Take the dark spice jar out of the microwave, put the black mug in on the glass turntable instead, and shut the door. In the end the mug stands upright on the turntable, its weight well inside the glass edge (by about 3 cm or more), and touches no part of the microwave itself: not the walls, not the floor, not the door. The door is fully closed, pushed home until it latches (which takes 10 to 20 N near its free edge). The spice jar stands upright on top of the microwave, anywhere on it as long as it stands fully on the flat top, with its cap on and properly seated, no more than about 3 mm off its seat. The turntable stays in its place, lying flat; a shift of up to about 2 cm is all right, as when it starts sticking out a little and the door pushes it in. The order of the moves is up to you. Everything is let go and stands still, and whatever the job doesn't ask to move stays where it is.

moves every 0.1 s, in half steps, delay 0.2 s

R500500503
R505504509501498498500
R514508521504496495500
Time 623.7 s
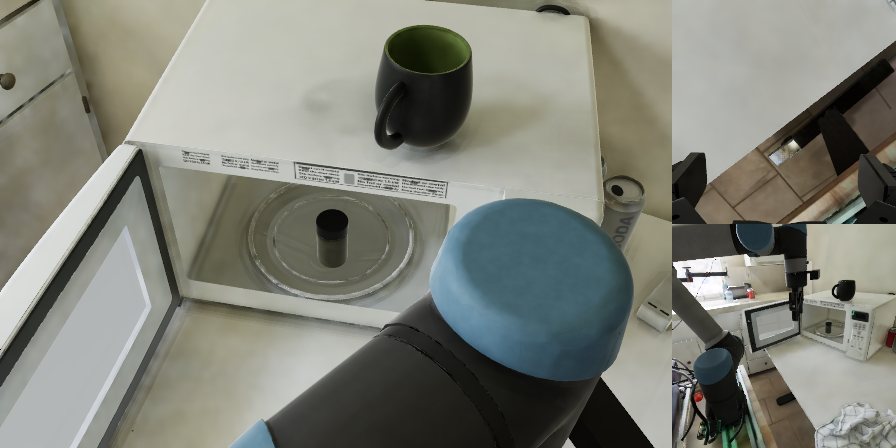C547 R519632296500600501540501408085

R519514534507492495500
R523518547508490494500
R526524557509488492500
R528528567510486490500
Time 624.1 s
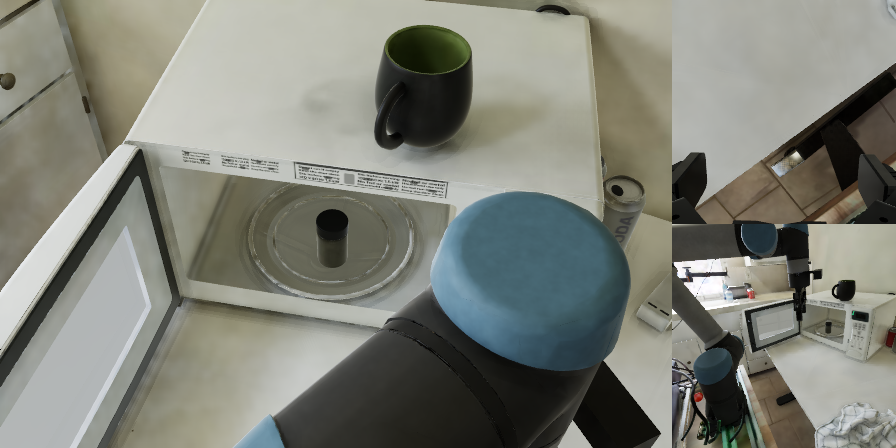C547 R522632300503600505542503409085

R529532575512484489500
R527536584513480487500
R525540593514480486500
R520542596515478484500
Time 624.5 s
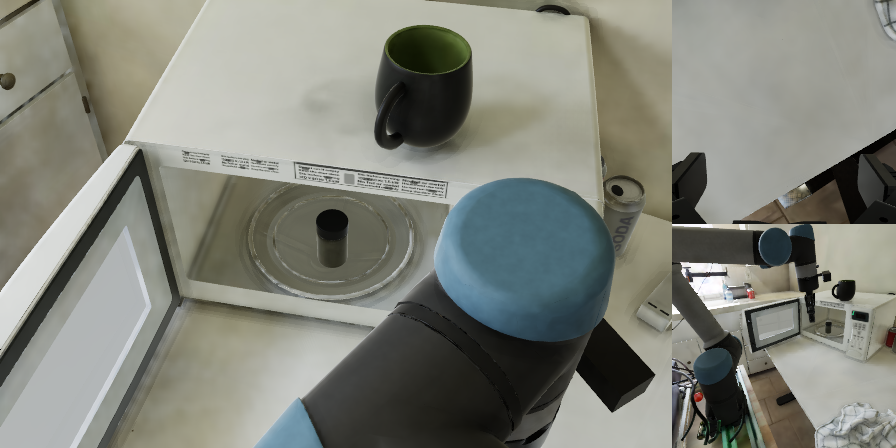C547 R528636313509599512550506414085

R514544602517478486500
R509544603518476484500
R502546605518476484500
R493548603520474482500
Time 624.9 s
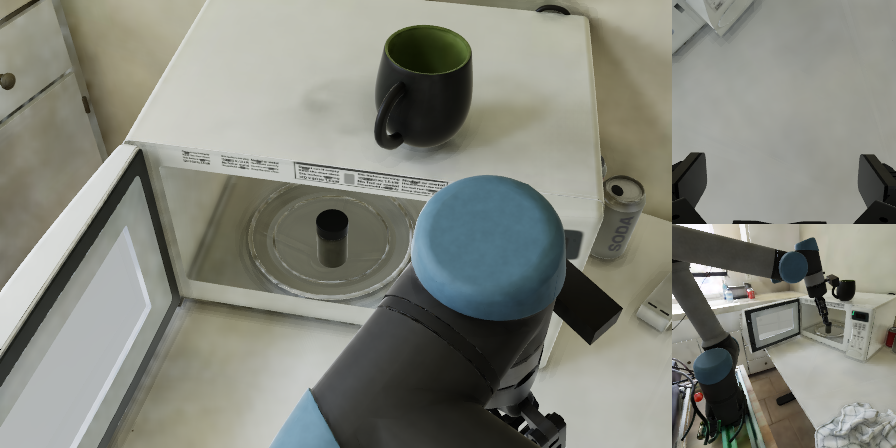C547 R532643331517595525562509422085

R483550603520474482500
R476548599521474484500
R467548594521474484500
R460546586521474484500
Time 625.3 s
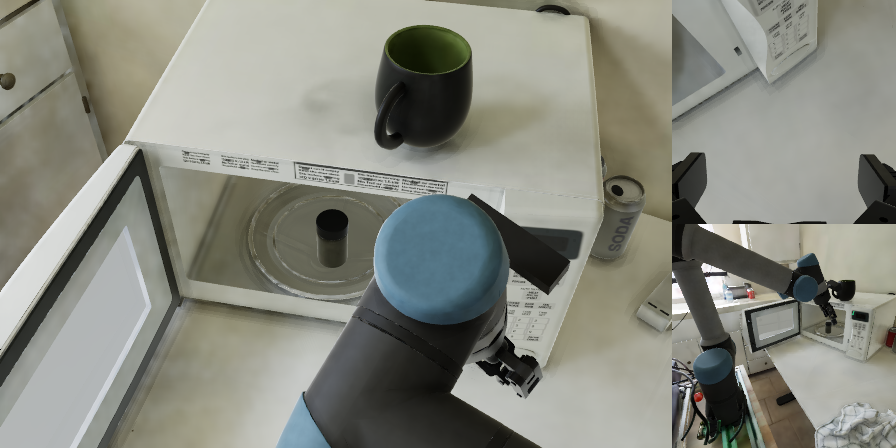C547 R531650350522589540575511434085

R453546580522474482500
R446544572522476482500
R441542563521476484500
R437540555518476484500
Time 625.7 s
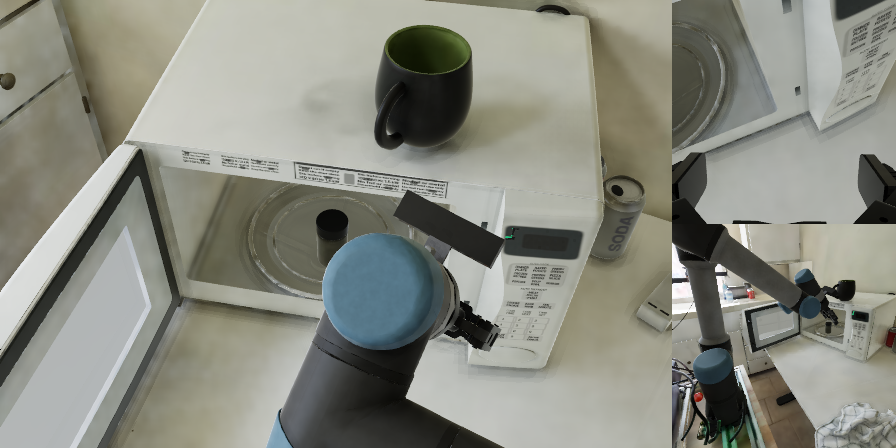C547 R525656366524579557585510449085

R436538546518478484500
R434536539519480487500
R435532529519482487500
R438528522517482488500
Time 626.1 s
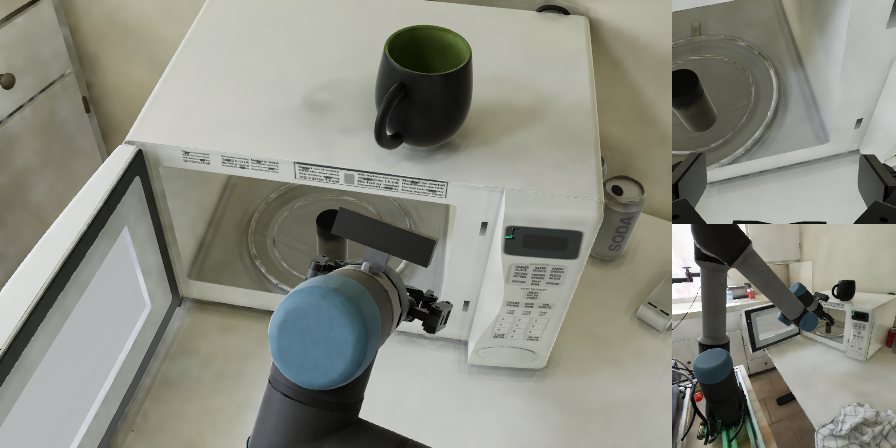C547 R514662376523567570592507462085

R439526515514482489500
R444524511513484490500
R449522505512488492500
R456520503511490493500
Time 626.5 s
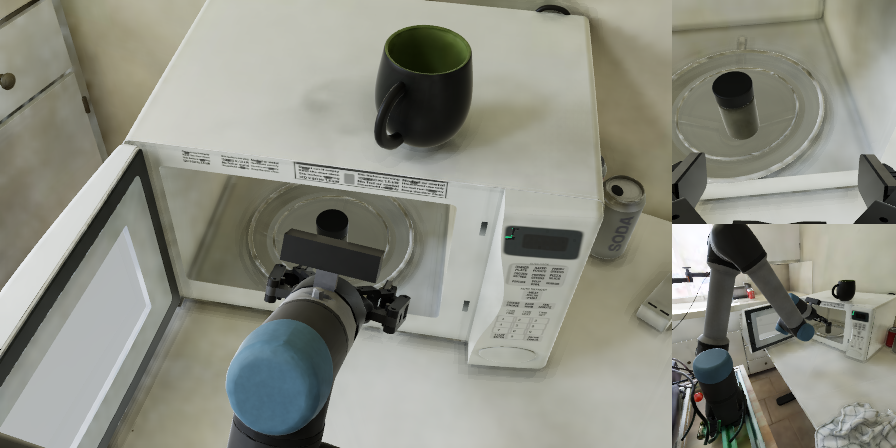C547 R504666381520557580596503473085

R464518499507492495500
R474514500504494495500
R484512497
R491510498
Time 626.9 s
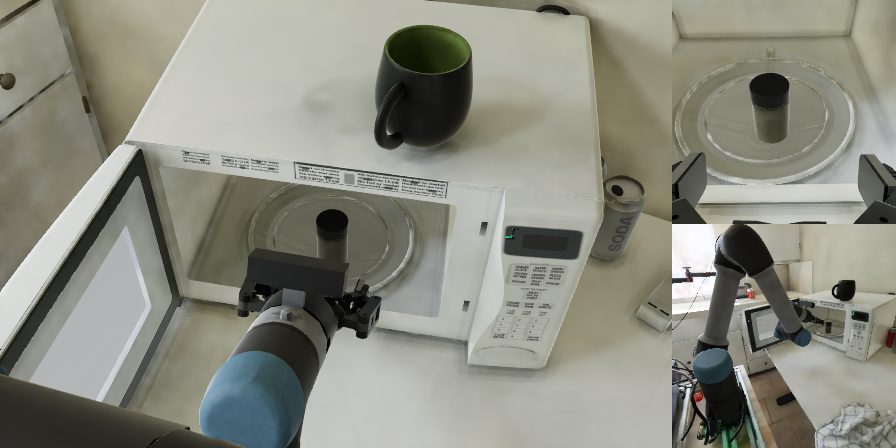C547 R497668382518550585598501479085

R495508496
R497508497
R498506496
R497506497
R498504499
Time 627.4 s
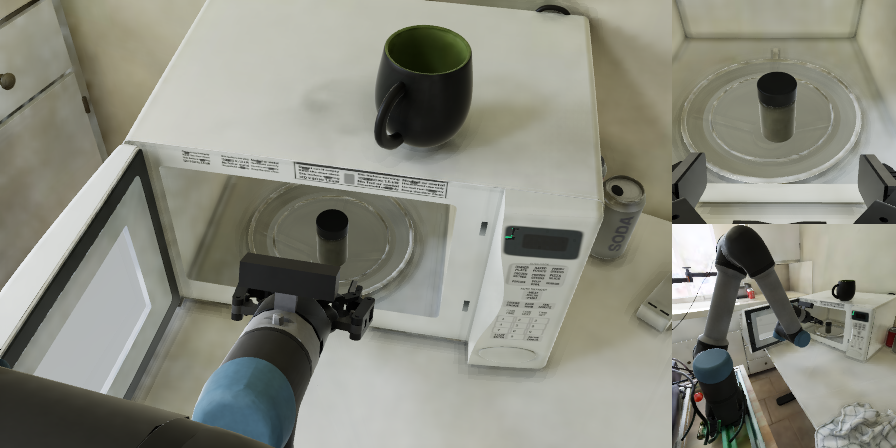C547 R495668382517550585598500480085

hold
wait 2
R505508517
R513528560
R523556614
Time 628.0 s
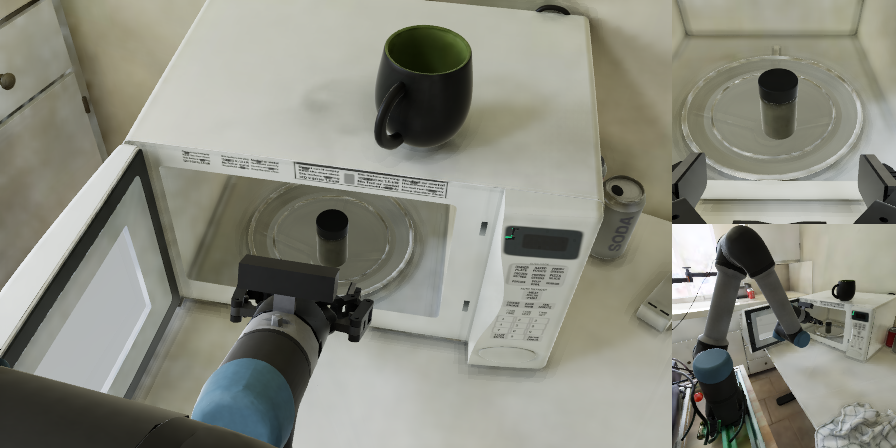C547 R495669382517550585598500480085

R526582651
R524596657
R519596635
R512572590
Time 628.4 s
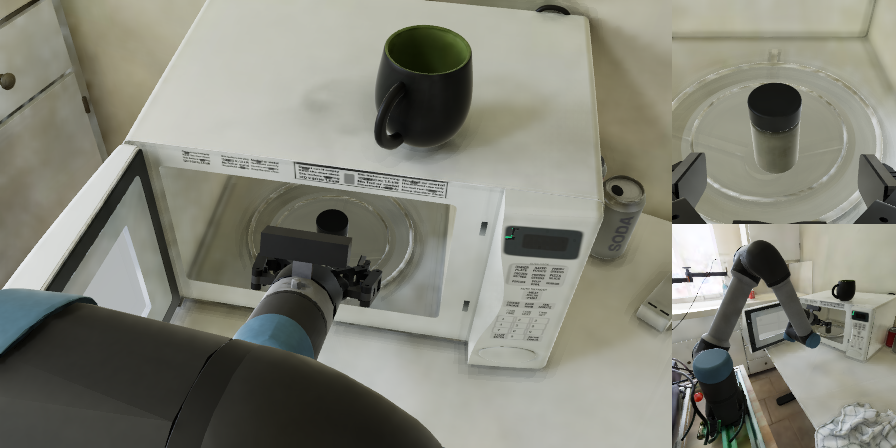C547 R498677398517550585598500480085

R504538539
R500510510
hold
hold
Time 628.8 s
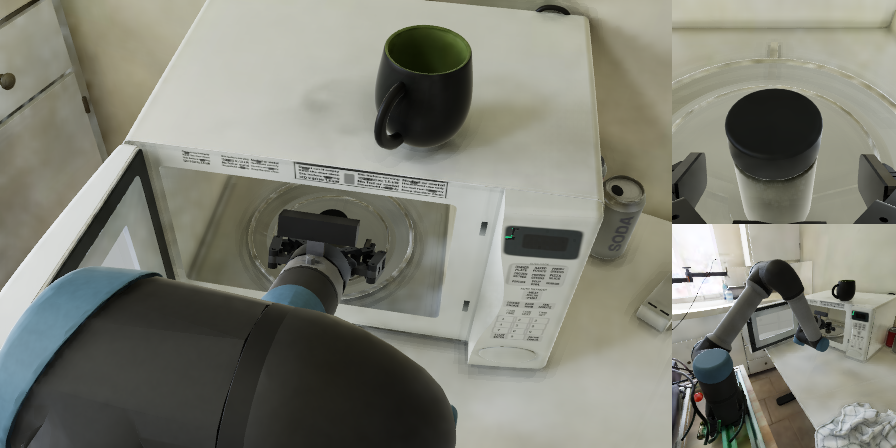C547 R501690417517550585598500480085

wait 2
R496500499500498500475
R493500496500498500475
R494500498500498500460
R497498497500500500460
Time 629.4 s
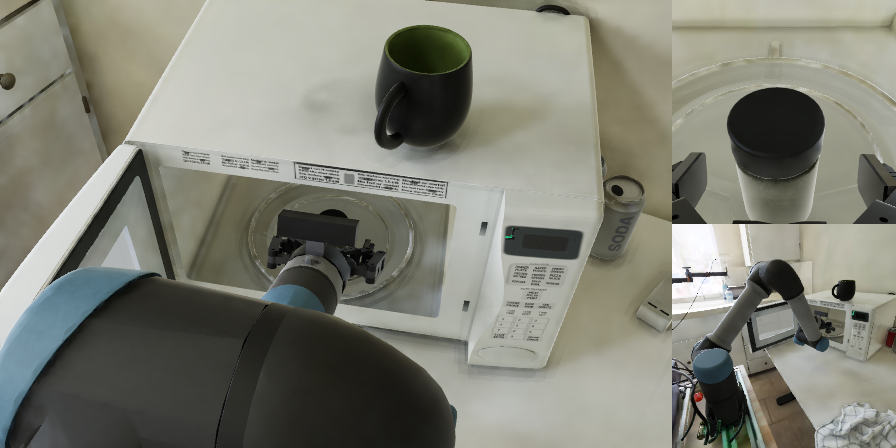C547 R501690417517550585598500481077

R500496500500500500460
R500496500500500500460
R500496500503500500461
R500496500503500500461
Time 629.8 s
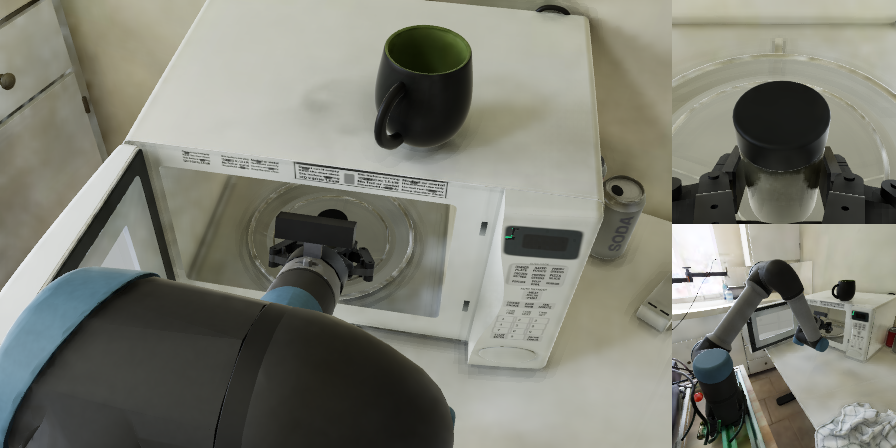C547 R500691417516551585598500481039

R500496500500500500461
hold
hold
hold
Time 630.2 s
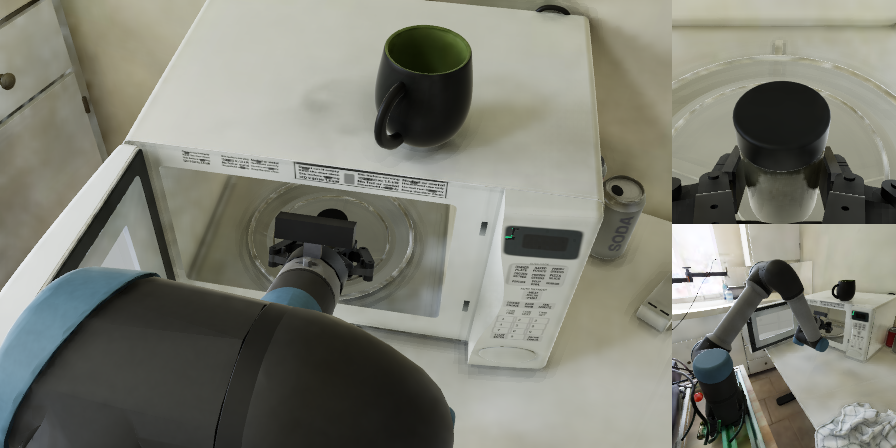C547 R500691417516550585598500481039

hold
R495470478
R490442453
R482418421
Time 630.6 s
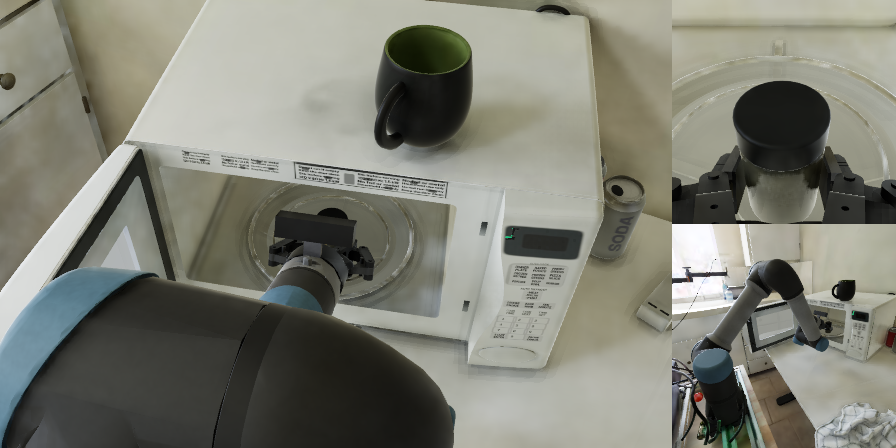C547 R500690416516550585598500481039

R478420407
R473418400
R473414403
R470398429
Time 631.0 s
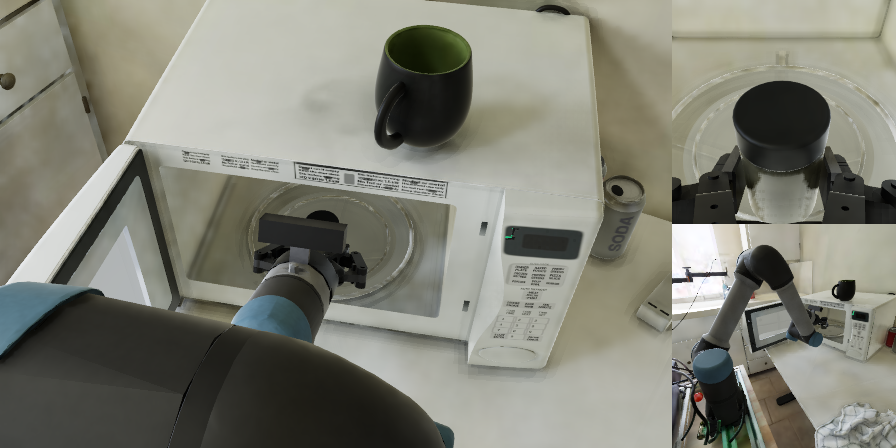C547 R496677403516551585598500481039

R467386452
R461374481
R461372491
R462372502500502500490
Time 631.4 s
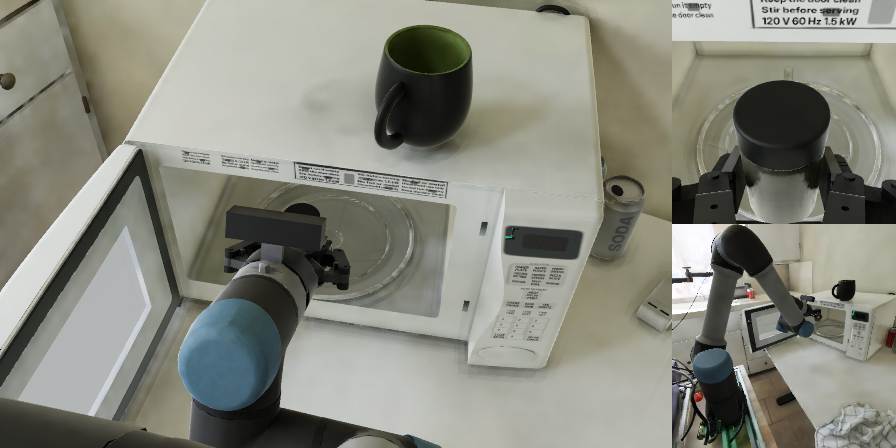C547 R491659391516551585598500481039

R464372506
R474376528
R485380547
R501402565
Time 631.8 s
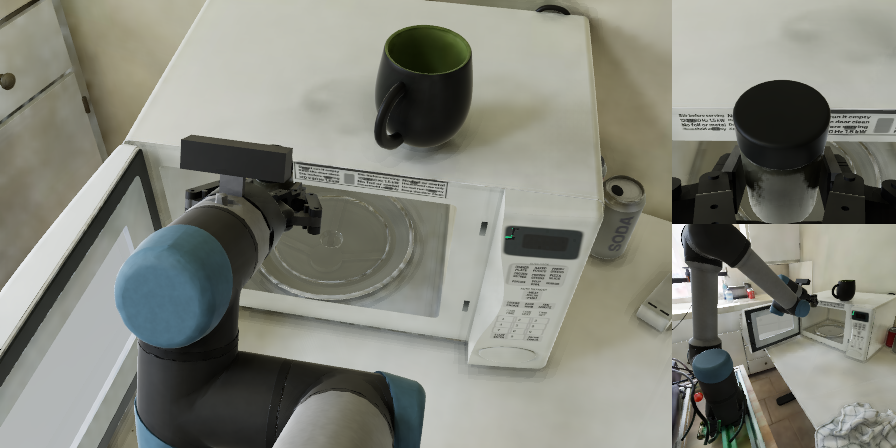C547 R484637391517551584598500480039

R508420566
R509458543
R505484519
R502504501
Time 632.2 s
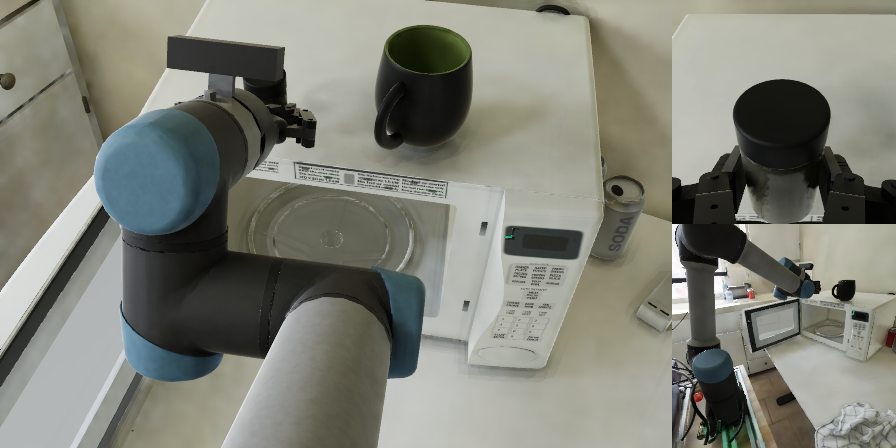C547 R484620402517550585598500480039

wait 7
R505522525
R514564571
R517584589
R512556559
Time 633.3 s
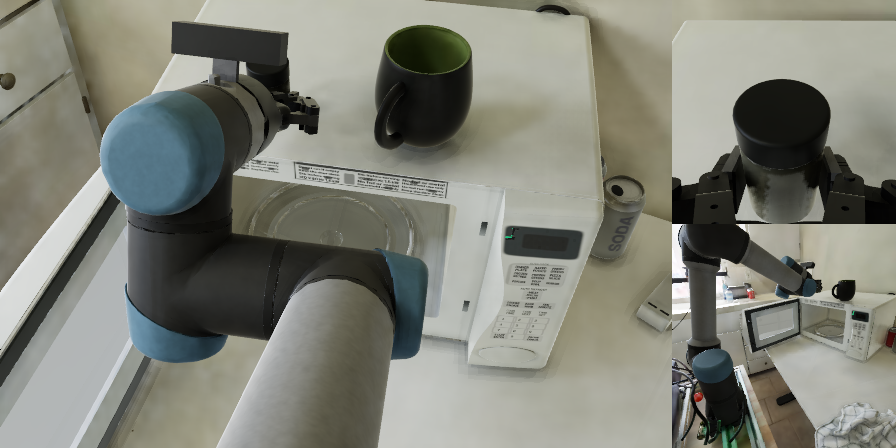C547 R485621405517551585598500480039

R503518518
hold
hold
hold
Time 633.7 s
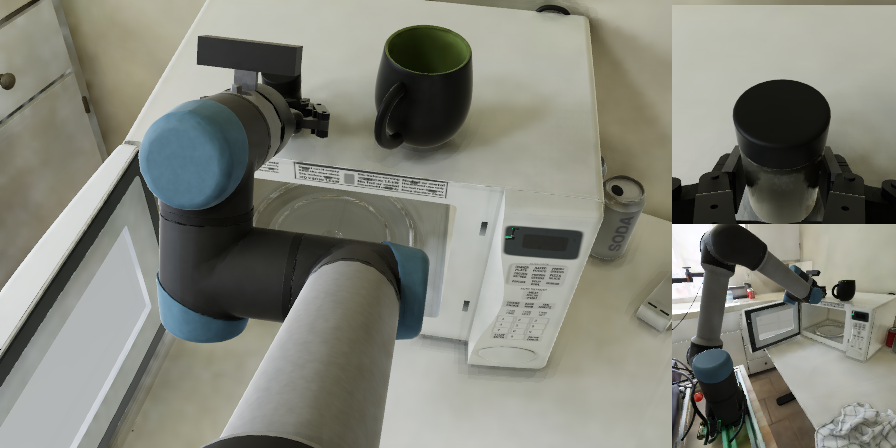C547 R487631415517551584598500480039

R500498500503500500535
R500498500503500500535
R500498497500500500535
R500500497500500500529
R494478469500500500517
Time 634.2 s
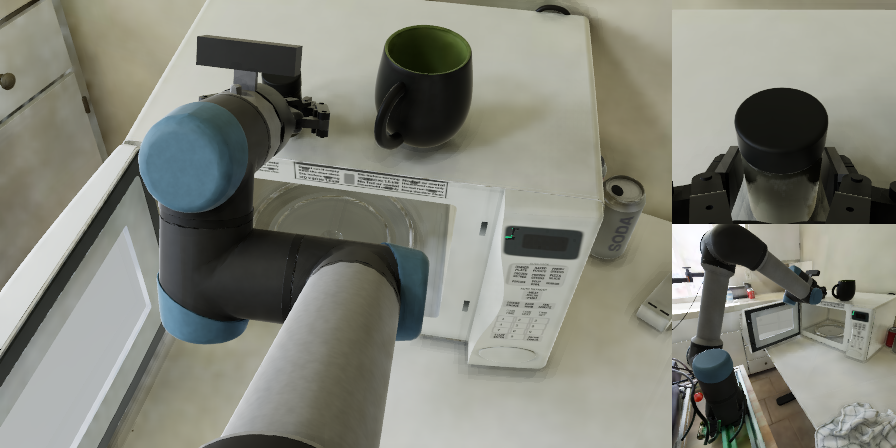C547 R487630415517550585598500480051

R488454441501500498505
R497432412500508500500
R508424405500514500500
R533422406500526500486
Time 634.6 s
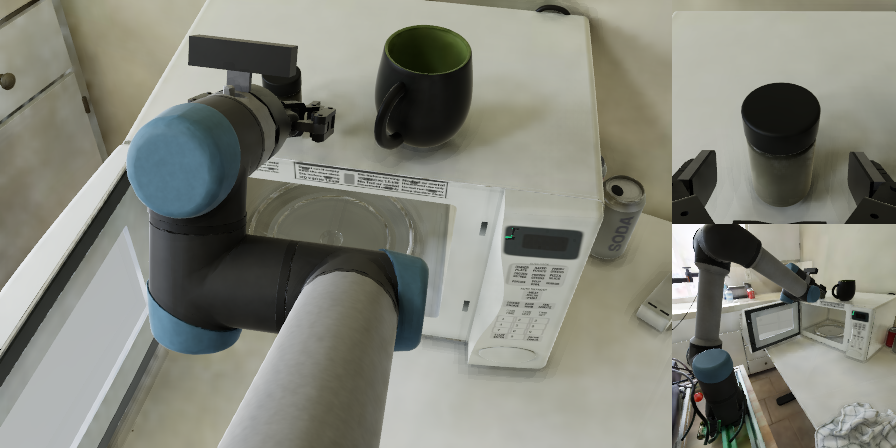C547 R486626408518550585598500480074

R549424411500534500486
R562424414500542500478
R562424414500542500490
R555432423500536500485
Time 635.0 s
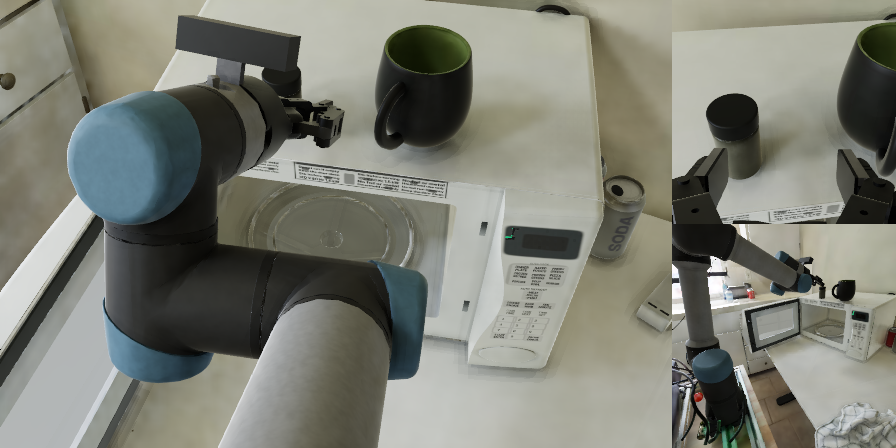C547 R492612392532550581593500464061

R547440433500532500493
R527464460500518500493
R511482480500508500500
R498496499
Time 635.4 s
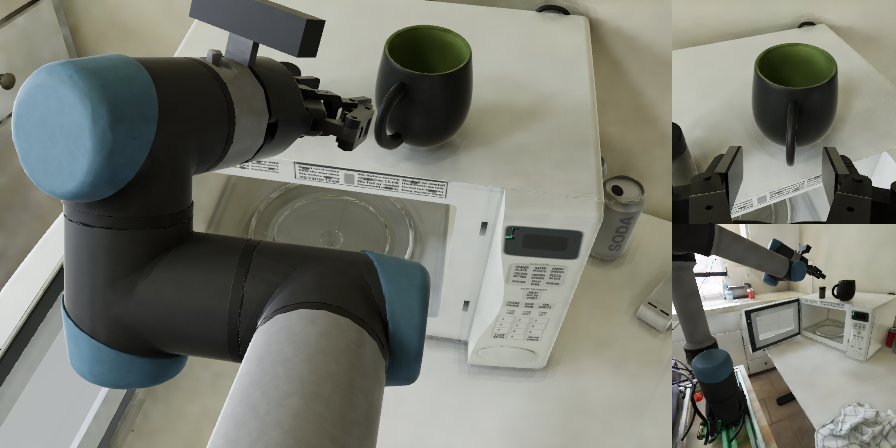C547 R502601380549550572583499444045

hold
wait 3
R515522525500502500500
R548574583500506500500
R583628630500510500500
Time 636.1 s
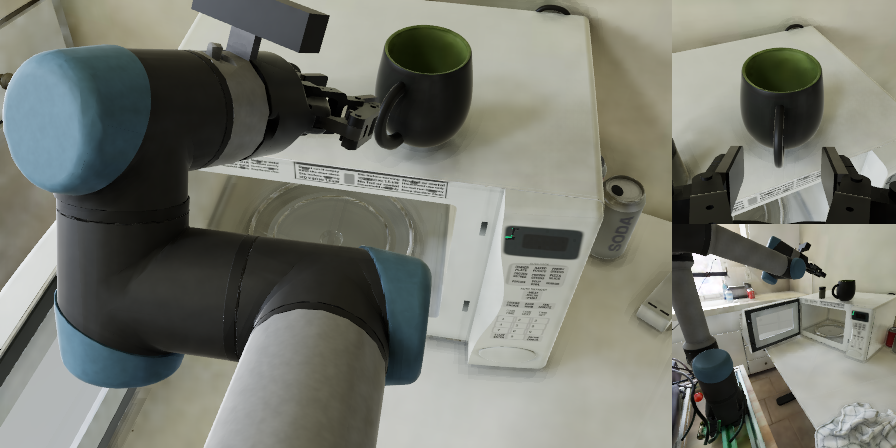C547 R503600379550550571582500443045

R580628620500508500500
R547574562
R513524519
hold
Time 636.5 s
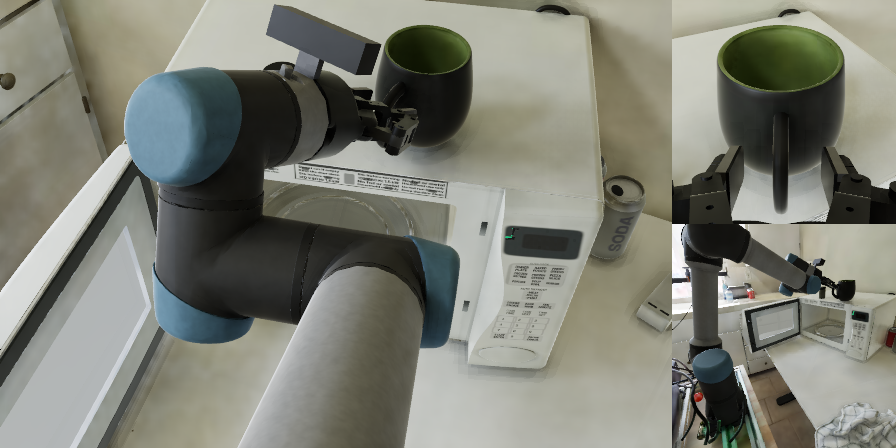C547 R515618397553550568579500439045

hold
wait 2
R502502501500500500460
R502502501500500500460
R502500501500500500460
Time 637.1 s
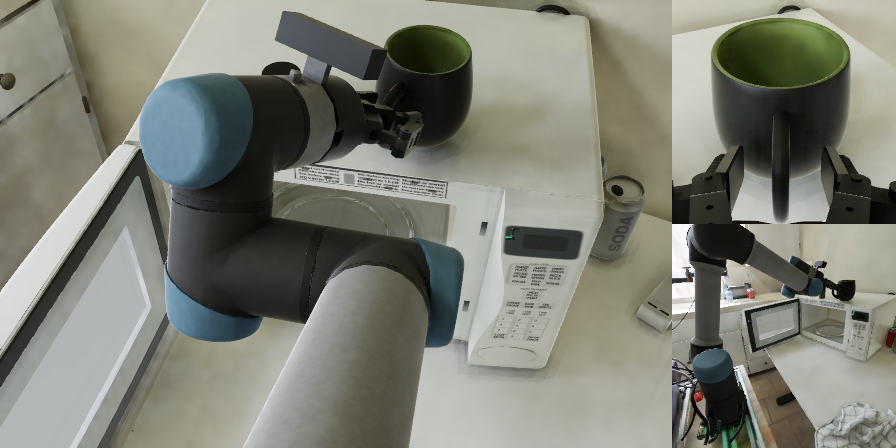C547 R515620398553550568579500439044

R500500500500500500470
R500500500500500500485
R500500500500500500491
R500500500500500500491
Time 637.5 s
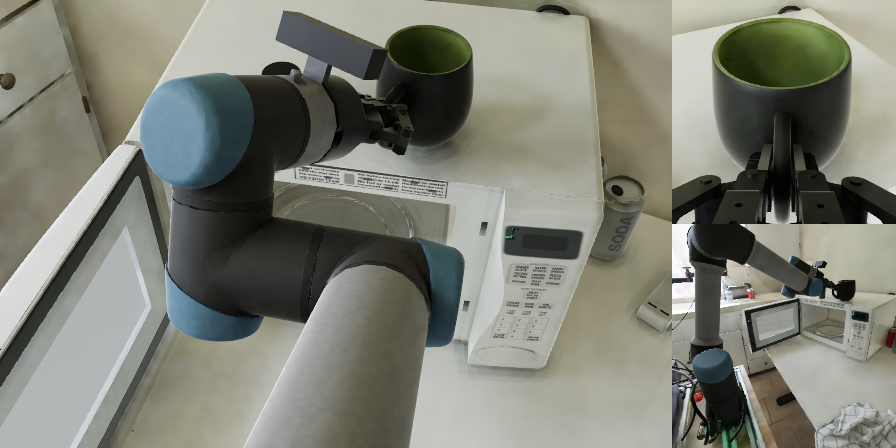C547 R515620398553550568579500439009

R500500500500500500491
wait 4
R498474483
R497448466500496500491
R492428434500492500491
R489430416500490500491
R485430402502490501491
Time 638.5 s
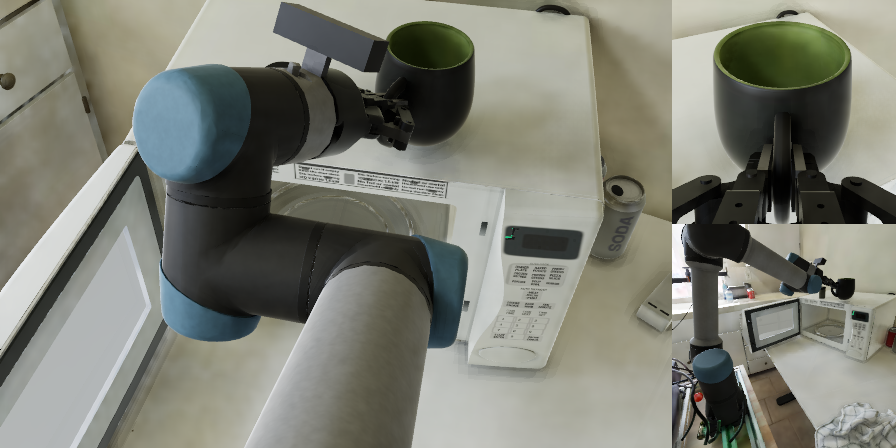C547 R515615395552550569580500440009

R485430402503490500491
R486428401503490500491
R486430401501490498491
R488440413500492500491
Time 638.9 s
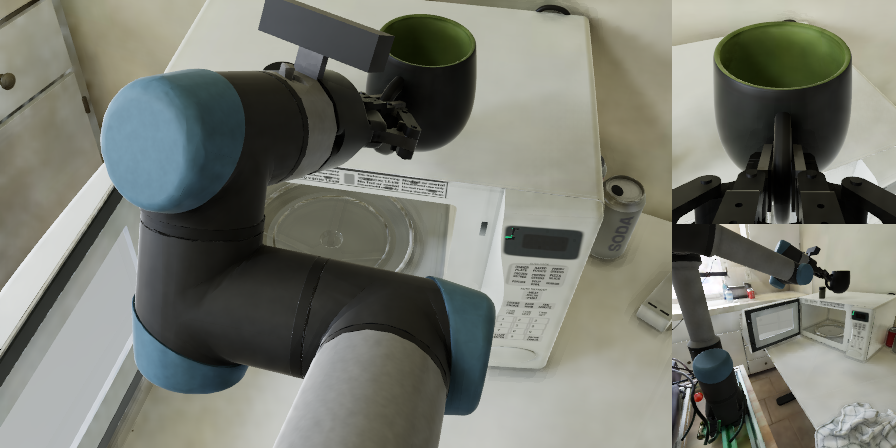C547 R513605381548551572583500445009

R490448424500492500491
R494468457
R496482479
R500494497
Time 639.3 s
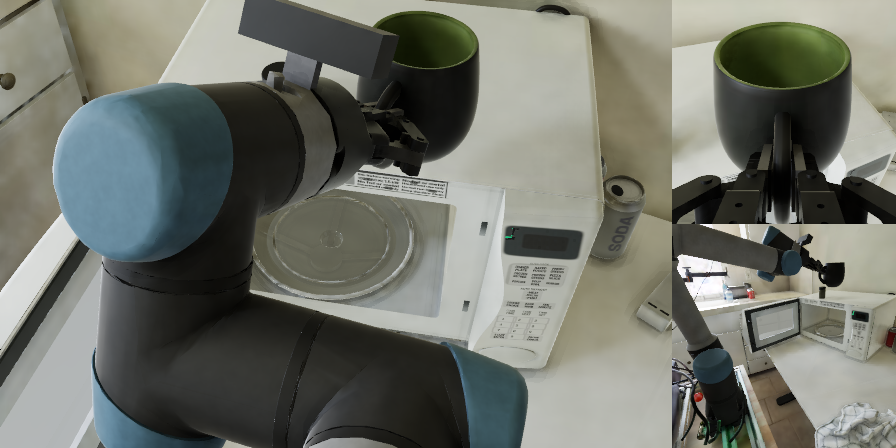C547 R511594364543551574586500450009

R500494497
R498496499
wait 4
R499506502
R495530506501496498491
R490564512500494500491
R482600516500490500491
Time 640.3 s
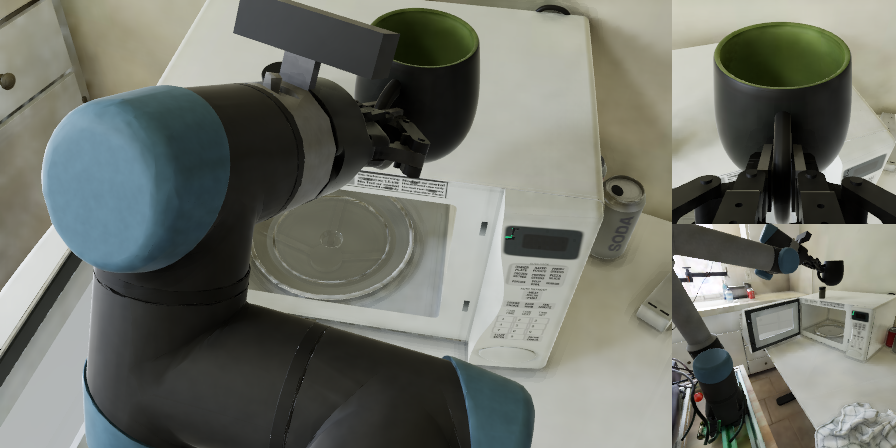C547 R510593363543550575587500450009

R476628514499488502491
R467648506499484502491
R458660494497482500491
R451662481498480499491
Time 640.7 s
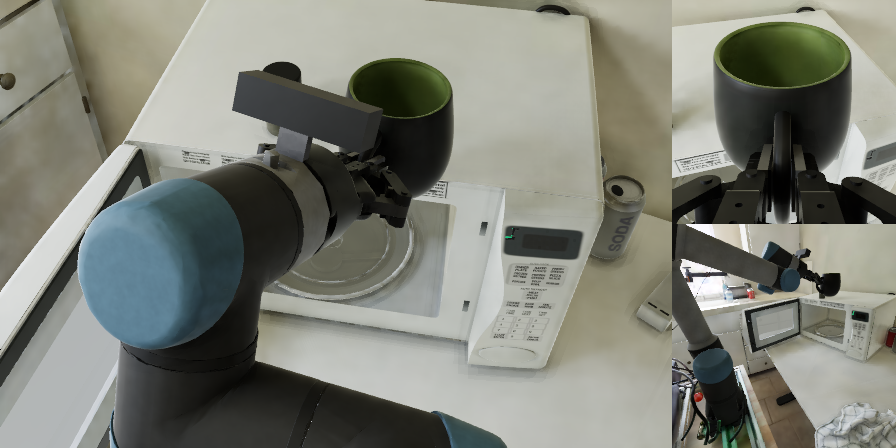C547 R508607365539550577589500455009

R445660466498480499491
R441648452500480500491
R439632439499482502491
R439612435499484502491
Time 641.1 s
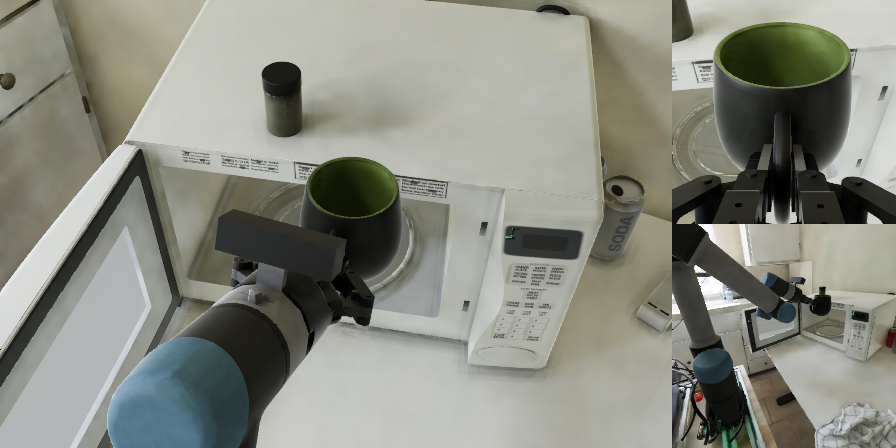C547 R500635362530550581594500465009

R445592434499486502491
R453570441500486500491
R462550451500490500491
R476532470498494499491
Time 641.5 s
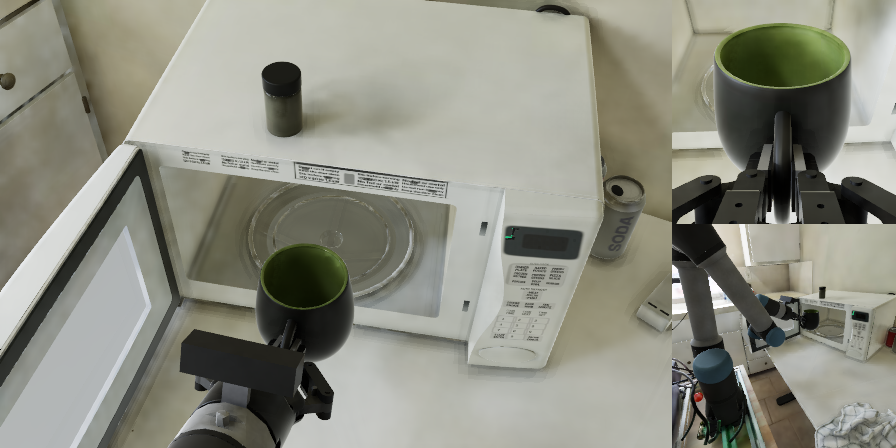C547 R488657349521550584597500476009

R489516486
R497508495
R498504499
R498504499
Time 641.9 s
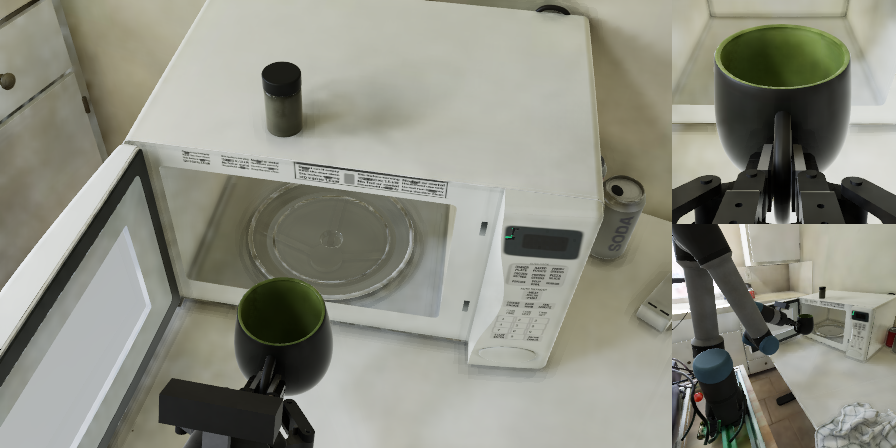C547 R484661344518550585598500480009

R500504500
R500504500
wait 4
R504500511
R511500543
R523502589503500500491
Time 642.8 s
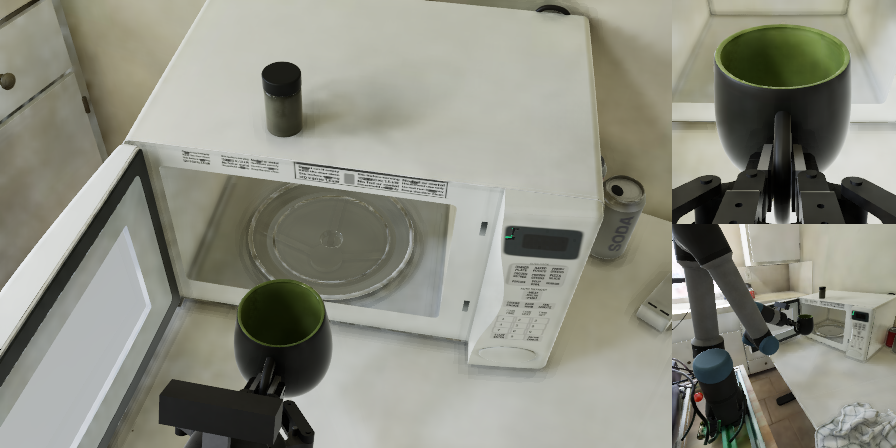C547 R484662344518550585598500480009

R532506632
R538514663506500499491
R538524681
R539536687506500499491
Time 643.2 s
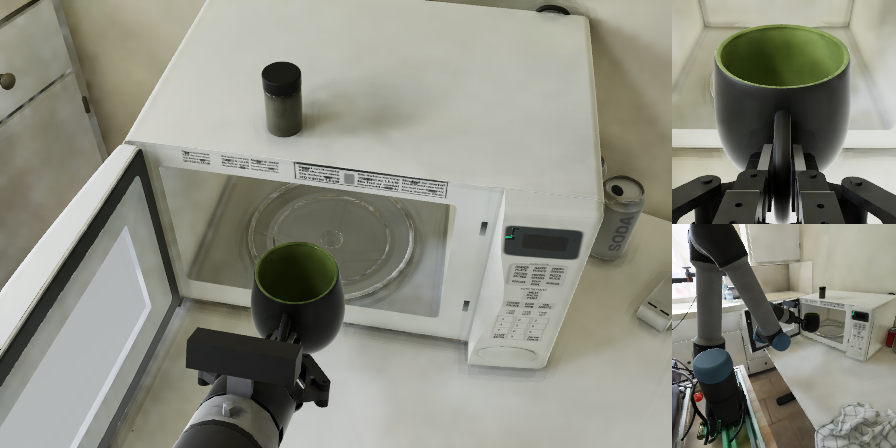C547 R488662361518549585598500480009

R534544680506500499491
R528550665
R521550639503500500491
R515544608
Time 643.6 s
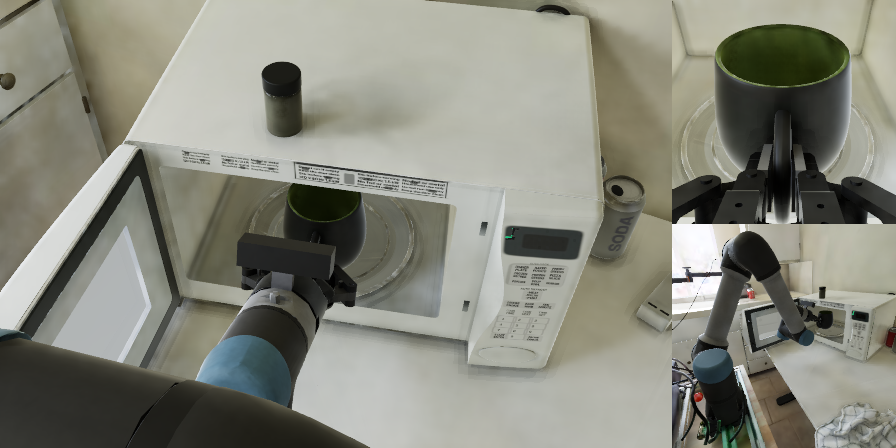C547 R495669394518545587598500480009

R508530566
R502514530
R499504507
hold
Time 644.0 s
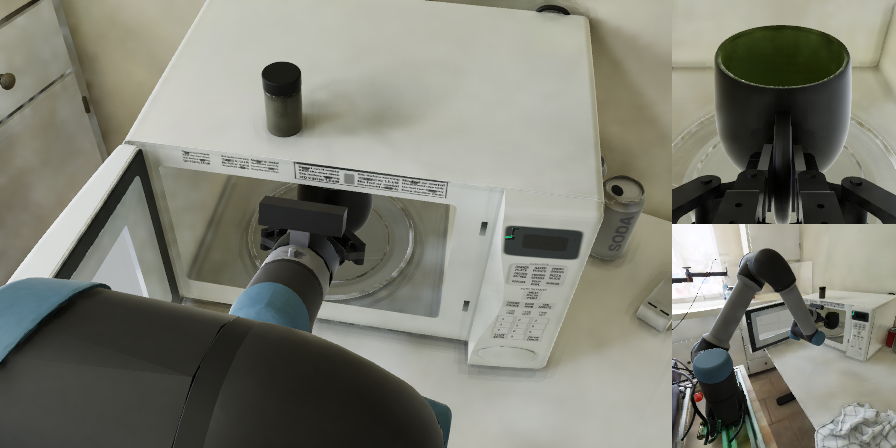C547 R498675412518545588598500480009

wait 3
R500504500503500500491
R500506500
R500508500
R500506500
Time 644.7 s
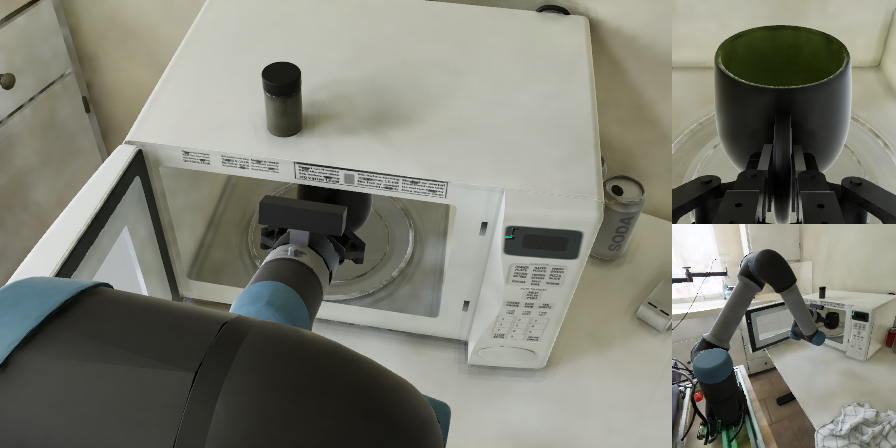C547 R498676412518544588598500480009

R500506500
R500506500
R500506500
R500504500
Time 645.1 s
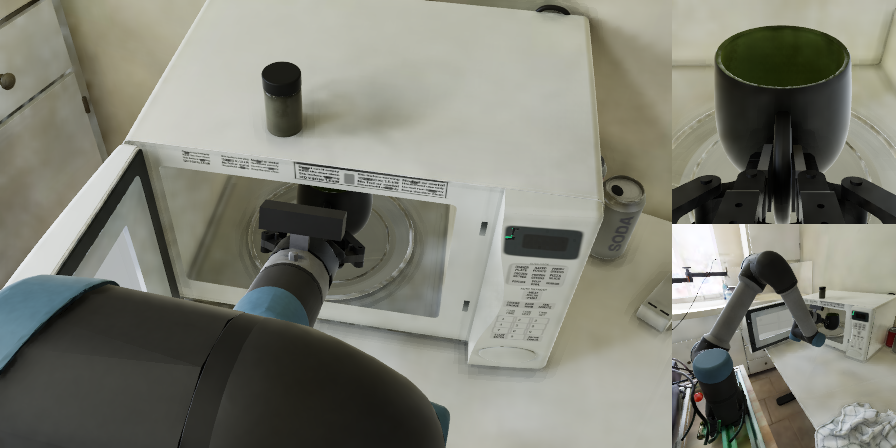C547 R498677412518544588598500480009

R500504500
R500504500
R500504500503500500491
R500504500
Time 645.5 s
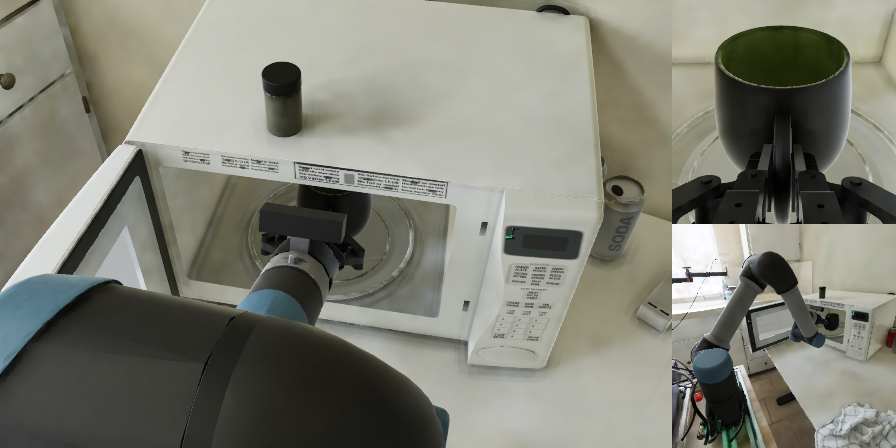C547 R498678412518544588598500480009

R500504500
R502506501
hold
hold
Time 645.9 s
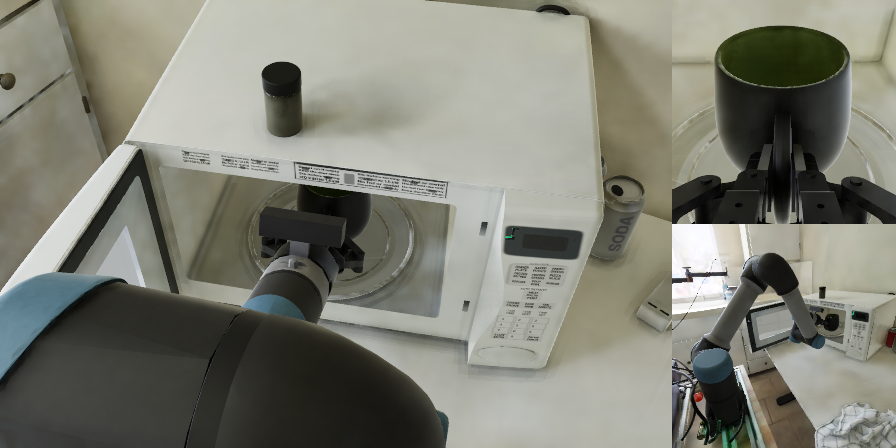C547 R498679412518543588598500480009

hold
hold
hold
R500502500500500500531
R498502499500500500531
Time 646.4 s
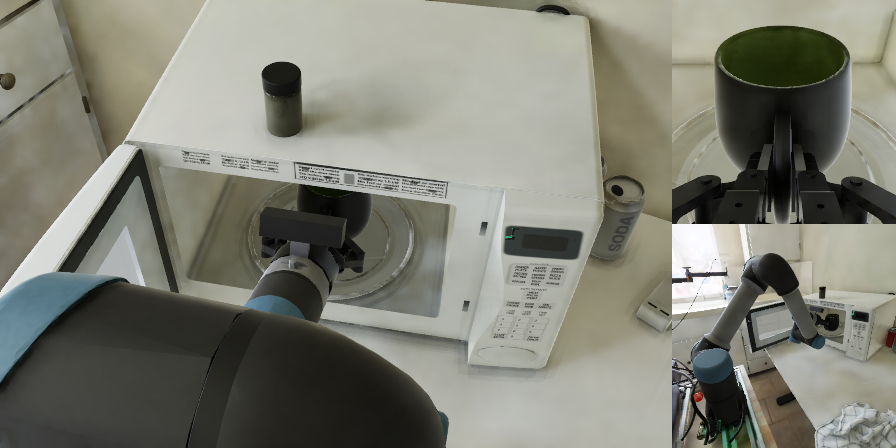C547 R498679412518543589598500480009

R500502497500500500531
R500500497500500500522
R494480467500500500510
R487458437
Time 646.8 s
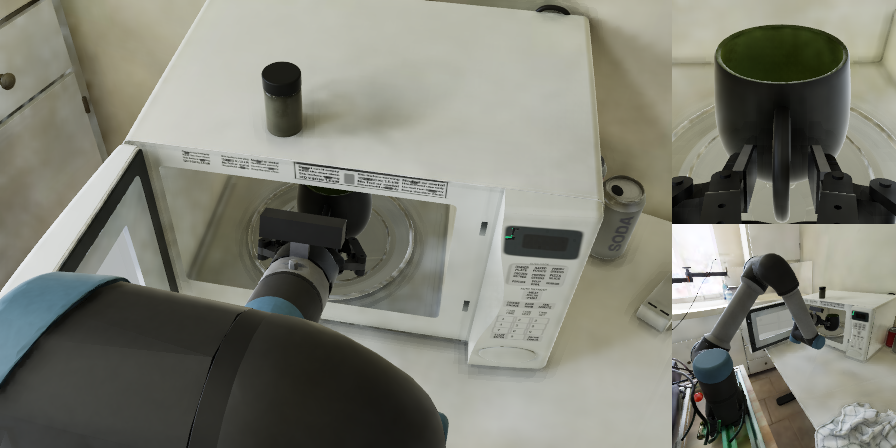C547 R498680412518543589598500480035

R481436407
R480426401
R471420399498502499500
R462414404496504499500
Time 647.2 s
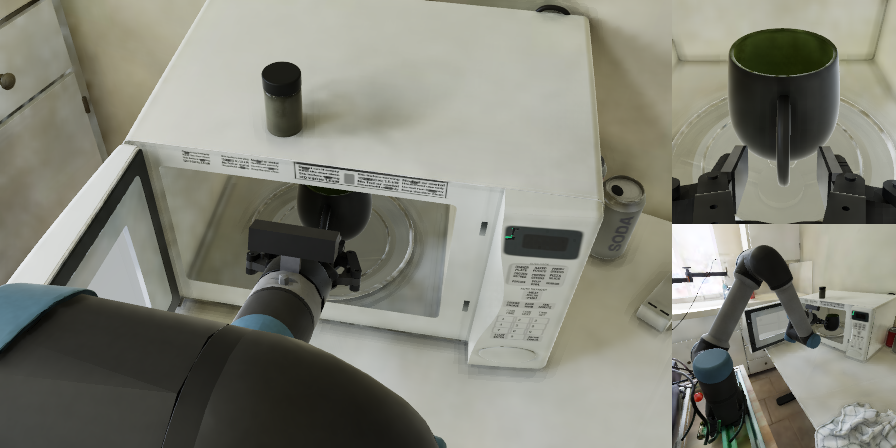C547 R495673401518543588598500480040

R439412429487508503500
R421410448481512505500
R403412473475518508500
R400414480472520508500
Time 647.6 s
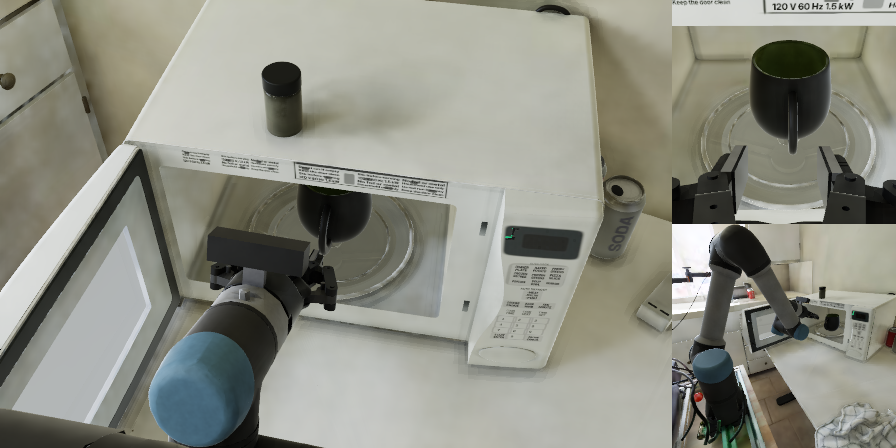C547 R489662386520547586597500478040

R396416488474522510500
R396416488474520510500
R394416488477524509500
R395414489478526511500
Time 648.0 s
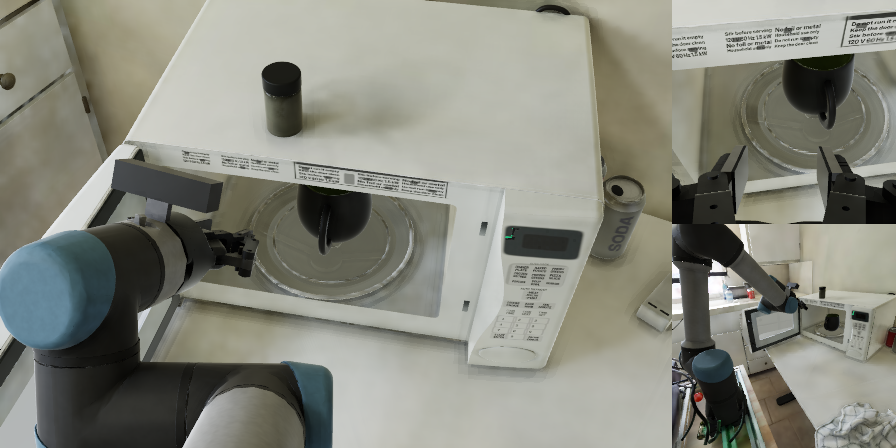C547 R469646382527564572594500465040

R394416488481532510500
R394416488483534512500
R395422486486538511500
R396426488488540511500
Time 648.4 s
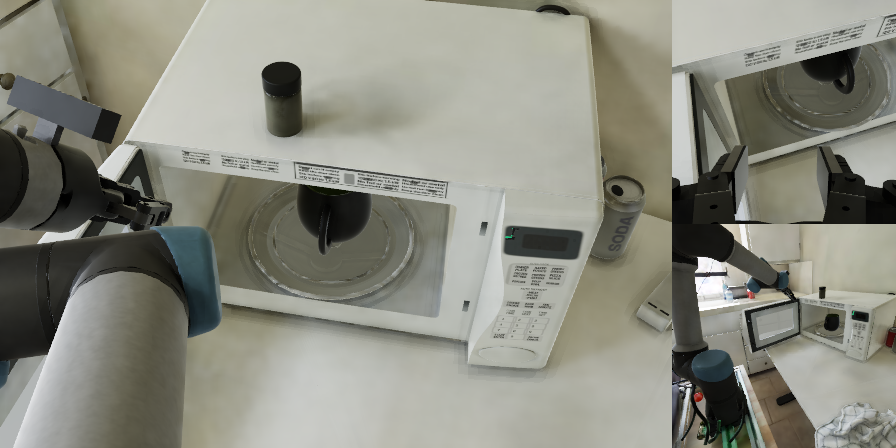C547 R450633380534576556586499449040

R401432489490542510500
R402434490492542509500
R405438490492542509500
R405438490495542509500
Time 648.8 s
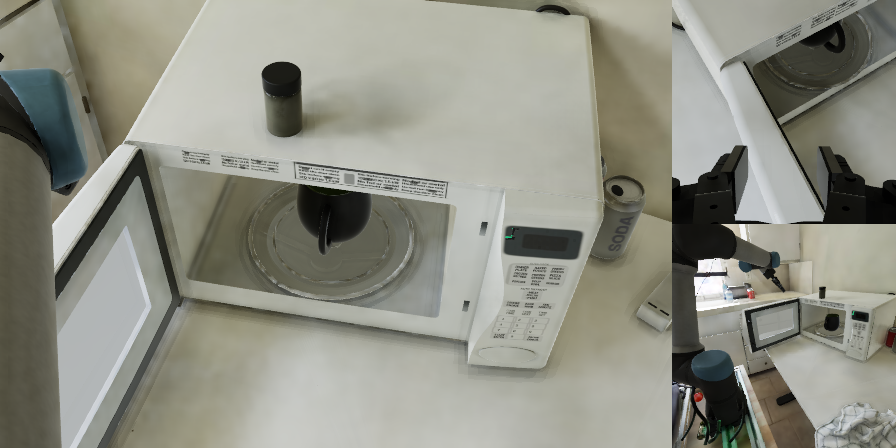C547 R432620378541582540570499429040

R415444490495536509500
R424452492496532507500
R455474495496518505500
R478488498499508502500
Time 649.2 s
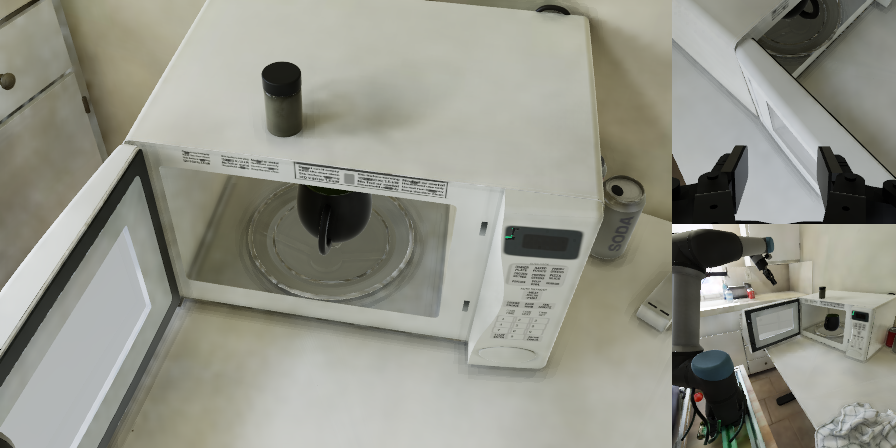C547 R416609376544586526551500414040

hold
hold
hold
hold
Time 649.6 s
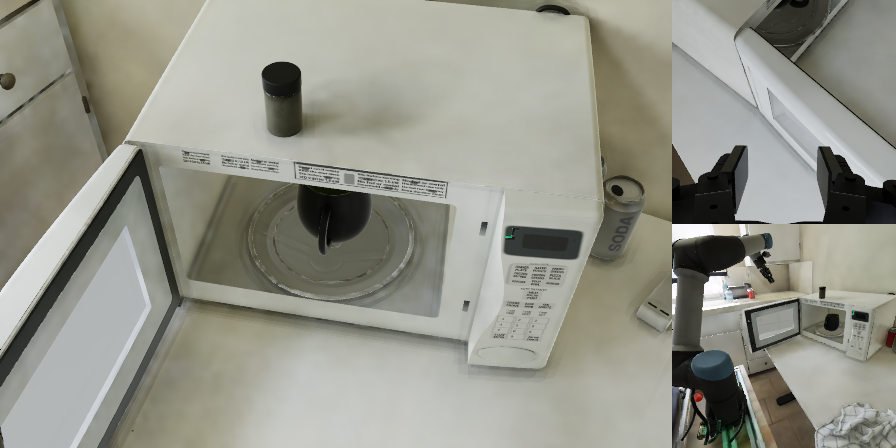C547 R412607376545587522546499411040

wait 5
R501508498
R503538497
R505580491
R511616480
R517638467
R523644457
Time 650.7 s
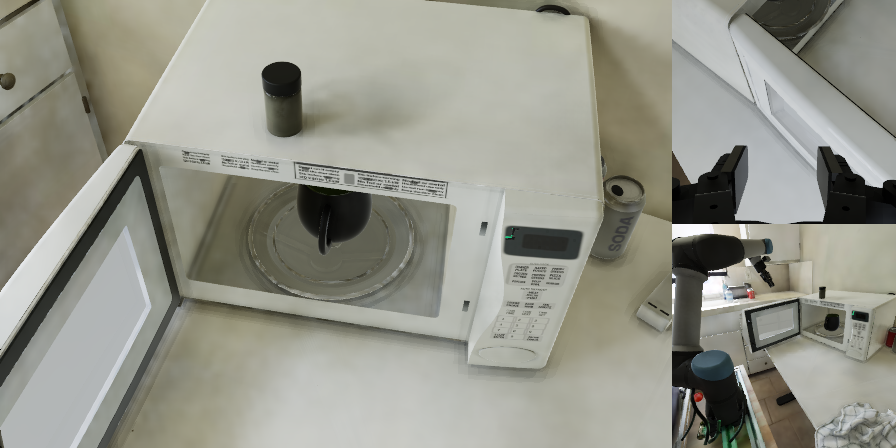C547 R412617375545587522546499411040

R525634451
R524610452
R518570466
R508530484
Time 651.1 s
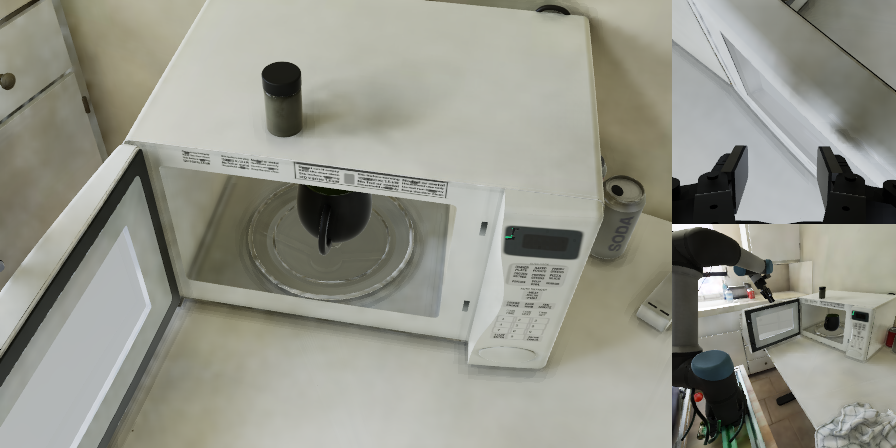C547 R416642367545587522546499411040

R503506497
hold
hold
hold
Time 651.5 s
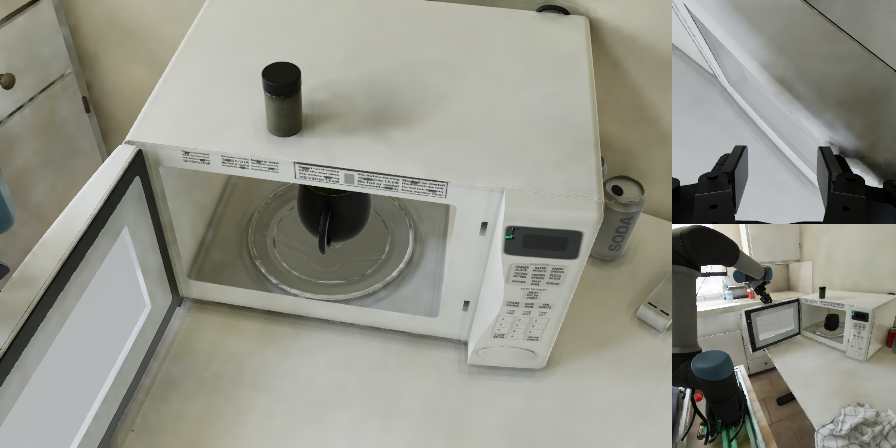C547 R418648364545587522546500411040

R507498501
R525498505502496501500
R549500509500490503500
R575500512502484504500
R596500512502482504500
R614500506506478502500
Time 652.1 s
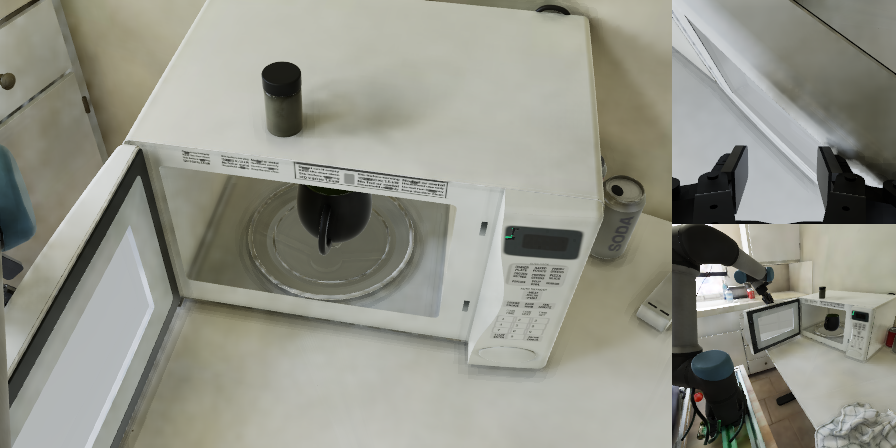C547 R421648364543587524548500412040

R627498500506474499500
R633498490508472496500
R633496482509472495500
R629496471510472490500
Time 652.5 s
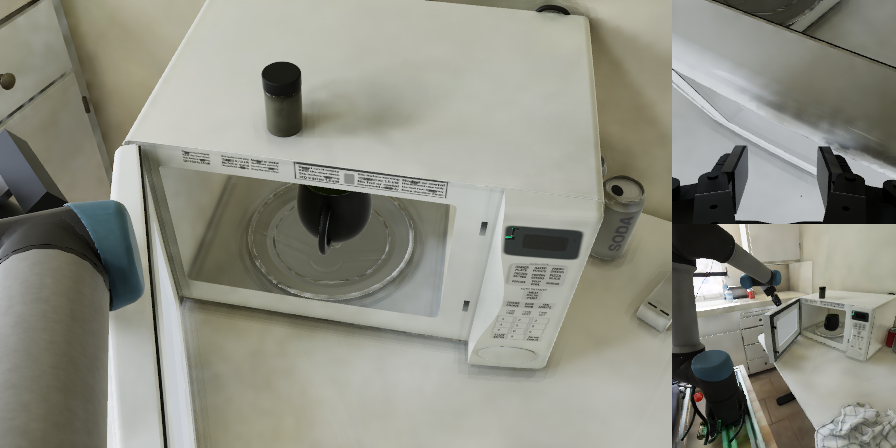C547 R443648365538586533561503421040

R623494464511474486500
R611494459510476485500
R597496458510480485500
R577496462509482486500
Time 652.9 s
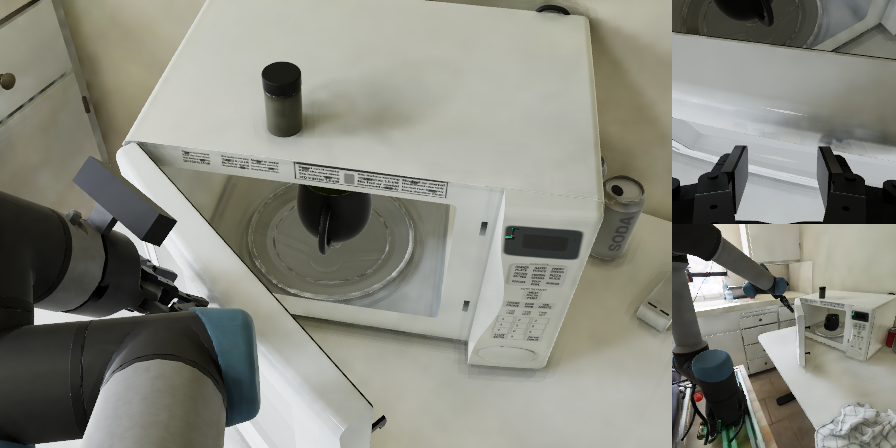C547 R466647360537581545574504433040

R558498467507488488500
R535498479504492493500
R516500490
R504500498
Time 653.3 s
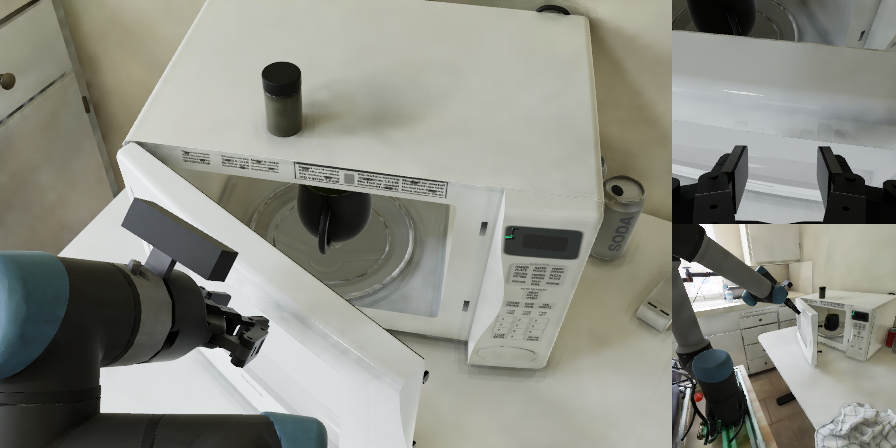C547 R479646354538576553581501441040

hold
hold
hold
R513500503501498498520
R523500506501496498520
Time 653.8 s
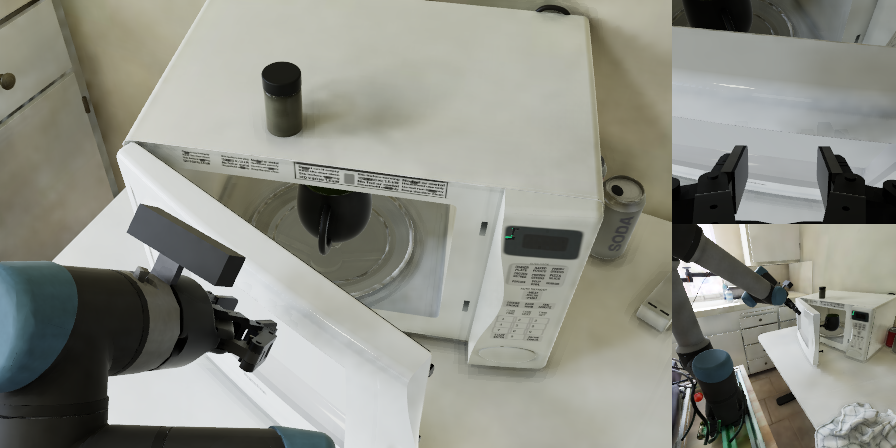C547 R480646353538575554581500442040

R532500508503494497519
R526500509501496498508
R528500510503496500513
R530500511503496500513
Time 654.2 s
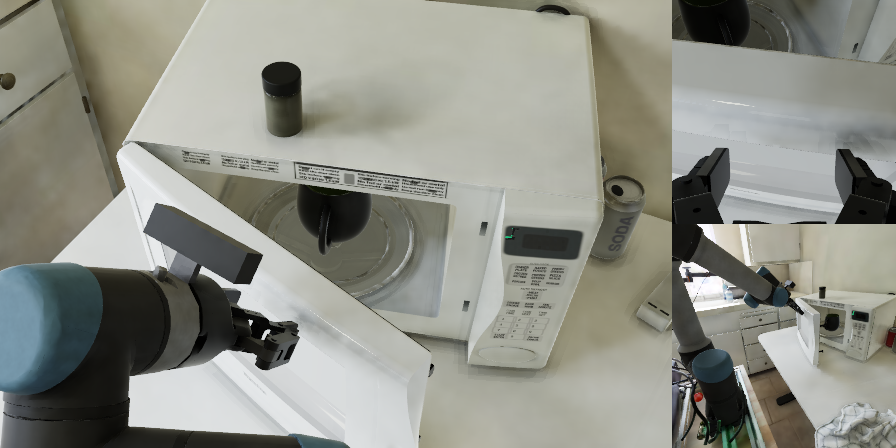C547 R484646354538574555583500444060

R532502511504494498513
R528502510
R528504510501496498500
R528504513501496498500
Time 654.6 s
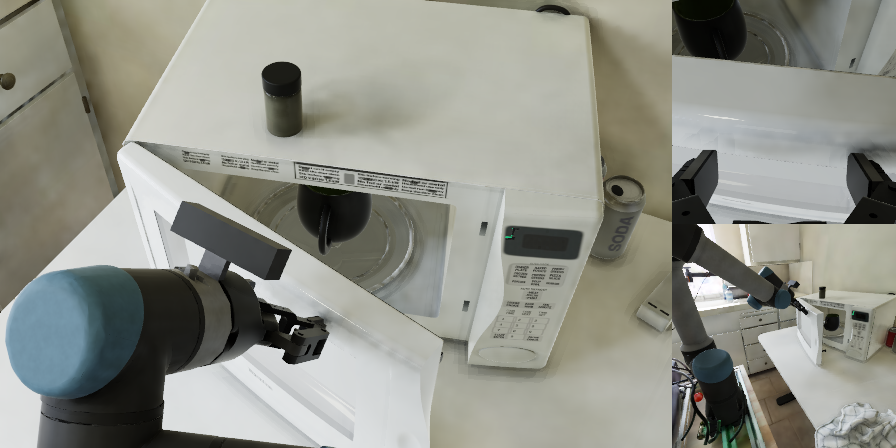C547 R489645356537573558584500446072

R530504514501494498500
R527504514
R527504514501494498506
R527502517501494498506
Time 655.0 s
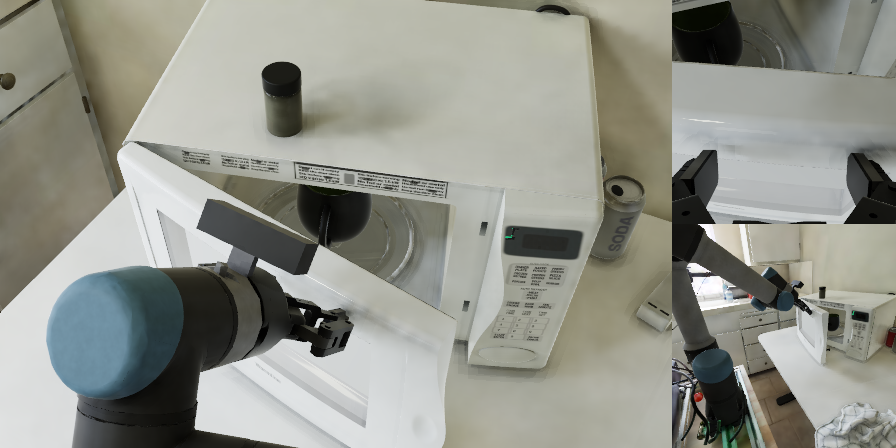C547 R494645358536572560586500449072

R530502517501494498506
R526504516501496498500
R526504516
R526502519501496498500
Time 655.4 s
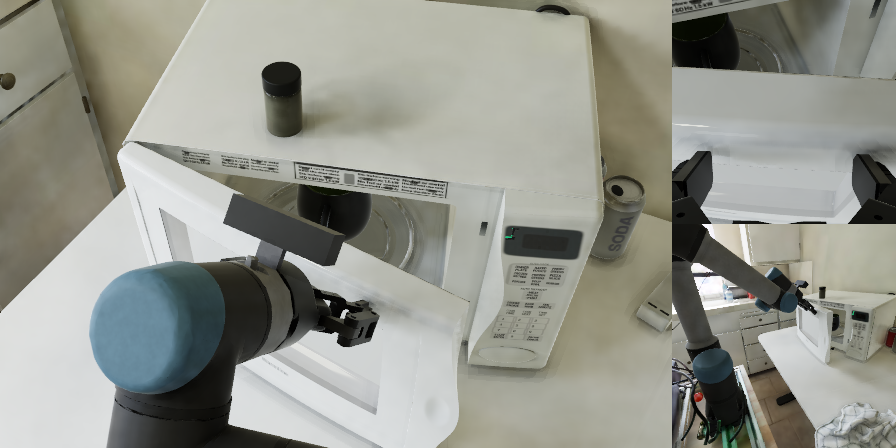C547 R499645360534571562588500452078

R529502521500496500500
R526502519500494500500
R525502520502494501500
R524502522500494500500
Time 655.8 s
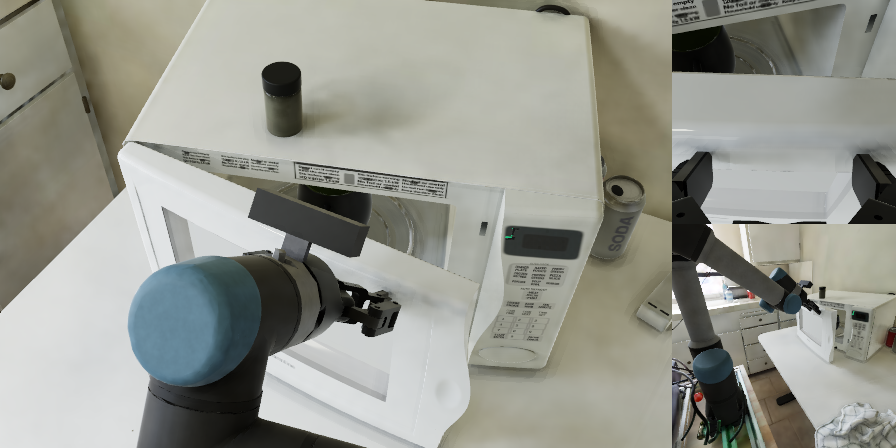C547 R504645363533570563589500454078

R525502526500492500500
R522502523500494500500
R521502525500492500500
R520502526500490500500
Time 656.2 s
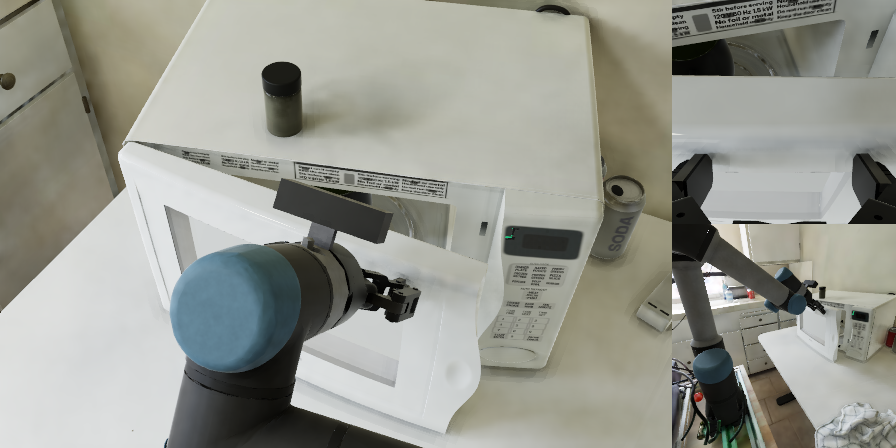C547 R507645366531570565590500457078

R522502531500488500500
R517502527500490500500
R514502527500490500500
R513502526500490500500
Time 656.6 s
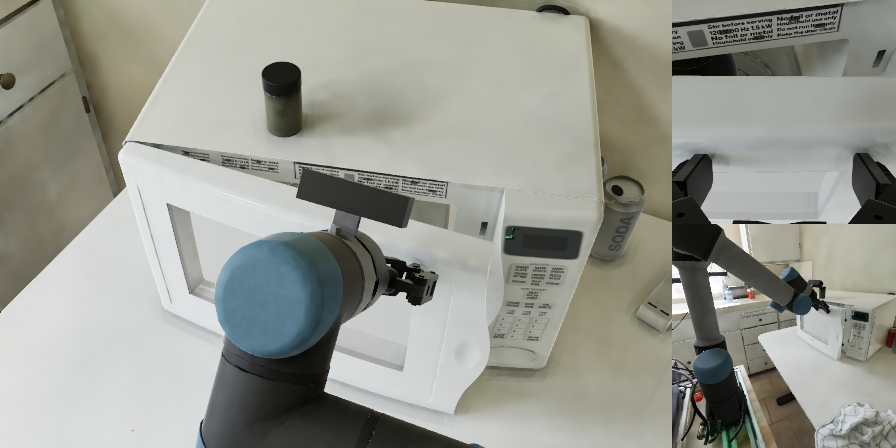C547 R511645371526570567593500463078

R513504526500490500500
R512502523500492500500
R509502520500494500500
R509502515
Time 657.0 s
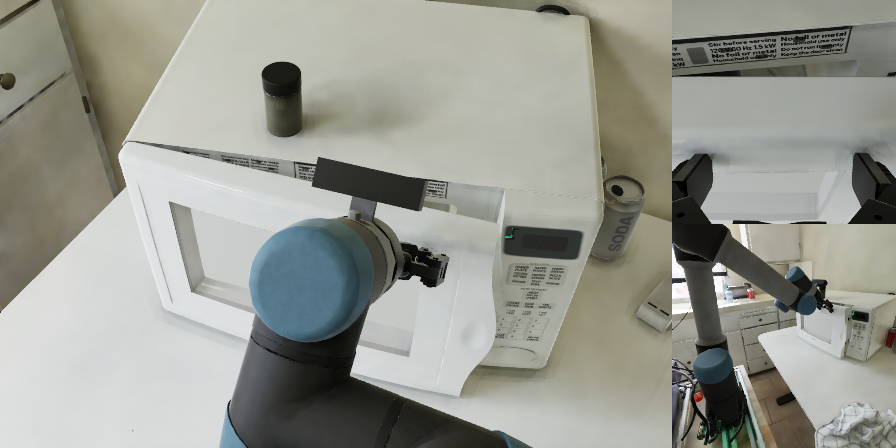C547 R513645375522569569595500469078

R506504515498494499500
R506504515498492499500
R504504514499492502500
R504504511499494502500
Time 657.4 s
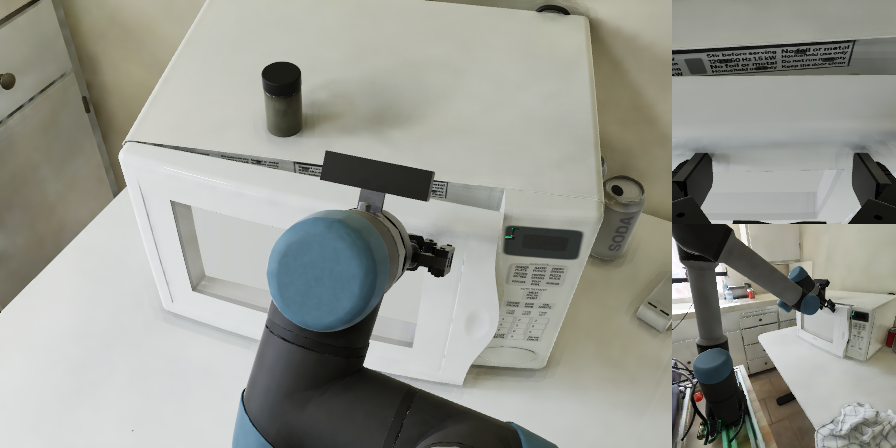C547 R514645377521569569596500471078

R504504511499494502500
R505504512500494500500
R504502511500494500500
R504502511500494500500
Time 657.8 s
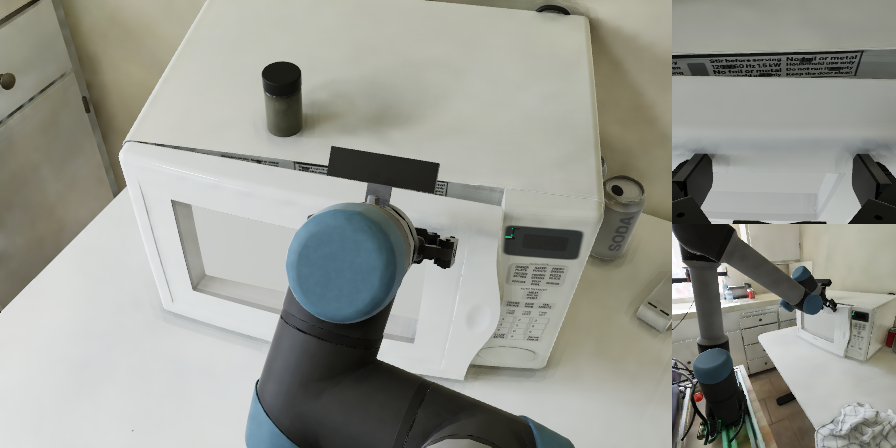C547 R515645379517569570597500476078

R503502513500494500500
R503502513
R502500510
R501500508500496500500
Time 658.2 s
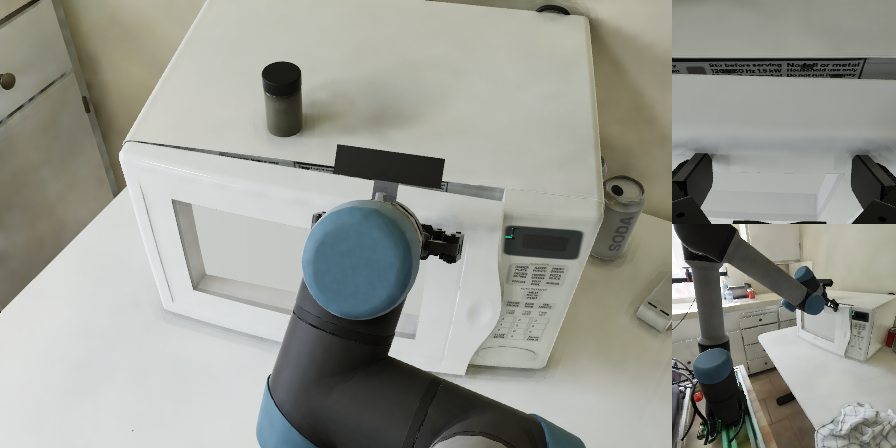C547 R516646381515569570598500480078

R501500508
R501500511
R502500510
R502500510
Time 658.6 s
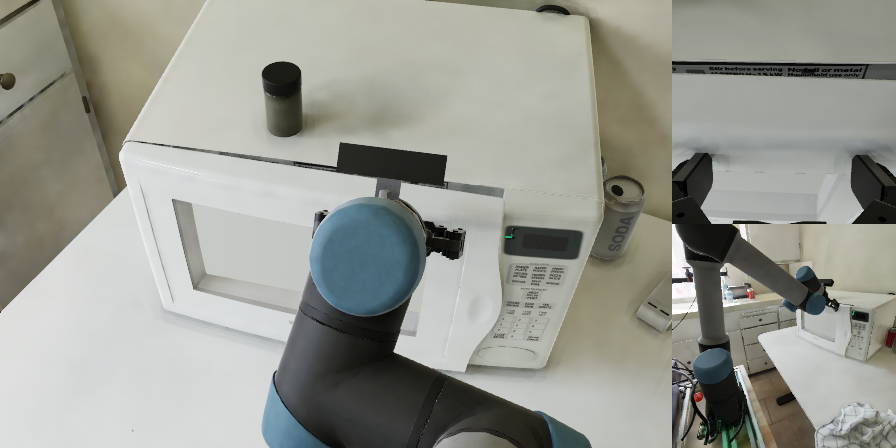C547 R516646382514569571598500481078

R501500508
R502502510
R501500508
R501500508
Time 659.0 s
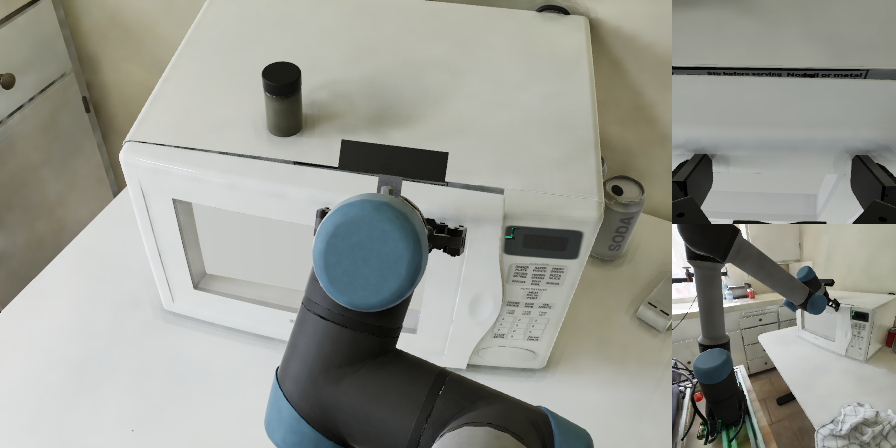C547 R516646383514569571598500481078

R501500508
R502502507
R502502507
R502502507
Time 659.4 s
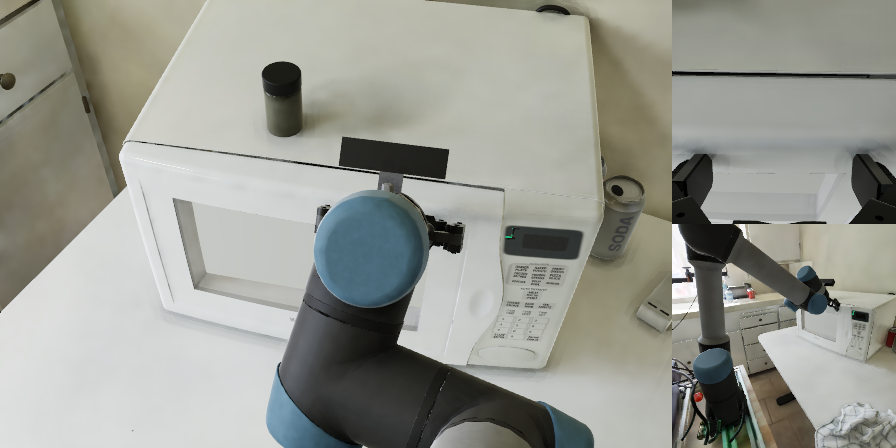C547 R516645383513569571598500481078

R502502507
R501502506
R501502506
R501502506
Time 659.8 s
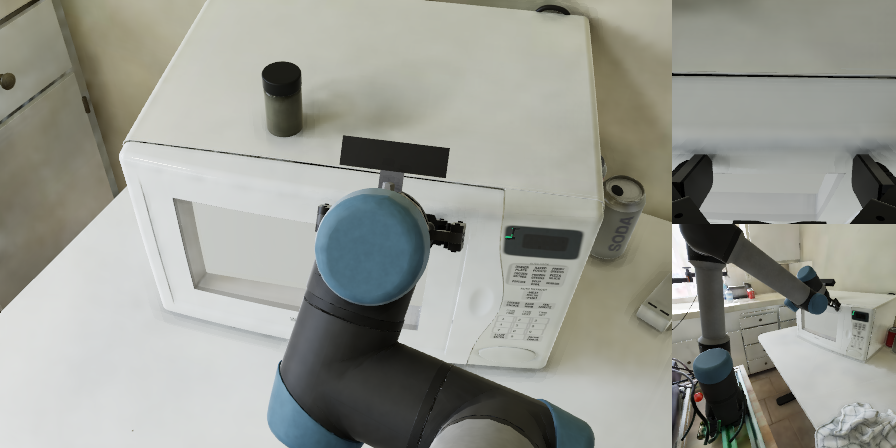C547 R516646384513569571598500482078

R501502506
R502500504
R502500504
R501500506
R496482479
R491464454
R486444429
R484438422
R483434416500500500505
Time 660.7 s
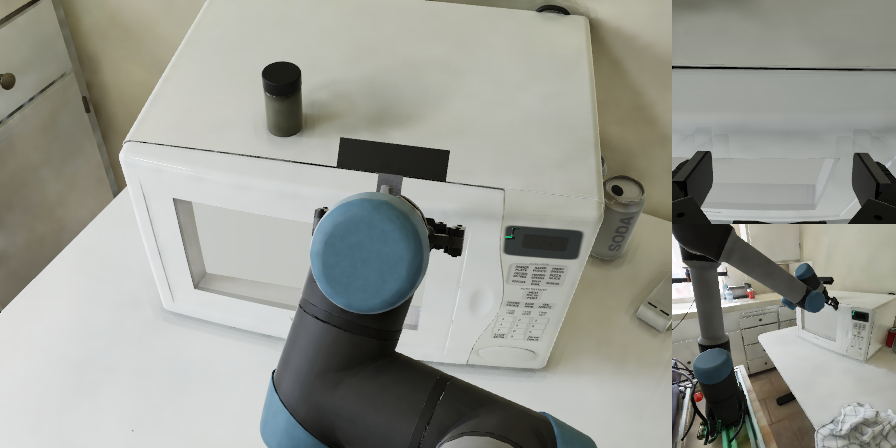C547 R515642379513569571598500481078

R483434414500500500505
R484444425500500500506
R486452435
R492474465
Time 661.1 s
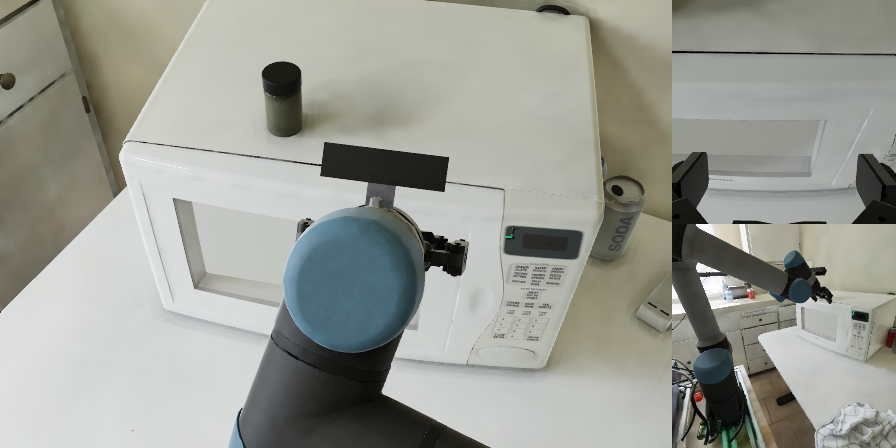C547 R512630364513569571598500481083

R497490485
hold
hold
hold
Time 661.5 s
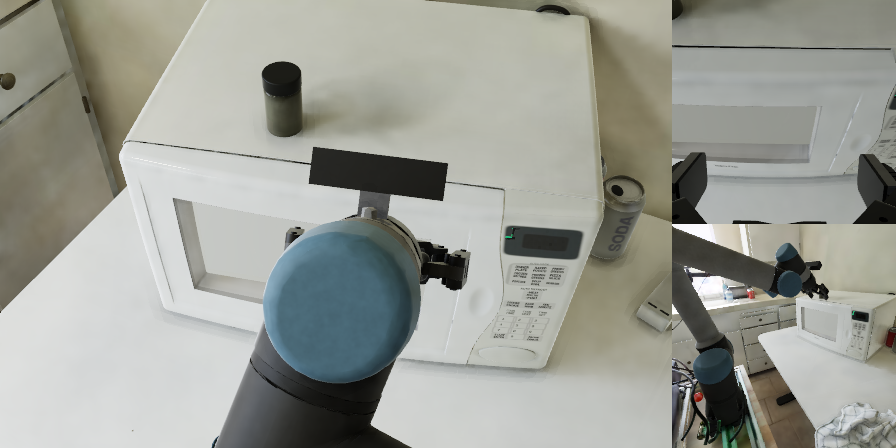C547 R511625357514569571598500481084

hold
hold
hold
hold
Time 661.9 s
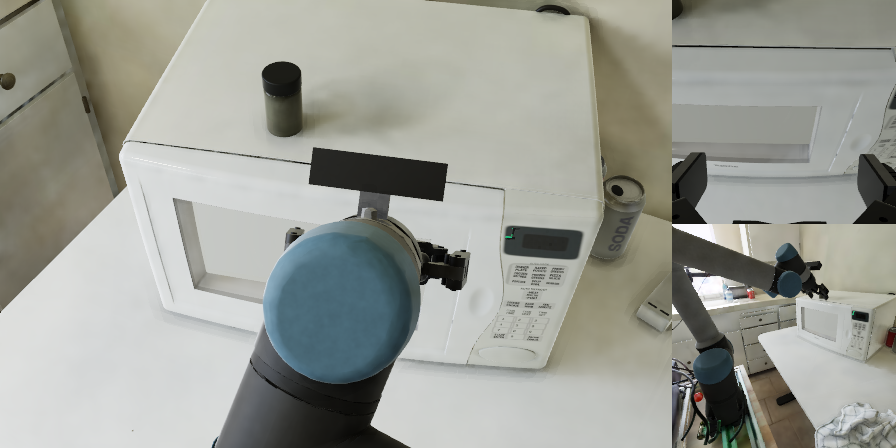C547 R511625357514569571598500481084

hold
hold
hold
hold
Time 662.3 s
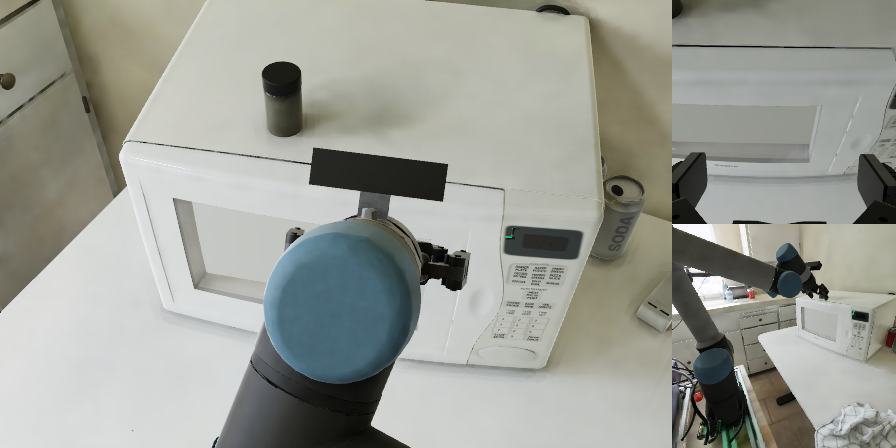C547 R511626357513569571598500481084

hold
hold
hold
hold
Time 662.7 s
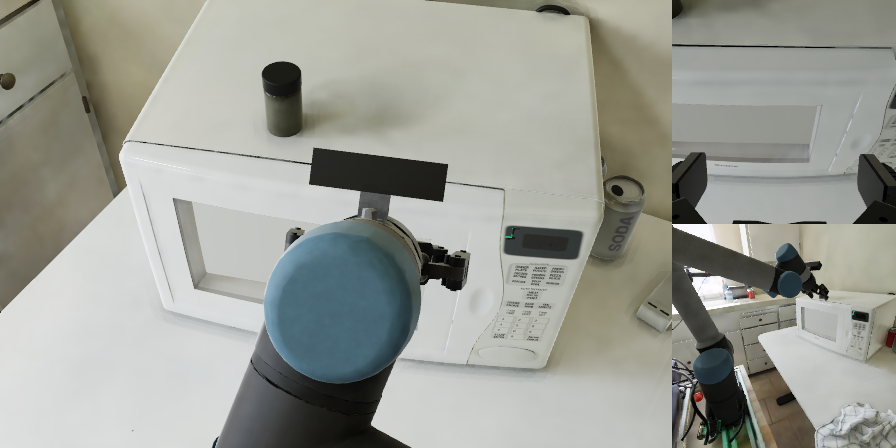C547 R511626357513569571598500481084

done
